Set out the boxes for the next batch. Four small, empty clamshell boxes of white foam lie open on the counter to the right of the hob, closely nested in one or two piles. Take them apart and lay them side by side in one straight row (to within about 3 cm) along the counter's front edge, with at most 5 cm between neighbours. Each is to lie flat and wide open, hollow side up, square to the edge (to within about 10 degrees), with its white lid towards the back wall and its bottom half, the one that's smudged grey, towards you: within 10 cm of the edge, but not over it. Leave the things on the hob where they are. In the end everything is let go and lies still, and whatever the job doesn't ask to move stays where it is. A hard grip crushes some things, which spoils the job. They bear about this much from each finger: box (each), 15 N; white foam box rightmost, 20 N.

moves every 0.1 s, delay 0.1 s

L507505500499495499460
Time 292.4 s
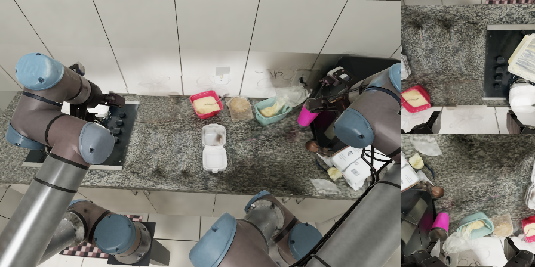C556 R604648368501588547400497506088 L425648377505588548400501508087

L514509500498489498460
L531520499496476496460
L546530498495464494490
L561539498494452491460
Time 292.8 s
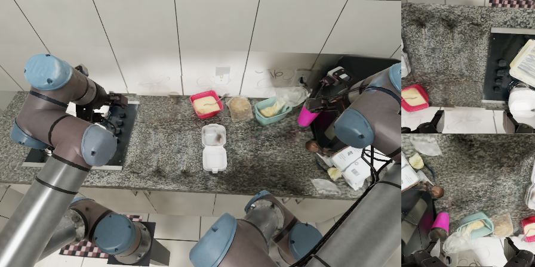C556 R604648368501588547400497506088 L428650377503589546400503499072

L572546497494444489460
L580551497496438488460
L586555497497433486461
L592559496499428485465
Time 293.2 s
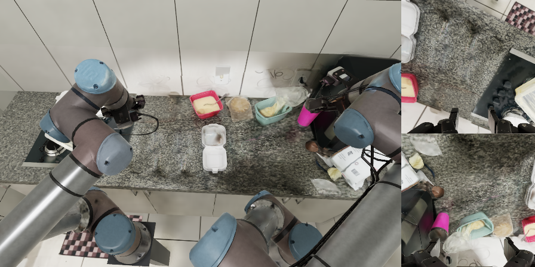C556 R604648368501588547400497506088 L442659376493591541408510462038

L597562496501424484476
L602565495504420483490
L605568495506417483500
L608570494509415484500
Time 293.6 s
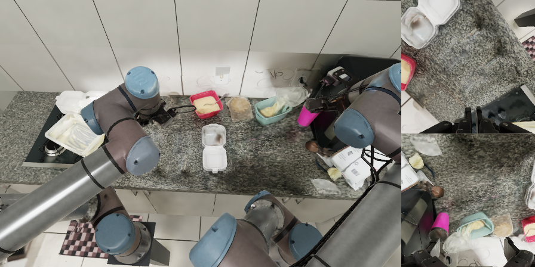C556 R604648368501588547400497506088 L459670376485593534436517425008

L611571494511412484500
L614572494515410485500
L616573494517409487500
L617575494519407490500
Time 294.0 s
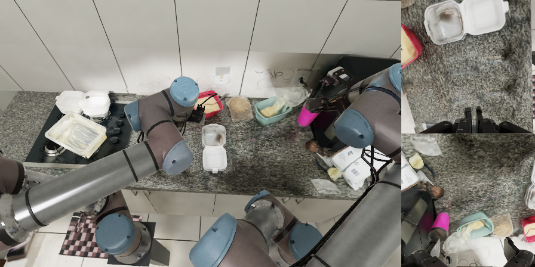C556 R604648368501588547400497506088 L478682375477593528485525404008

L618576494521406492500
L619577493522405495500
L620578493523404498500
L618579493523405502500
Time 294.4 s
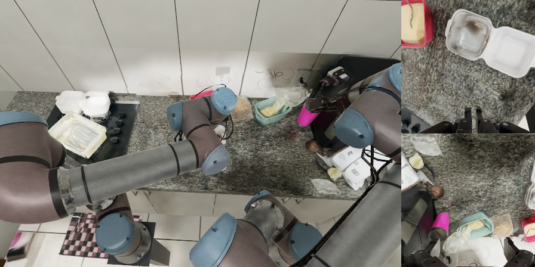C556 R604648368501588547400497506088 L498695374469592522539534415008

L616580493522407505500
L606578493520416506500
L596575494517425508500
L577567495514442507500
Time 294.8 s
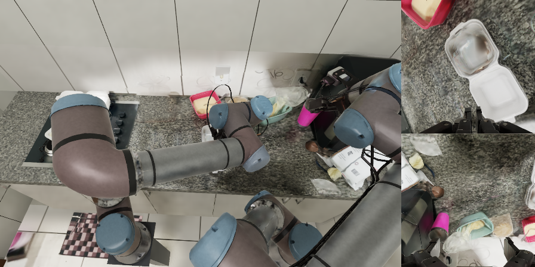C556 R604648368501588547400497506088 L520709372458590512580543457008

L556557496510459506500
L534539497506476504500
L519524498503488502500
L510513499501494501500
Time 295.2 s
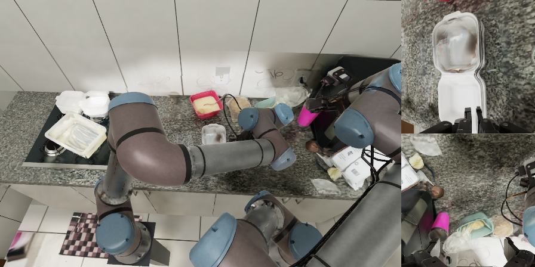C556 R604648368501588547400497506088 L535723371450587501587550496008

L505506499
L503503500
L502502500
hold
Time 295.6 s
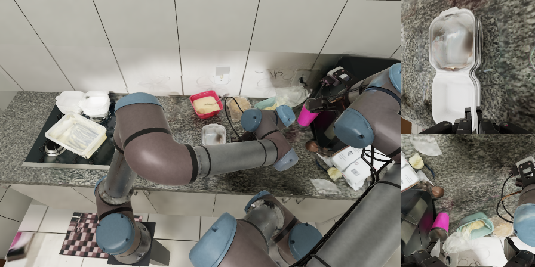C556 R604648368501588547400497506088 L537725371450587500587550499008

hold
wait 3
L496506501
L493512502
L488520502500501499500
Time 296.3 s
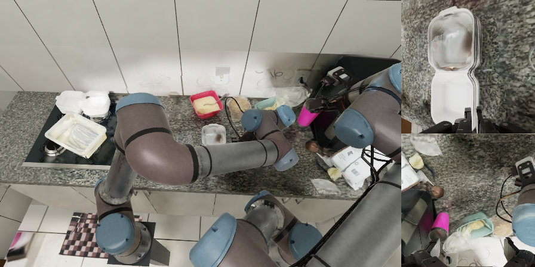C556 R604648368501588547400497506088 L537725371450587500587550499008

L485526503
L485527503
L486524502
L488520502
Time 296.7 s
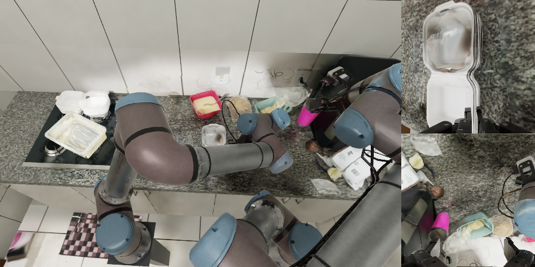C556 R604648368501588547400497506088 L535731371450587500587550499008

L490516501
L493511501
L495507500
L497504500
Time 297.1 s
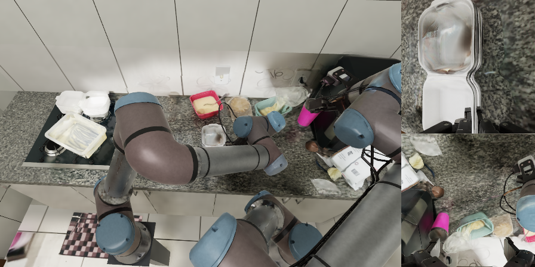C556 R604648368501588547400497506088 L532735372451587500587549499008

L498503500
L498502500
hold
hold
hold
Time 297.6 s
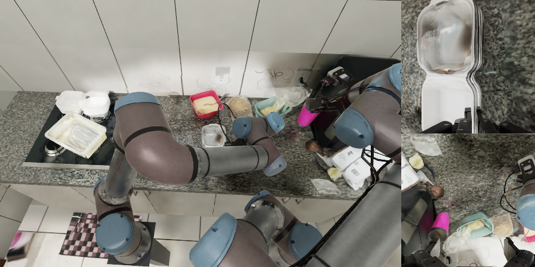C556 R604648368501588547400497506088 L532736372451587500587549499008

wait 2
L501499500499500500493
L501499500499500500493
L501499500499500500493
hold
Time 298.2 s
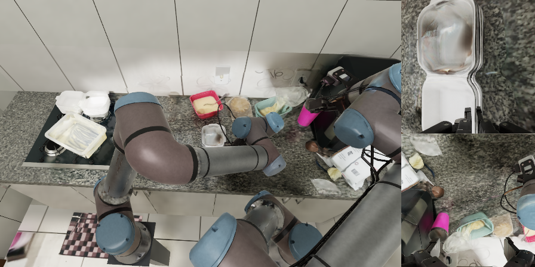C556 R604648368501588547400497506088 L531736372451587500587549498007

L501491500
L500483500
L500471500
L500461500
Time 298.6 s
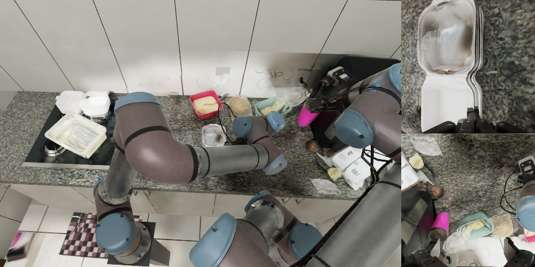C556 R604648368501588547400497506088 L532734372450587499587550498002

L500461500
L500465500
L500475500
L500483500
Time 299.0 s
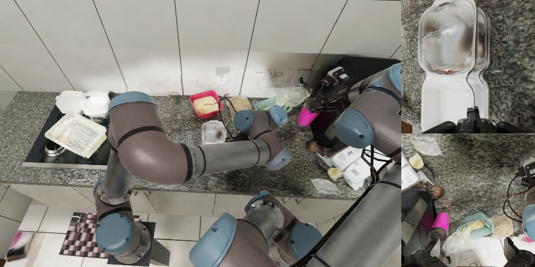C556 R604648368501588547400497506088 L532726372450587499587550498002

L500490500
L500494500
L500496500
L500498500
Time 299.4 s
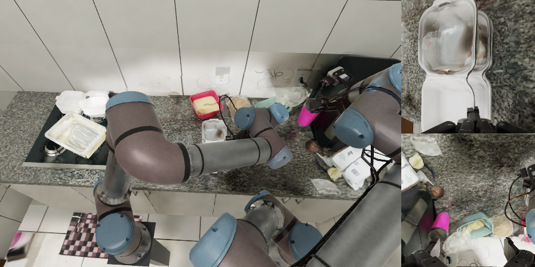C556 R604648368501588547400497506088 L532723372450587499587550498002

hold
hold
hold
hold
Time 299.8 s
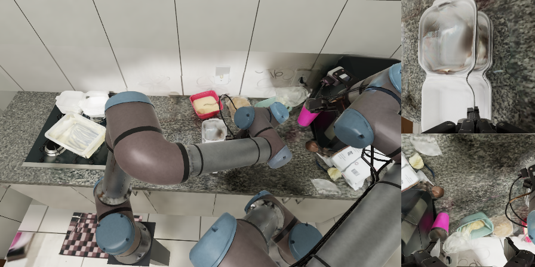C556 R604648368501588547400497506088 L532723372451587500587549498002

hold
L493500497500507500498
L487500493500514500498
L472499487500529500498
L459499482500543500498
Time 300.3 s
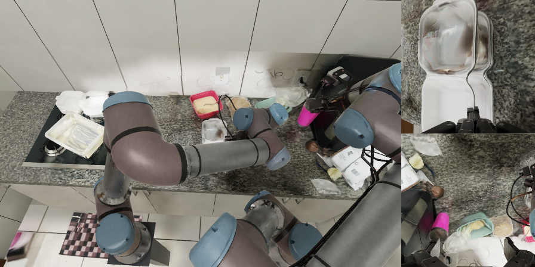C556 R604648368501588547400497506088 L530723371451587502587549494002

L445499481500554500498
L436499481500562500498
L430500486500566501498
L426500491501569501498
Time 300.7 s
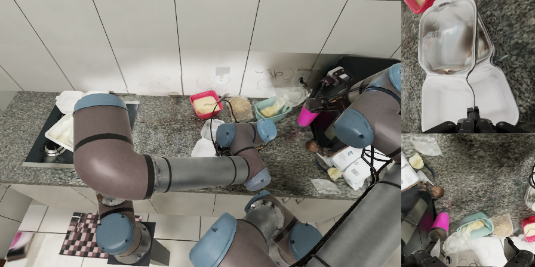C556 R604648368501588547400497506088 L519722367456587521578549460002

L425500498501570501498
L425501503501570501498
L427501510501570501498
L430502515501570501498
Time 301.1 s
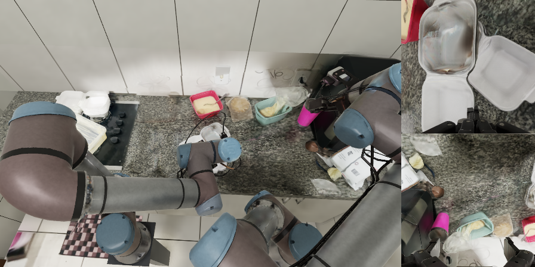C556 R604648368501588547400497506088 L501722366475587542543549424002

L433502522501570501498
L438502526501569500498
L451501522502556500498
L453500527502560500498
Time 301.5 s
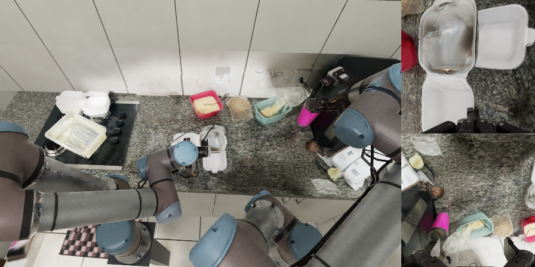C556 R604648368501588547400497506088 L487723370499588548500548412002

L455499530502562500498
L464498526503552500498
L466499531503557499498
L466499536503562499498
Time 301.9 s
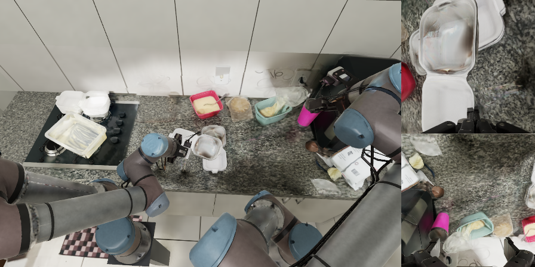C556 R604648368501588547400497506088 L477723376519588544464548420002

L470499539502567499498
L474498543502572498498
L479502545502576498498
L482506546502580497498
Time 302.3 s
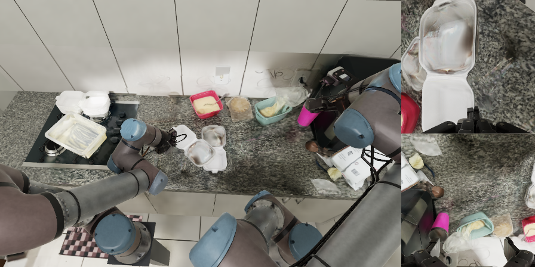C556 R604648368501588547400497506088 L472723383535588532433547443002

L487524542501574497498
L491542537501567496498
L493552529501553496498
L495557521501539496498
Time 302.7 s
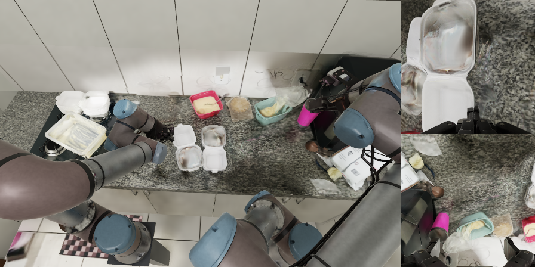C556 R604648368501588547400497506088 L469726391546588511414547482002

L497551514500524496498
L498540507500513498498
L499526504500506499498
L500516502
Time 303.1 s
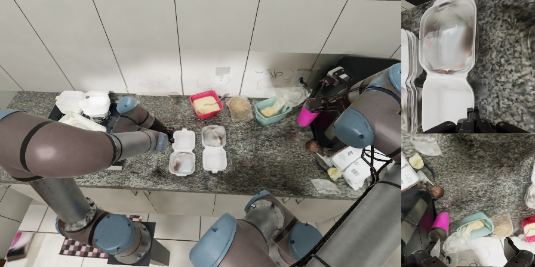C556 R604648368501588547400497506088 L468739395550587499413550504002

L500509501
L500505501
L500503500
L500502500
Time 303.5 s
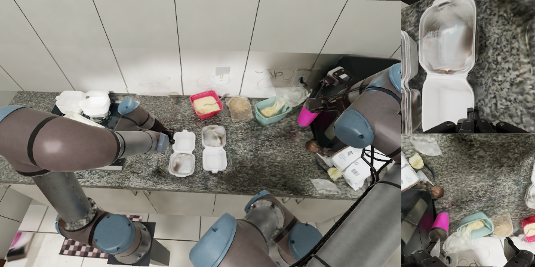C556 R604648368501588547400497506088 L468741395550587499413550506002

hold
hold
hold
hold
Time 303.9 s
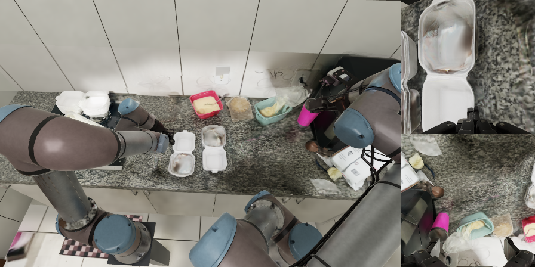C556 R604648368501588547400497506088 L468742395550587499413550505002

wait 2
L500499500500500500514
L500499500500500500507
L494488500500500500507
L488478501500500500507
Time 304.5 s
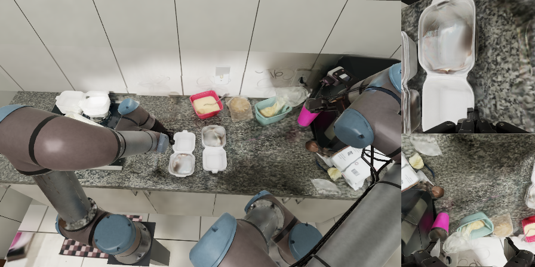C556 R604648368501588547400497506088 L468742395550587498413550505005

L488459499500488499500
L489445496500477499500
L508452492500460500500
L512465491500462500500
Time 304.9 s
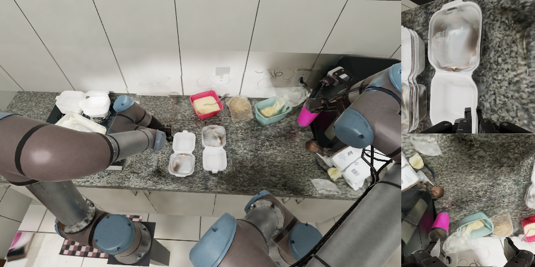C556 R604648368501588547400497506088 L466734395550587502413550498008

L530479490500453500500
L527488492500462499500
L539494490500452499500
L545496488501447499500
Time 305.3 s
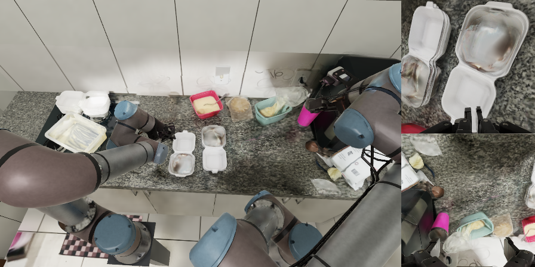C556 R604648368501588547400497506088 L471727393545587519419549468008

L540497489501453499500
L547497488501445499500
L550497487501441499500
L542497489501450499500
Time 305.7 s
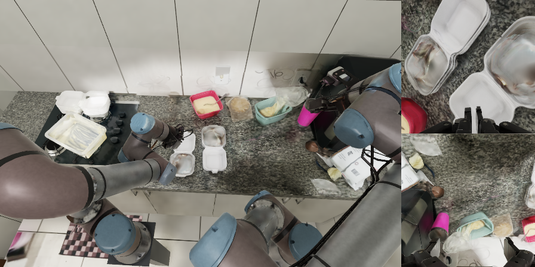C556 R604648368501588547400497506088 L481727390534588535438548439008

L547497487502445499500
L537497489502456499500
L544497488502449499500
L548497487502444499500
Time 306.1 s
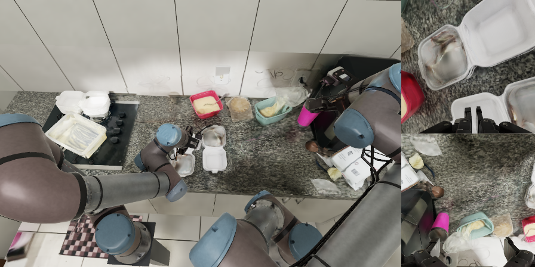C556 R604648368501588547400497506088 L491727387516588545469548418008

L541497488502452499500
L547498486502445500500
L553497484502439500500
L560498481502431500500
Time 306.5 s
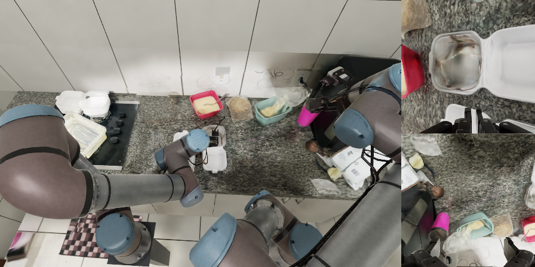C556 R604648368501588547400497506088 L501726384496587548506549413008

L565497479502425501500
L569498477502420501500
L571498476502416501500
L574498475501414501500
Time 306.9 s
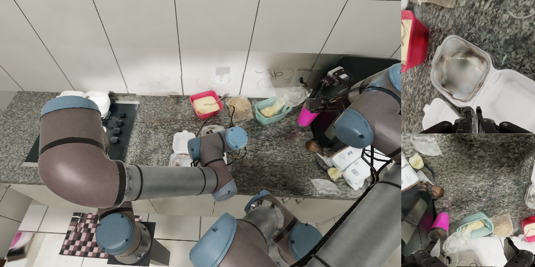C556 R604648368501588547400497506088 L514726380472587540549548428008

L569500476501418502500
L564502477501424502500
L548507483501441502500
L533512487501457502500
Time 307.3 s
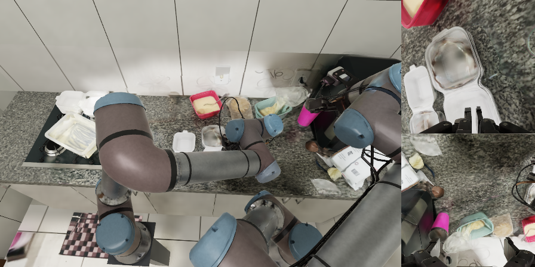C556 R604648368501588547400497506088 L531726374454587515583549472008

L519511492501474502500
L510509496501485501500
L505506498500492501500
L502503499500496500500
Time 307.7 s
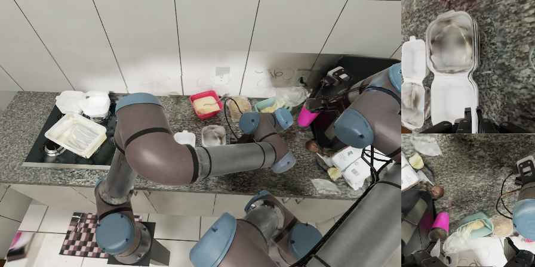C556 R604648368501588547400497506088 L537728372450587502587550496008

L501502500
hold
hold
hold
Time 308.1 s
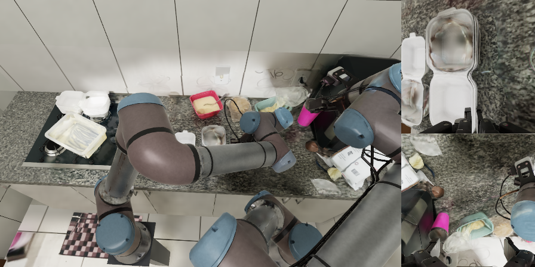C556 R604648368501588547400497506088 L537729372450587500587550499008

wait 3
L495508500
L491516500499500501500
L486524499
L483528500499500502500
L484526499
L486522499
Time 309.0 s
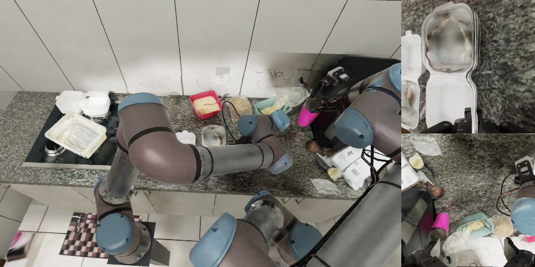C556 R604648368501588547400497506088 L535733372450586500586550499008

L490515500
L494510500
L496505500
L498503500
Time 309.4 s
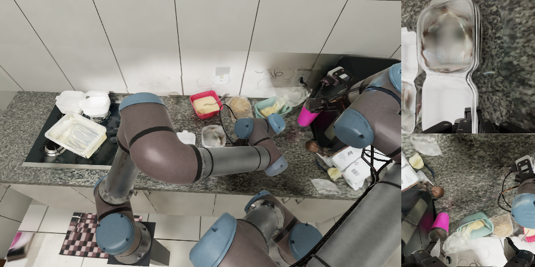C556 R604648368501588547400497506088 L532738372449586500586551498008

L498502500
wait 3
L500500500500500500493
L500499500500500500493
L500499500500500500493
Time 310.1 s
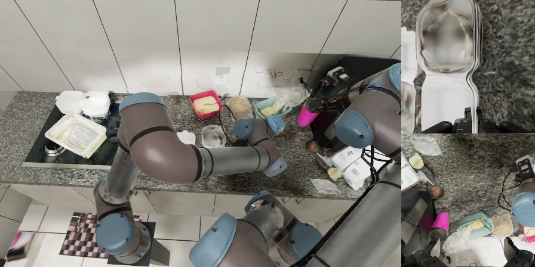C556 R604648368501588547400497506088 L532738372449586500586551498008

hold
L500491500
L500483500
L501470500
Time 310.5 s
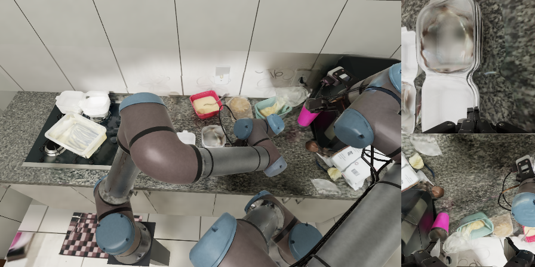C556 R604648368501588547400497506088 L531738372448586499586552498002

L502459500
L501460500
L501464500
L501474500
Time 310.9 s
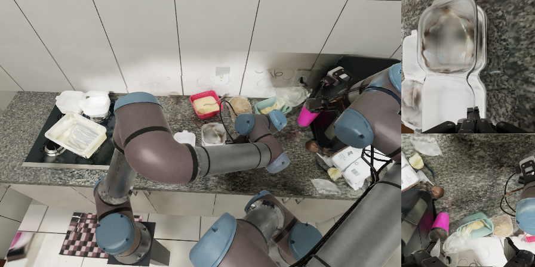C556 R604648368501588547400497506088 L531731372448586499586552498002

L501483500
L501490500
L501494500
L501496500
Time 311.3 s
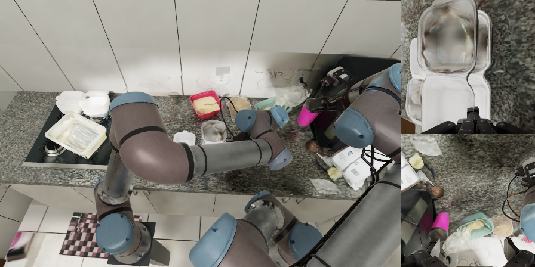C556 R604648368501588547400497506088 L531726372448586499586552498002

hold
hold
hold
L500502500
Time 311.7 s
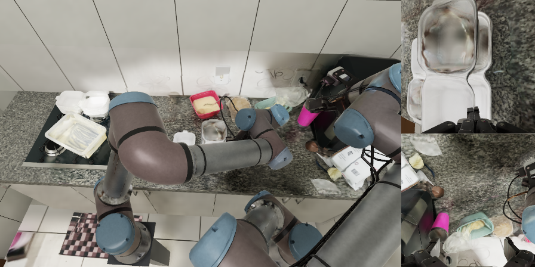C556 R604648368501588547400497506088 L532725372449586500586551498002

L500502500
L500502500
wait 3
L491501497500507501498
L483501494500513500498
L464499489500527500498
L448497485500538499498
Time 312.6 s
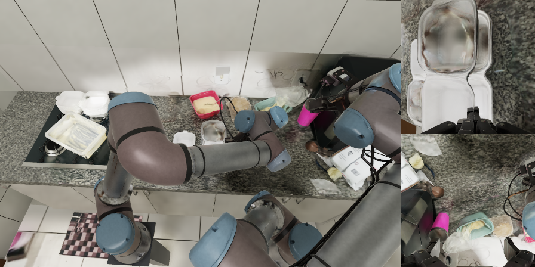C556 R604648368501588547400497506088 L530726371448586502585552494002

L432497483500549499498
L421497484500556500498
L413497487500560500498
L409497491501562500498
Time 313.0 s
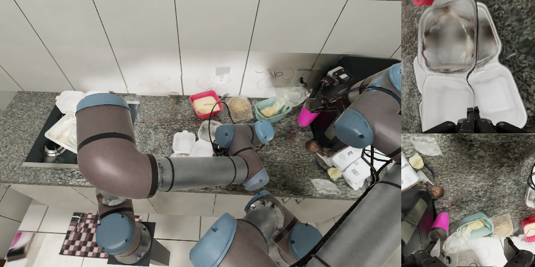C556 R604648368501588547400497506088 L515725368453586520578551464002

L407498497501563500498
L406499501501564500498
L407499507500564500498
L408500511500564500498
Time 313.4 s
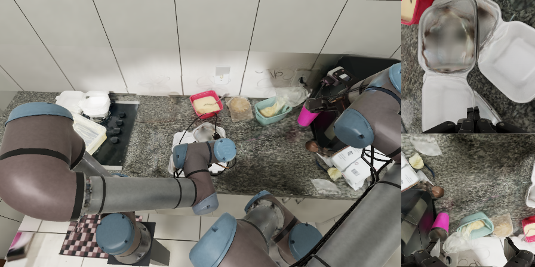C556 R604648368501588547400497506088 L493724367470586540550550429002

L410500517501564500498
L416501520501561500498
L433500517501550500498
L436500520501550500498
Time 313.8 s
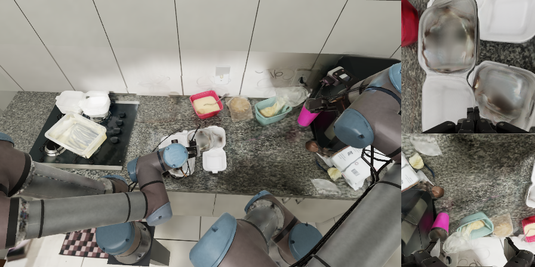C556 R604648368501588547400497506088 L473725370492587548511549413002

L449498517502541499498
L449498520502543499498
L459497517502535499498
L457498521502539500498
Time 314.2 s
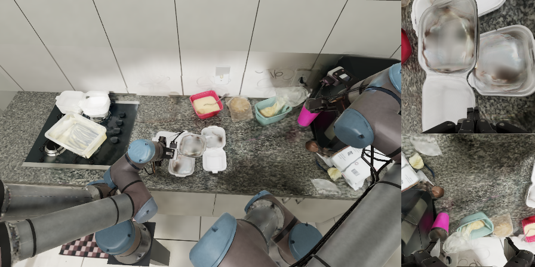C556 R604648368501588547400497506088 L460725374510587547480548415002

L466498517502531500498
L461498523502538500498
L458497528502545499498
L453498533501552499498
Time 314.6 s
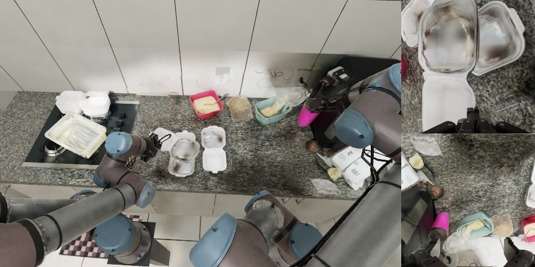C556 R604648368501588547400497506088 L451726379524587542456549425002

L452498537501558499498
L452498540501562498498
L454500540501566498498
L456502541501569498498
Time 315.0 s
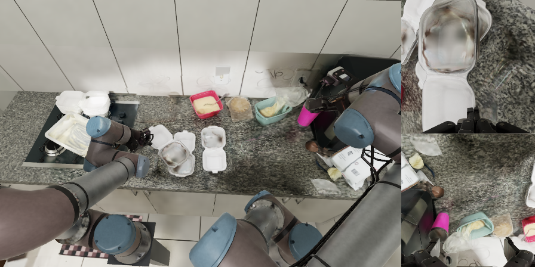C556 R604648368501588547400497506088 L442726386538588529429548448002

L462517536501564498498
L467532532501559497498
L475542524501546497498
L483548517501532497498
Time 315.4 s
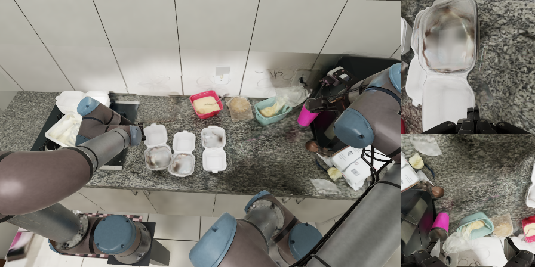C556 R604648368501588547400497506088 L434729394547588508413548486002

L490542510501519498498
L495534505500510499498
L497522503500505500498
L498513502
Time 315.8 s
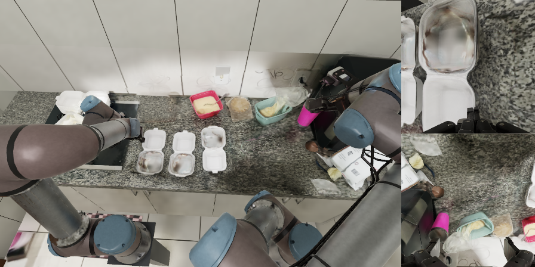C556 R604648368501588547400497506088 L431739397550587498413550504002

L499506502
L499502502
hold
hold
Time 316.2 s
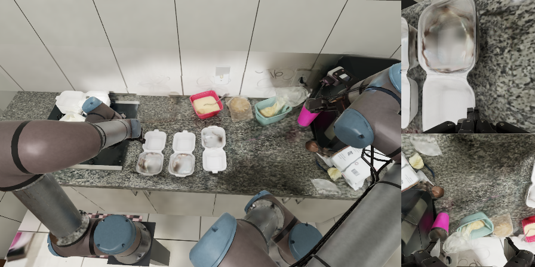C556 R604648368501588547400497506088 L431742397549587497413549505002

hold
hold
hold
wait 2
L500500499500500500514
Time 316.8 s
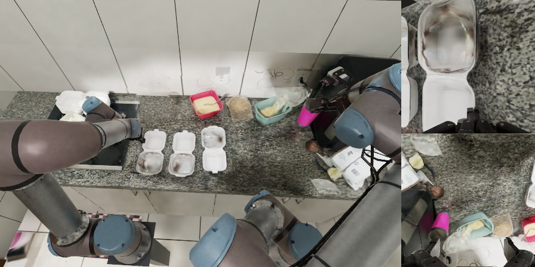C556 R604648368501588547400497506088 L431742397549587498413549506002

L500500499500500500507
L494490499500500500507
L489480499500500500507
L490461498500490500500
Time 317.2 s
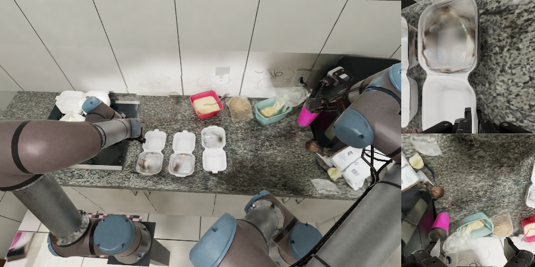C556 R604648368501588547400497506088 L431741397549587497413549505010

L493445497500481500500
L517452494500465500500
L540464490500453500500
L561478487501443499500
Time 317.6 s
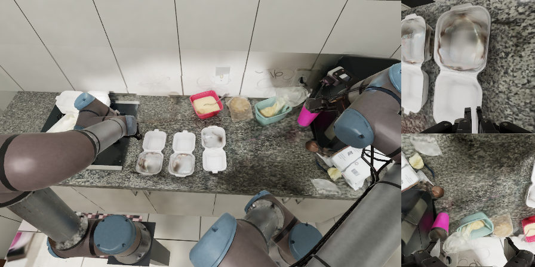C556 R604648368501588547400497506088 L430731397549587504413549493009

L574488485501438499500
L582494484501434498500
L586496483501431498500
L572497486502442498500
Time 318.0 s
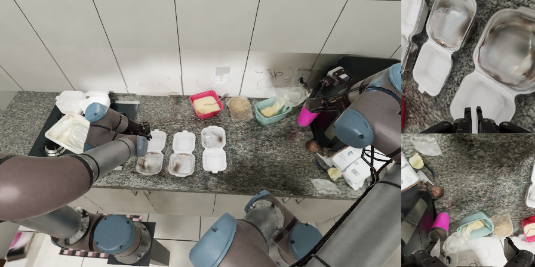C556 R604648368501588547400497506088 L443728394541588524423547458009

L578497485502438498500
L583496484503434498500
L586496483503431498500
L573496485503442498500
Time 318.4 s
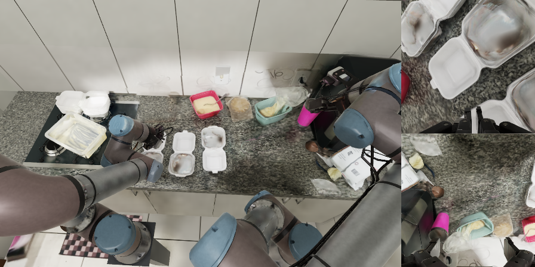C556 R604648368501588547400497506088 L458728391527589538446546430009

L579495484504437498500
L585495482504433498500
L590495481505429499500
L597494480505425499500
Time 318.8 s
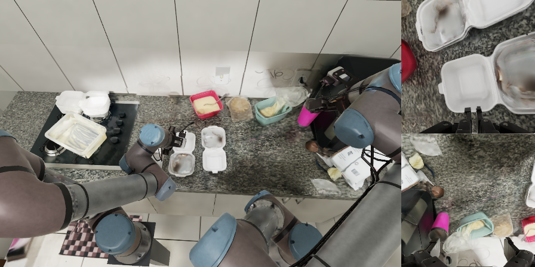C556 R604648368501588547400497506088 L472728387509589545479546414009

L602495478505421500500
L608495476505417501500
L612495474505413502500
L616495472505410502500
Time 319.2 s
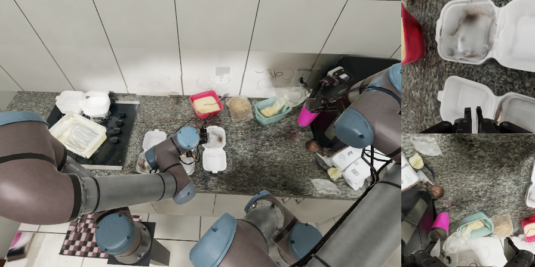C556 R604648368501588547400497506088 L488728384489589545518546413009

L619495470505407503500
L620496469504406503500
L620497468504406504500
L611501469504412504500
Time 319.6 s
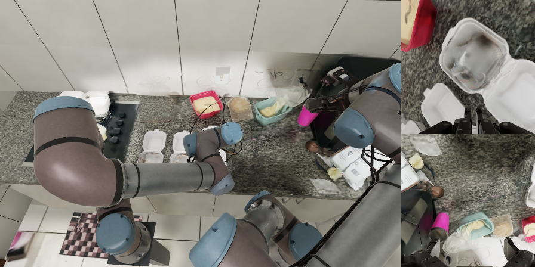C556 R604648368501588547400497506088 L508727380468589533559546434009

L601505471503419504500
L579511476503435504500
L556517482502452504500
L533515489501471503500
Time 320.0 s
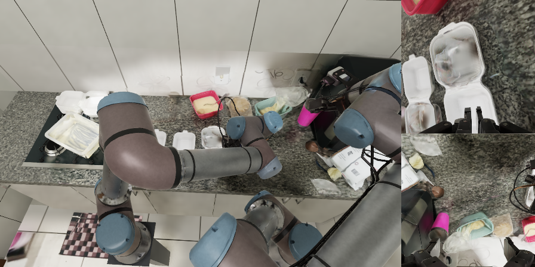C556 R604648368501588547400497506088 L531728374453588509586548481009

L517512494500484502500
L508507497500492501500
L504504499500496501500
L502503500
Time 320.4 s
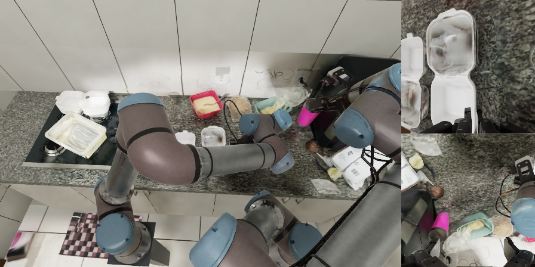C556 R604648368501588547400497506088 L537730372450587501587550498009

L501502500
hold
hold
hold
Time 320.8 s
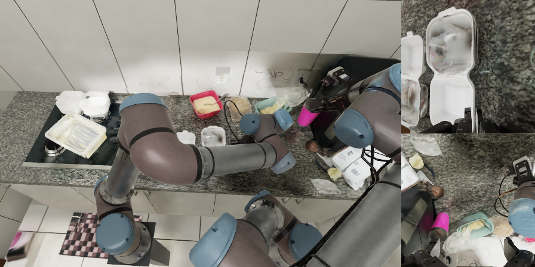C556 R604648368501588547400497506088 L537731372450586500586550499009

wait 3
L495508500
L490516500499500499500
L486523500
L483528500498500499500
L485525500
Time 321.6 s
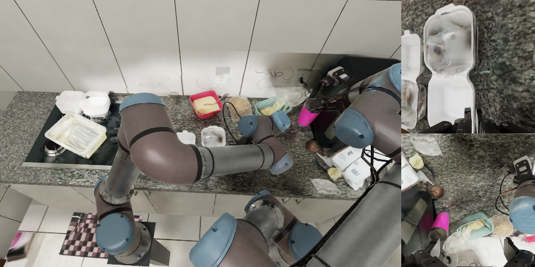C556 R604648368501588547400497506088 L535734372450587500587550499009

L487522500
L491515500
L494510500
L496506500
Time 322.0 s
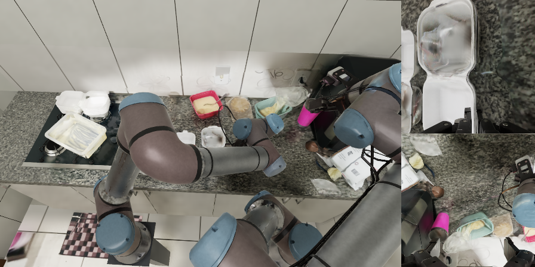C556 R604648368501588547400497506088 L532739372450587499587550498009

L498503499
L499502499
hold
hold
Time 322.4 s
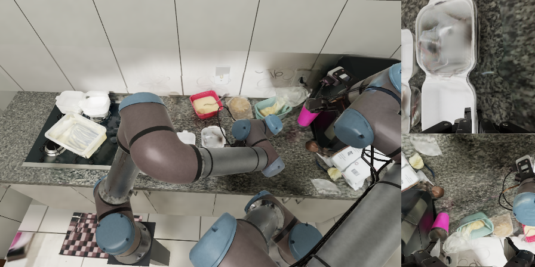C556 R604648368501588547400497506088 L532740372450587499587550498009

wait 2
L500499500500500500493
L500499500500500500493
L500499500500500500493
hold
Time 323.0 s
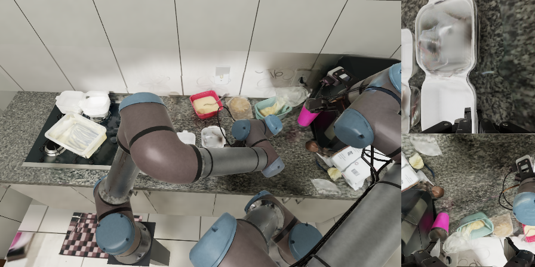C556 R604648368501588547400497506088 L531741372450587499587550498007

hold
hold
hold
hold
L501499501500500500514
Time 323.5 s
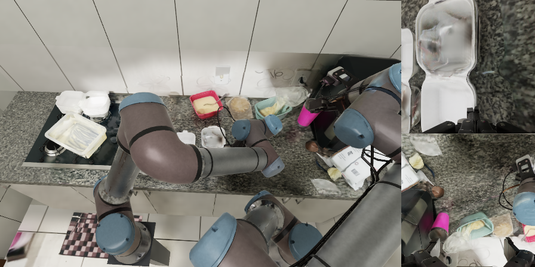C556 R604648368501588547400497506088 L531741371450587499587550498002

L501499501500500500507
L500500500500500500507
L500500500500500500507
hold
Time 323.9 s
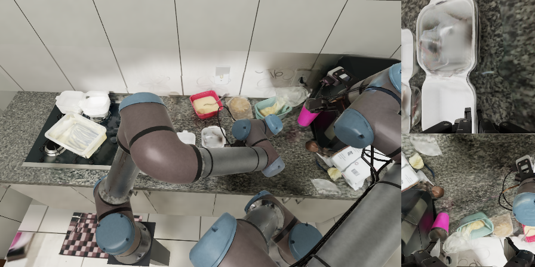C556 R604648368501588547400497506088 L532740372450587499587550498011

hold
hold
hold
L499501500500500500492
L499501500500500500492
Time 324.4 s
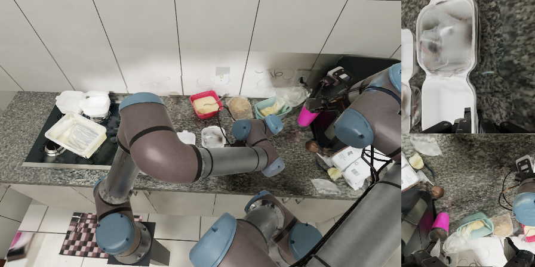C556 R604648368501588547400497506088 L532740372450587499587550498009

L500501500500500500492
hold
L500492500
L500483500
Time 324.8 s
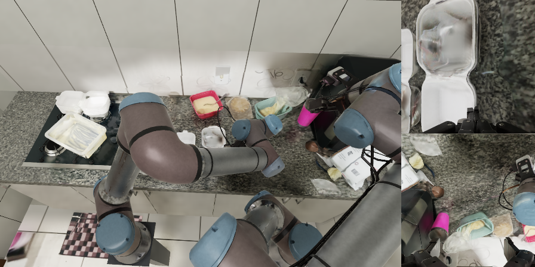C556 R604648368501588547400497506088 L531740372450587499587550498002

L500471500
L501460501
L501461501
L501464500
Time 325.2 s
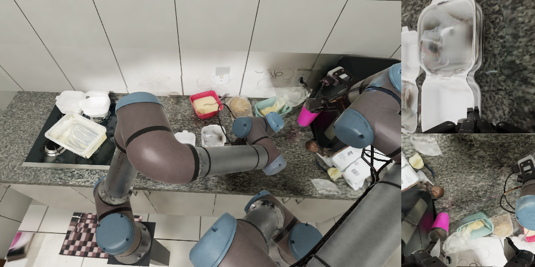C556 R604648368501588547400497506088 L531735371450587499587550498002

L500474500
L500483500
L500490500
L501494501
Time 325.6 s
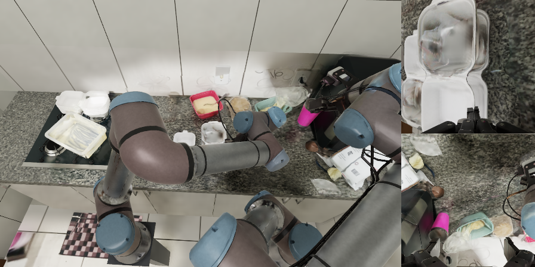C556 R604648368501588547400497506088 L531729371450587499587550498002

L501496501
L501498501
hold
hold
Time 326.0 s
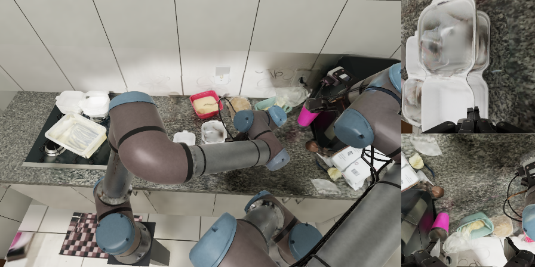C556 R604648368501588547400497506088 L531727372450587499587550498002

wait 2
L496500497500507500498
L492500494500514500498
L482500489500530500498
L473500484500543500498
L464500485500556500498
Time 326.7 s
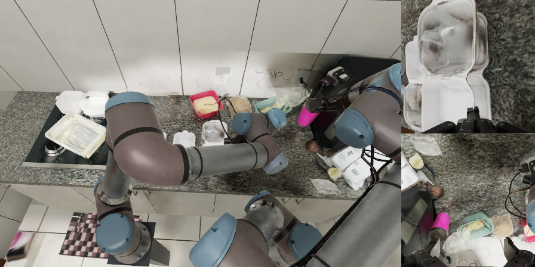C556 R604648368501588547400497506088 L530727371451587504586549488002

L458500486500564501498
L456500491500568501498
L456500495501570501498
L460500501501571501498
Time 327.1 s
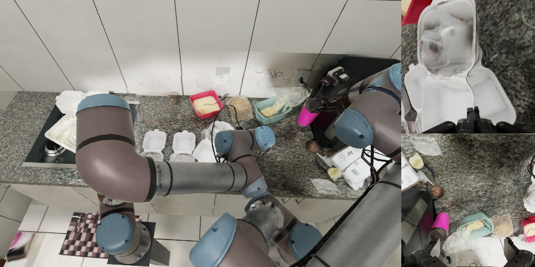C556 R604648368501588547400497506088 L520727368459587527570549448002

L464500506501571501498
L472500512501571501498
L478500516501571500498
L489500520501570500498
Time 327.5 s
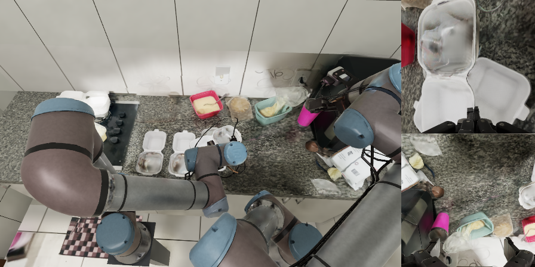C556 R604648368501588547400497506088 L512727369481587545529549418002

L496500523501570500498
L508500526502570500498
L517500528502570500498
L528500530502571500498
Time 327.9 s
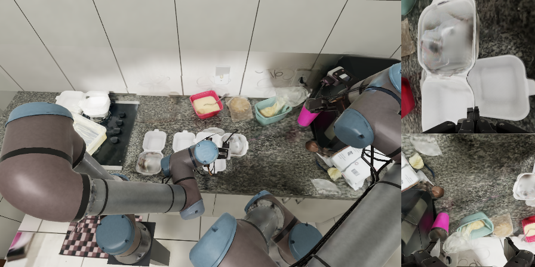C556 R604648368501588547400497506088 L511727374508588548483548414002

L536501532502572500498
L545501533502573499498
L553500534502573499498
L561501533502573498498
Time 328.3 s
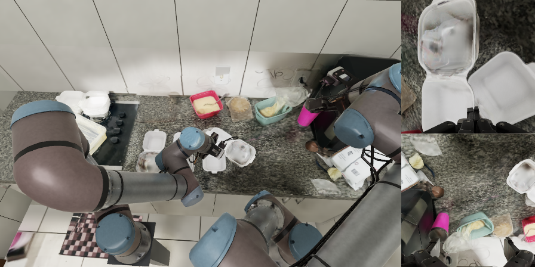C556 R604648368501588547400497506088 L518727380531588537441548435002

L566502532501572498498
L564515527501565498498
L560528522500558498498
L545537515500542498498
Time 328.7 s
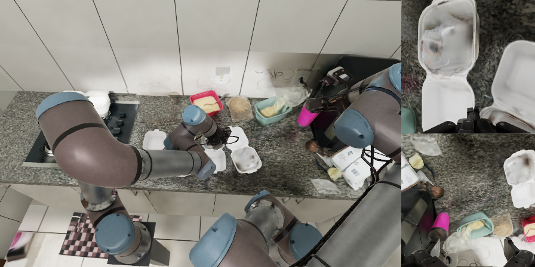C556 R604648368501588547400497506088 L533728387547587514415549479002

L531544510500528499498
L518539505500516499498
L509534502500509500498
L504523501500504500498
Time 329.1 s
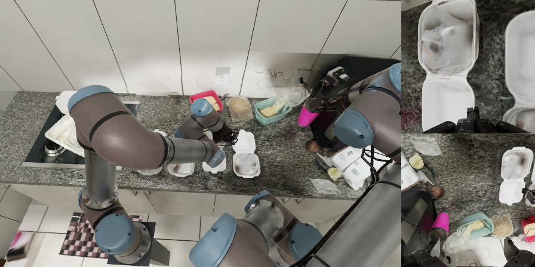C556 R604648368501588547400497506088 L542737390550587500413550503002

L502515500
L501509500
L500505499
L500504499
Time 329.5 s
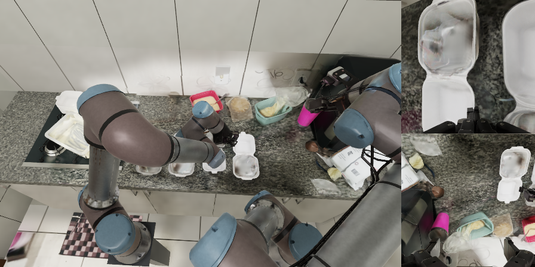C556 R604648368501588547400497506088 L543741390550587499413550506002

L500503499
L500502499
hold
hold
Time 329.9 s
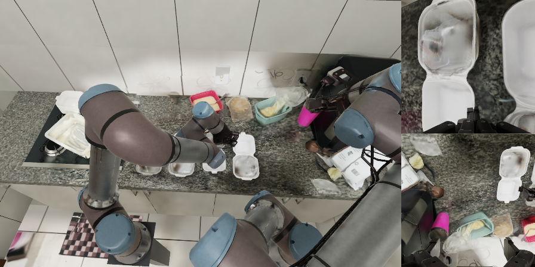C556 R604648368501588547400497506088 L543742390550587499413550506002

hold
hold
L500499500500500500514
L500499500500500500507
L494488500500500500507
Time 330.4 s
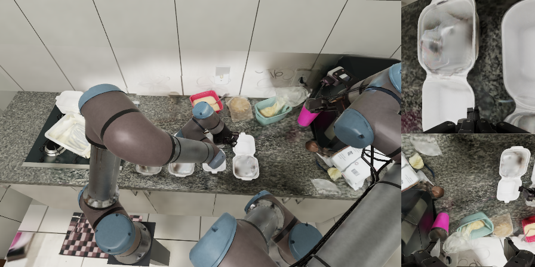C556 R604648368501588547400497506088 L543742390550587499413550506002

L488478500500500500507
L478460499500489500500
L470445498500478500500
L475452494500456500500
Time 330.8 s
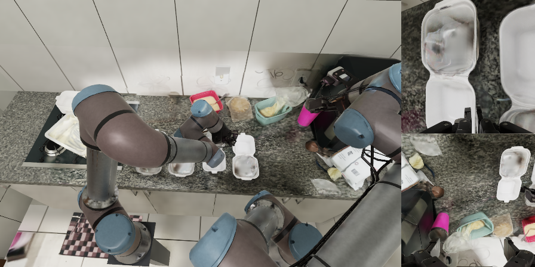C556 R604648368501588547400497506088 L541738390550587500413550504009

L482463491500437500500
L491477487500423499500
L497486486501414498500
L500491485501408498500
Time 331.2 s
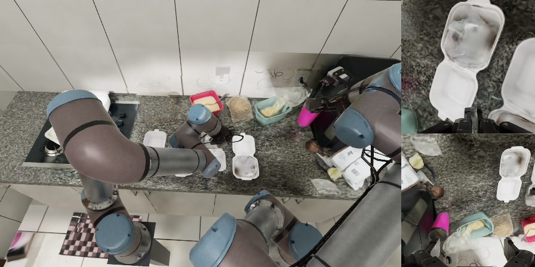C556 R604648368501588547400497506088 L536729388543588520419548467009

L501494484502405498500
L501495486502420498500
L502495485503414498500
L503494484504411499500
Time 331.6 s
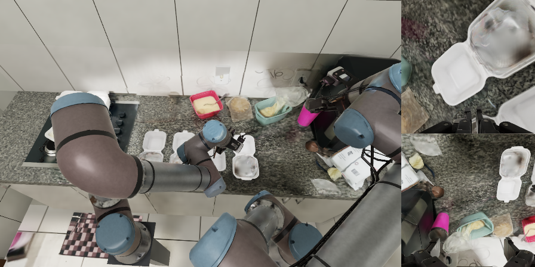C556 R604648368501588547400497506088 L535728385524589539451546426009

L503493486504425499500
L503493484504418499500
L503495482504412500500
L503495480504405500500
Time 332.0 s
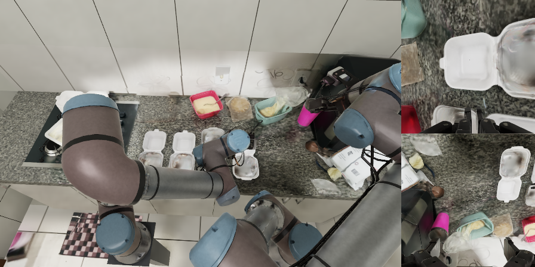C556 R604648368501588547400497506088 L536728382499588547498547412009

L503495478504399501500
L503496476504394501500
L503497474503389502500
L502503474503394503500
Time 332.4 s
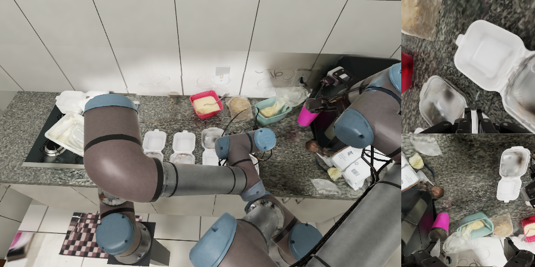C556 R604648368501588547400497506088 L537728378473588538548547426009

L501509476503400503500
L500516480502419504500
L499521485502439504500
L499518491502461503500
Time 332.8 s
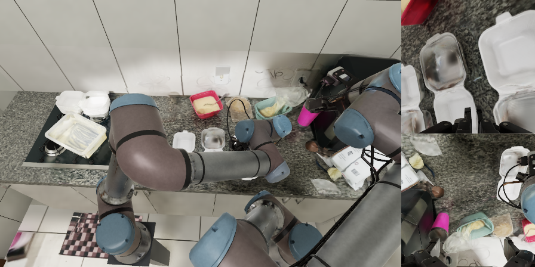C556 R604648368501588547400497506088 L537730373453588512584548476009

L500513496501479502500
L500508499501489501500
L500504500500495500500
L500502500
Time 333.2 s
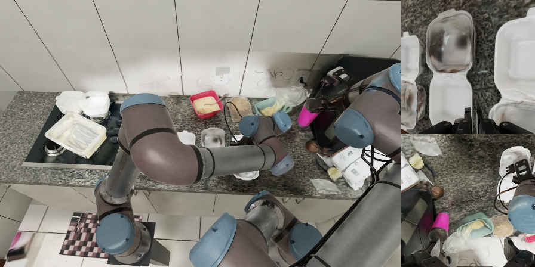C556 R604648368501588547400497506088 L537733371450587501587550498009

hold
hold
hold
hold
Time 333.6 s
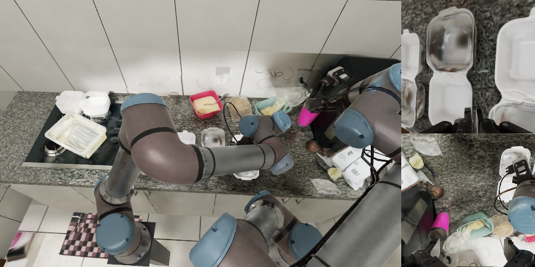C556 R604648368501588547400497506088 L537734371450587500587550500009

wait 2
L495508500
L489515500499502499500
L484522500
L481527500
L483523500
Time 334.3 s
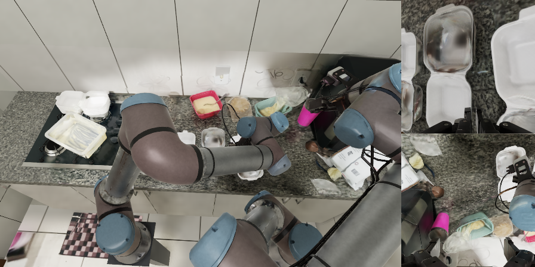C556 R604648368501588547400497506088 L535737371451587500587549498009

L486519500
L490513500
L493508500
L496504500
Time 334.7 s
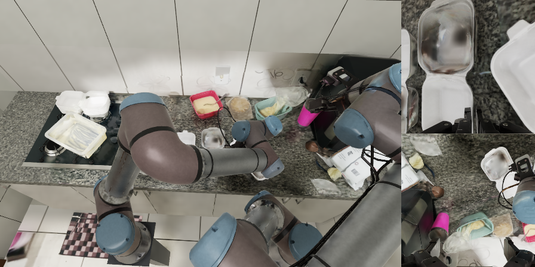C556 R604648368501588547400497506088 L532742372451587500587549498009

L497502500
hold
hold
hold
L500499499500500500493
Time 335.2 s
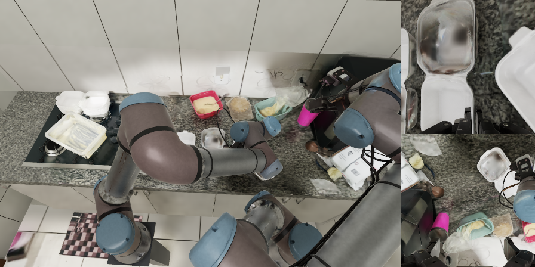C556 R604648368501588547400497506088 L531743372451587500587549498009

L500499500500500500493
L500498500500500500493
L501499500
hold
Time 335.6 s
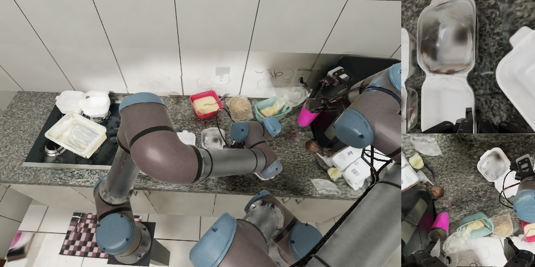C556 R604648368501588547400497506088 L531743372451587500587549498004

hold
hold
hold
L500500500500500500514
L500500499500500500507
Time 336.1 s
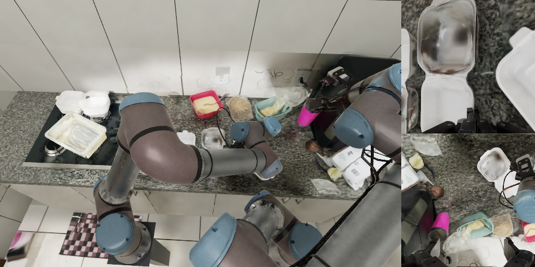C556 R604648368501588547400497506088 L531742372451587500587549498002

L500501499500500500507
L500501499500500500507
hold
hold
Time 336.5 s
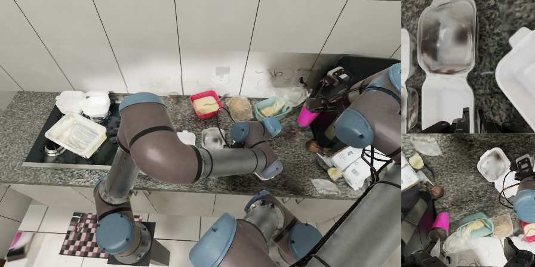C556 R604648368501588547400497506088 L531742372451587500587549498011

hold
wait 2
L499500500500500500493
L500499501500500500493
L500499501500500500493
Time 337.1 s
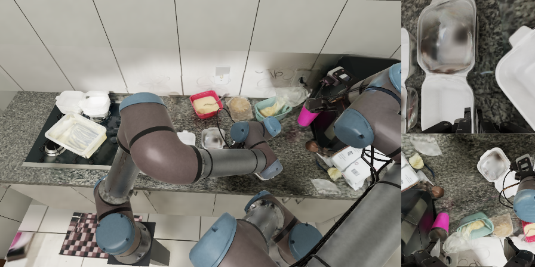C556 R604648368501588547400497506088 L531743371451587500587549498009

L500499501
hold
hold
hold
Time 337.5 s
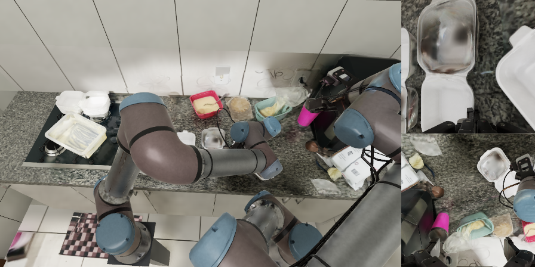C556 R604648368501588547400497506088 L531742371451587500587549498002

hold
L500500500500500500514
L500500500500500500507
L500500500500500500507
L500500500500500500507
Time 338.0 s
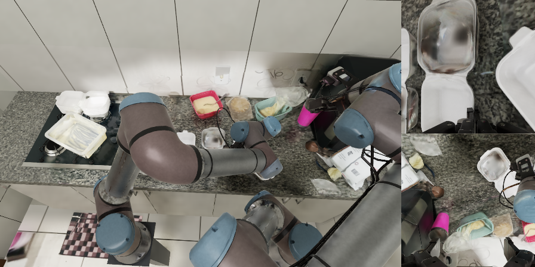C556 R604648368501588547400497506088 L531742372451587500587549498006

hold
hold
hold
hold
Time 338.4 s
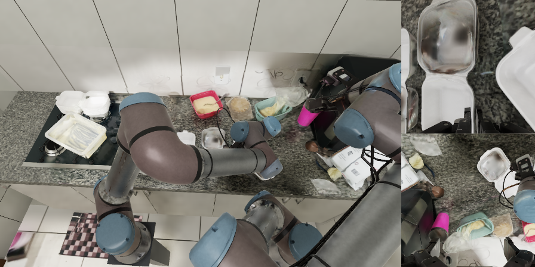C556 R604648368501588547400497506088 L531742372451587500587549498009

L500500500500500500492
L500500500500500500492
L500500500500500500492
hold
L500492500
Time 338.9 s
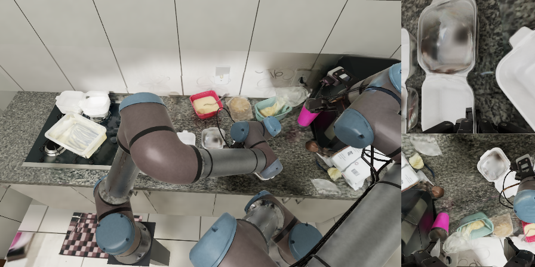C556 R604648368501588547400497506088 L531742372451587500587549498004

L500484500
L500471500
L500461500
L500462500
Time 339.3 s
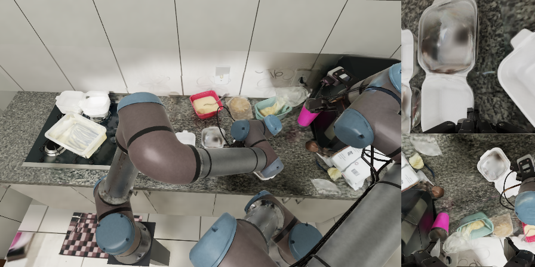C556 R604648368501588547400497506088 L531739372451587500587549498002

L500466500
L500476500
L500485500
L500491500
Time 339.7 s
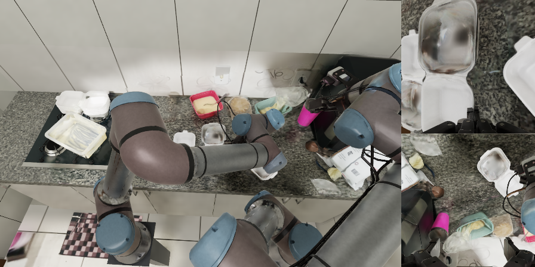C556 R604648368501588547400497506088 L531731372451587500587549498002

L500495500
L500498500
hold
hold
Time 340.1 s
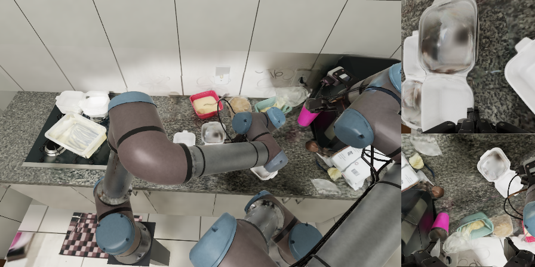C556 R604648368501588547400497506088 L531729372451587500587549498002

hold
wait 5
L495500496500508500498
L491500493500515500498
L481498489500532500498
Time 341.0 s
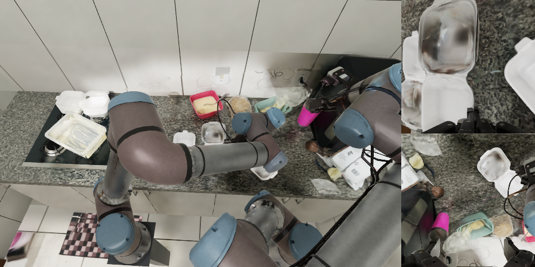C556 R604648368501588547400497506088 L531730371451587500587549496002

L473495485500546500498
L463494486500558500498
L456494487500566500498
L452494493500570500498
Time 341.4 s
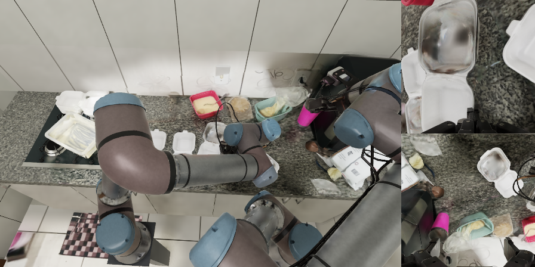C556 R604648368501588547400497506088 L524729369454587516581549468002

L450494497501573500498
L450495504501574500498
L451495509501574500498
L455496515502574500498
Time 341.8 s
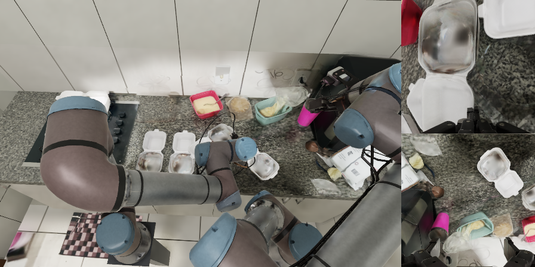C556 R604648368501588547400497506088 L513728368472588539549548427002

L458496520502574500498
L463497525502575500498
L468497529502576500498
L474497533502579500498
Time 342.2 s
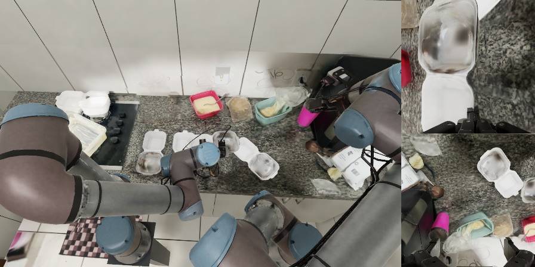C556 R604648368501588547400497506088 L503728372497588548502548412002

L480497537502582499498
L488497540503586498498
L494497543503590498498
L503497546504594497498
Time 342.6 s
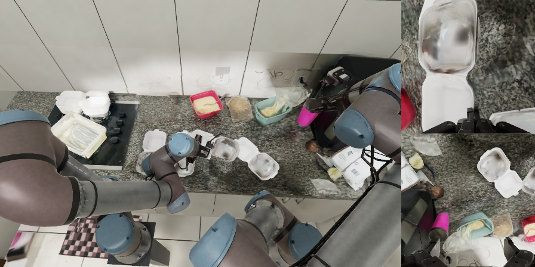C556 R604648368501588547400497506088 L499729378519589542461546420002

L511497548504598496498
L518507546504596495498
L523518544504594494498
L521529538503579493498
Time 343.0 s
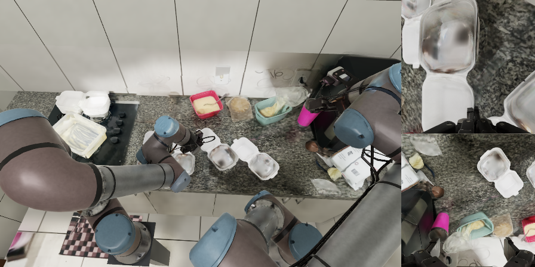C556 R604648368501588547400497506088 L500730384536590525426544450002

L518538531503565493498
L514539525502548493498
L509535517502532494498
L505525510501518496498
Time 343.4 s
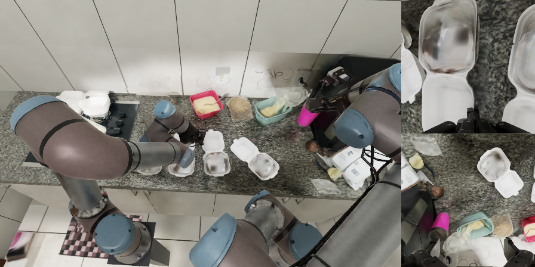C556 R604648368501588547400497506088 L504737391547588504412547493002

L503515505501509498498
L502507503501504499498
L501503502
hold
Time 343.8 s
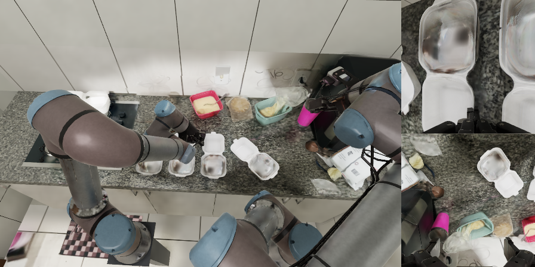C556 R604648368501588547400497506088 L505741392549587499413549504002

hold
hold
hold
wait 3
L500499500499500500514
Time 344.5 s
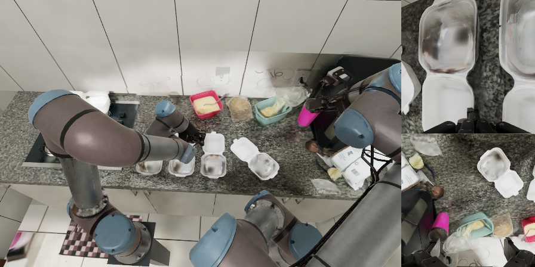C556 R604648368501588547400497506088 L505742393550587499413550504002

L500499500499500500508
L495490499499500500508
L490480499500500500507
L503465488500491500500
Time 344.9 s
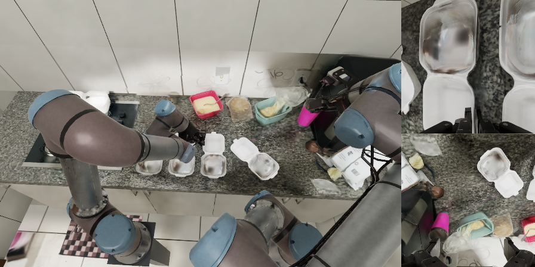C556 R604648368501588547400497506088 L505741393550587499413550504010

L517452477500483500500
L543458465500468500500
L564467455500457500500
L580478451500449499500
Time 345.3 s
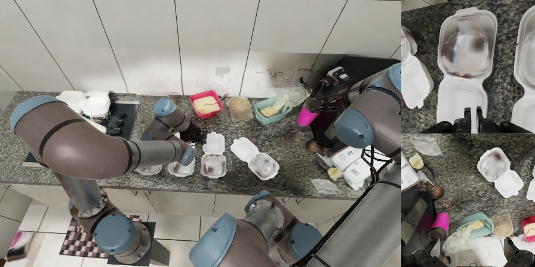C556 R604648368501588547400497506088 L508732388549587505413549492009

L590487449500445498500
L588497454500452498500
L585504460500459498500
L568511472501472498500
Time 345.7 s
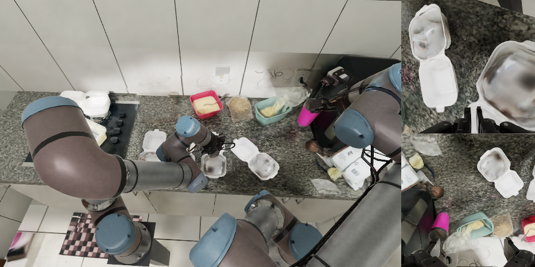C556 R604648368501588547400497506088 L527729377542588523423548459009

L551516483501482498500
L532514492501491499500
L518510496501496499500
L509506498
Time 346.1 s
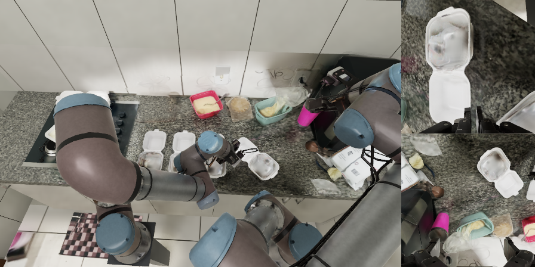C556 R604648368501588547400497506088 L541732372538587531432549445009

L504503499
L502501500
hold
hold
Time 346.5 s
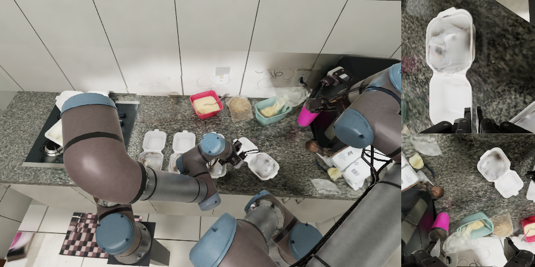C556 R604648368501588547400497506088 L542733372538587532433550445009

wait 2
L505508503
L510517506
L514525509
L516530511500499501500
L514528510
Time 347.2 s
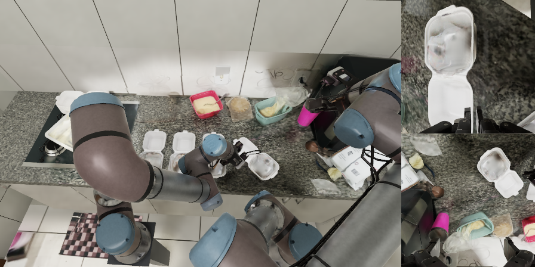C556 R604648368501588547400497506088 L544736373538587532433550445009

L511524509
L507516506
L504510504
L502505503
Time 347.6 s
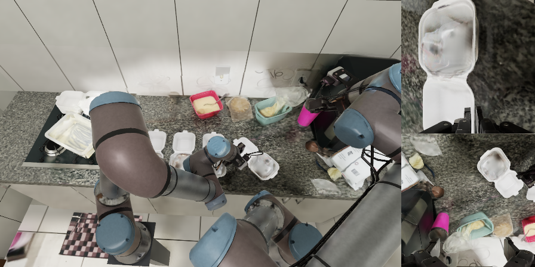C556 R604648368501588547400497506088 L547742374538587532433550445009

L500502502
hold
hold
hold
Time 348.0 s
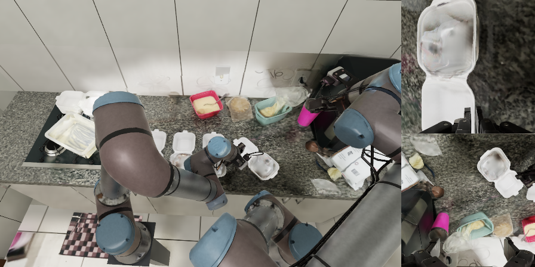C556 R604648368501588547400497506088 L548743375537587532433549444009

L500500500500500500493
L500500500500500500493
L500500499500500500493
hold
hold
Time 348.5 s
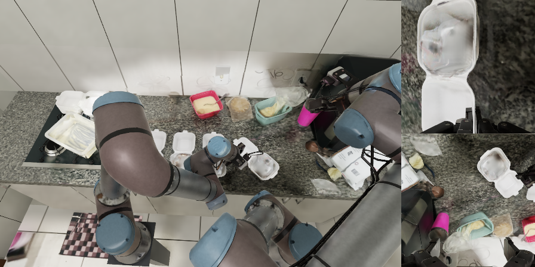C556 R604648368501588547400497506088 L548743375537587532433549444004

hold
hold
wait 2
L500499500500500500514
L500499500500500500507
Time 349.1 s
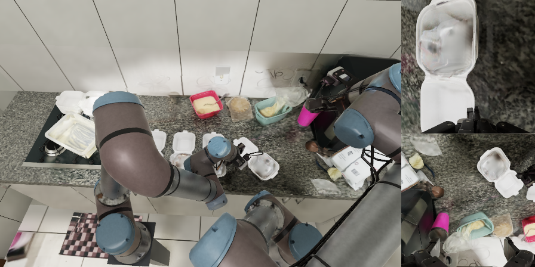C556 R604648368501588547400497506088 L548743375537587532433549444002

L500499501500500500507
L500499501500500500507
hold
hold
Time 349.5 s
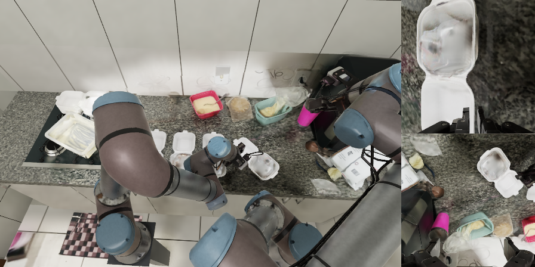C556 R604648368501588547400497506088 L548743375537587532433549444011

hold
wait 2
L500500500500500500492
L500500499500500500492
L500501499500500500492
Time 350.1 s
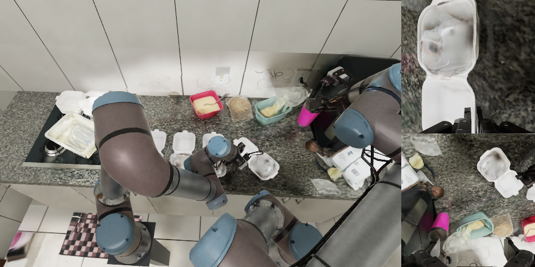C556 R604648368501588547400497506088 L548742375537587532433549444009

hold
L500492499
L500484499
L500472499
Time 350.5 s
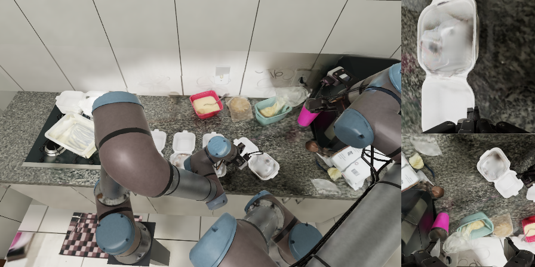C556 R604648368501588547400497506088 L548742375537587532433549444002

L500462500
L500462500
L500466500
L500476500
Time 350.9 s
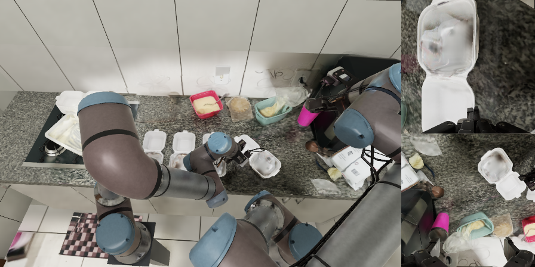C556 R604648368501588547400497506088 L548735375537587532433549444002

L500485500
L500491500
L501496500
L501498500
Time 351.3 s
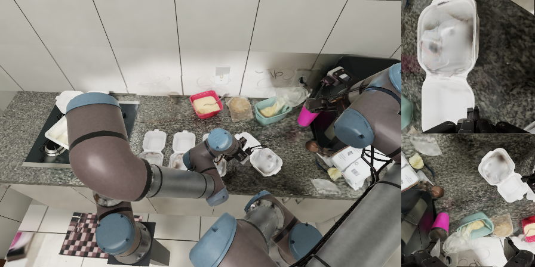C556 R604648368501588547400497506088 L547730375537587532433549444002

hold
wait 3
L497499505500506500498
L495497510500512500498
L490495520500526500498
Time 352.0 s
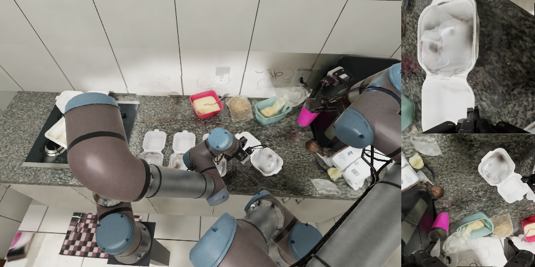C556 R604648368501588547400497506088 L548729375538587532433550445002

L487493529500537500498
L486497536500548500498
L486500540500555500498
L488515536500551499498
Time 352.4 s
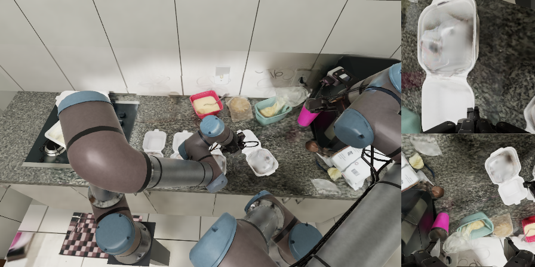C556 R604648368501588547400497506088 L545728381544587520420549465002

L491529531500546499498
L494536522500533499498
L496539514500522499498
L497534508500512499498
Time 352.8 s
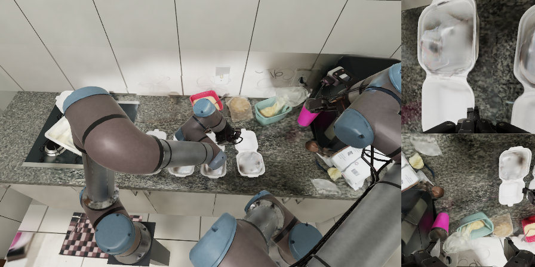C556 R604648368501588547400497506088 L544733389549587502413549498002

L498529504500506499498
L499519502
L499512501
L499507500
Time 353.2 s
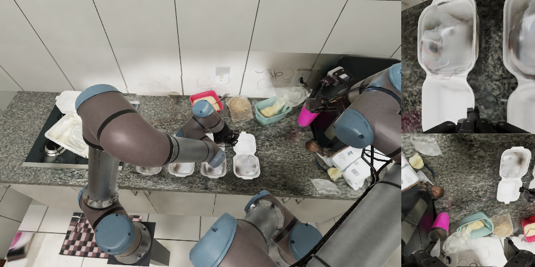C556 R604648368501588547400497506088 L543740390550587499413550505002

L498505500
L498503500
L498502500
hold
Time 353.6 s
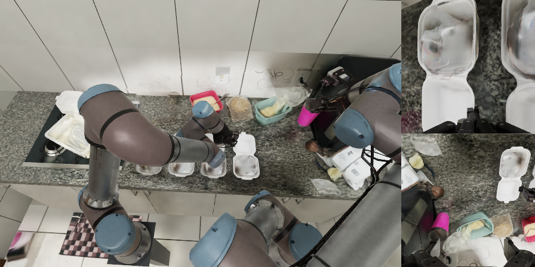C556 R604648368501588547400497506088 L543741390550587498414550505002

hold
hold
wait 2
L501499500500500501514
L501499500500500501507
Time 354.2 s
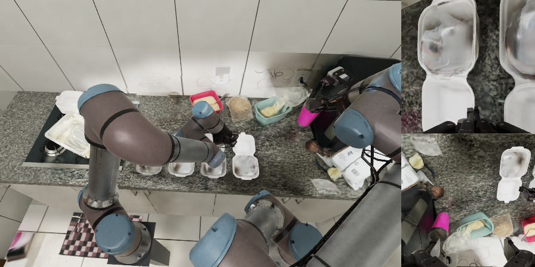C556 R604648368501588547400497506088 L543742390550587498414550505002

L495489500500500500507
L489478500500500500507
L470461500501500501500
L451448499502500503500
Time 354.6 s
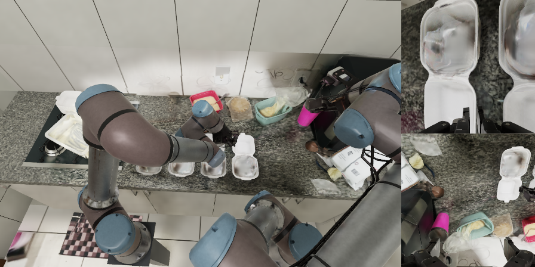C556 R604648368501588547400497506088 L542740390549587498413549505011

L429445497504500506500
L413446495506500508500
L400452493508500511500
L393457492509499513500
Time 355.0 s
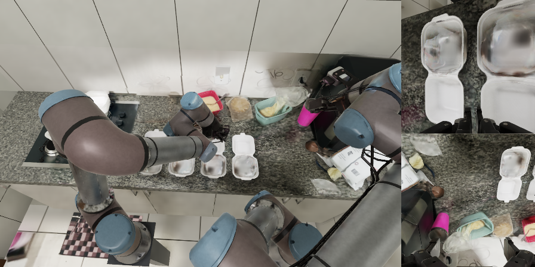C556 R604648368501588547400497506088 L527727390546589501411546506009

L389461491510499514500
L387463491511499515500
L386464490512498516500
L385464490512498516500
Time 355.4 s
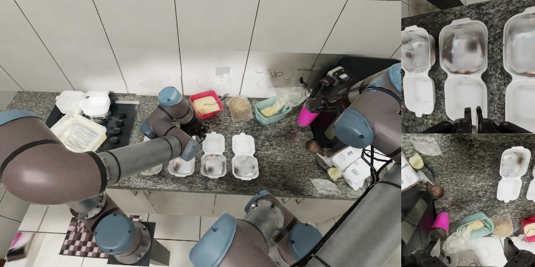C556 R604648368501588547400497506088 L501717389536593509407535509009

L385465490512497517500
L385465490512497517500
L385465490512497516500
L385464490511496516500
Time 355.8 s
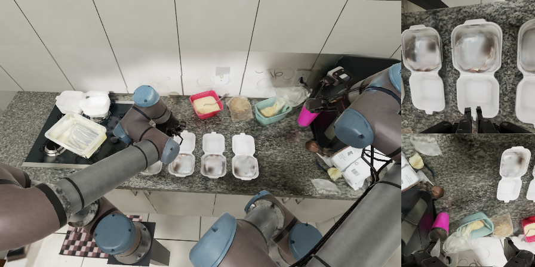C556 R604648368501588547400497506088 L474708387522596519403521510009

L385464490511496515500
L386464490510496514500
L395467491508497511500
L404470491507497509500
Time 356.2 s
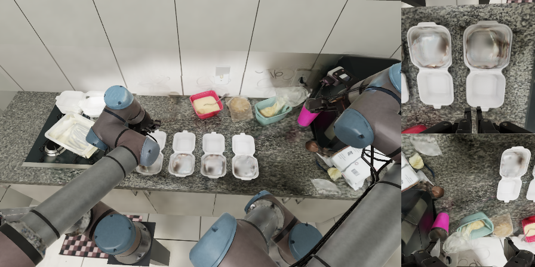C556 R604648368501588547400497506088 L446700386510595529401508508009

L424476493505498507500
L441480495504498505500
L461487496502499503500
L477492498
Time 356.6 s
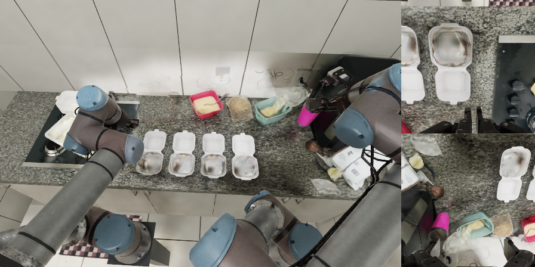C556 R604648368501588547400497506088 L427694385503594533400501507009

L487496499
L494498500
L497498500
hold
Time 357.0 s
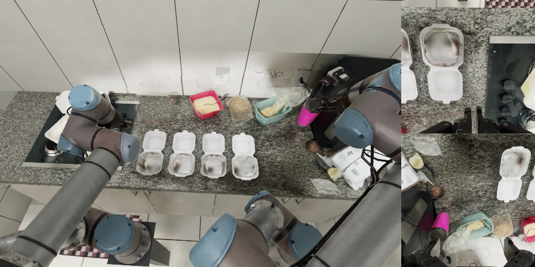C556 R604648368501588547400497506088 L422692384502594534400500506009

hold
hold
hold
hold
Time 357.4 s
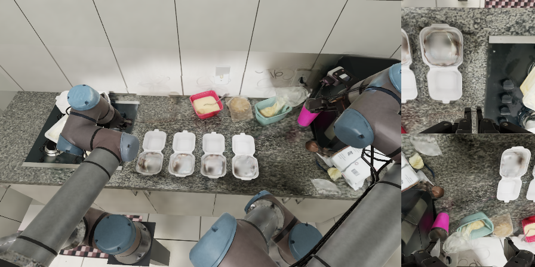C556 R604648368501588547400497506088 L422692384502594534400500506009

hold
hold
hold
hold
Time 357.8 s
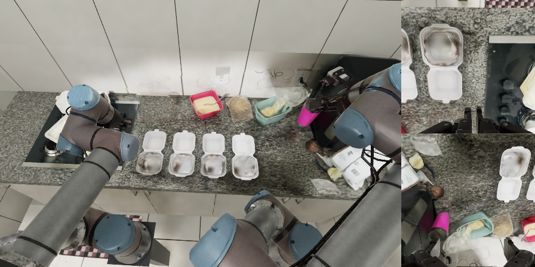C556 R604648368501588547400497506088 L422692384502594534400500506009

hold
hold
hold
hold
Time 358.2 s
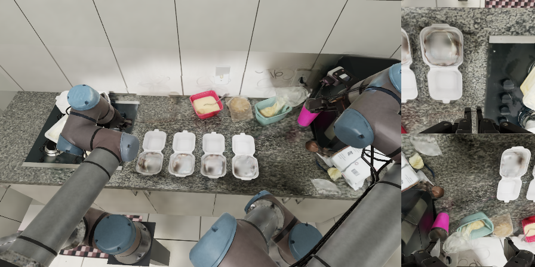C556 R604648368501588547400497506088 L422692384502594534400500506009

hold
hold
hold
hold
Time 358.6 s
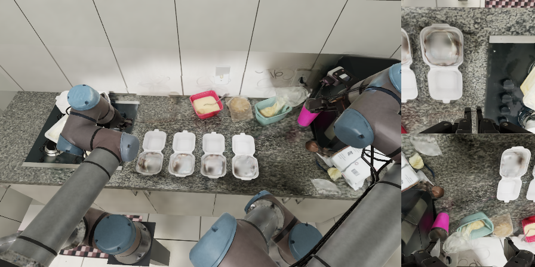C556 R604648368501588547400497506088 L422692384502594534400500506009

done
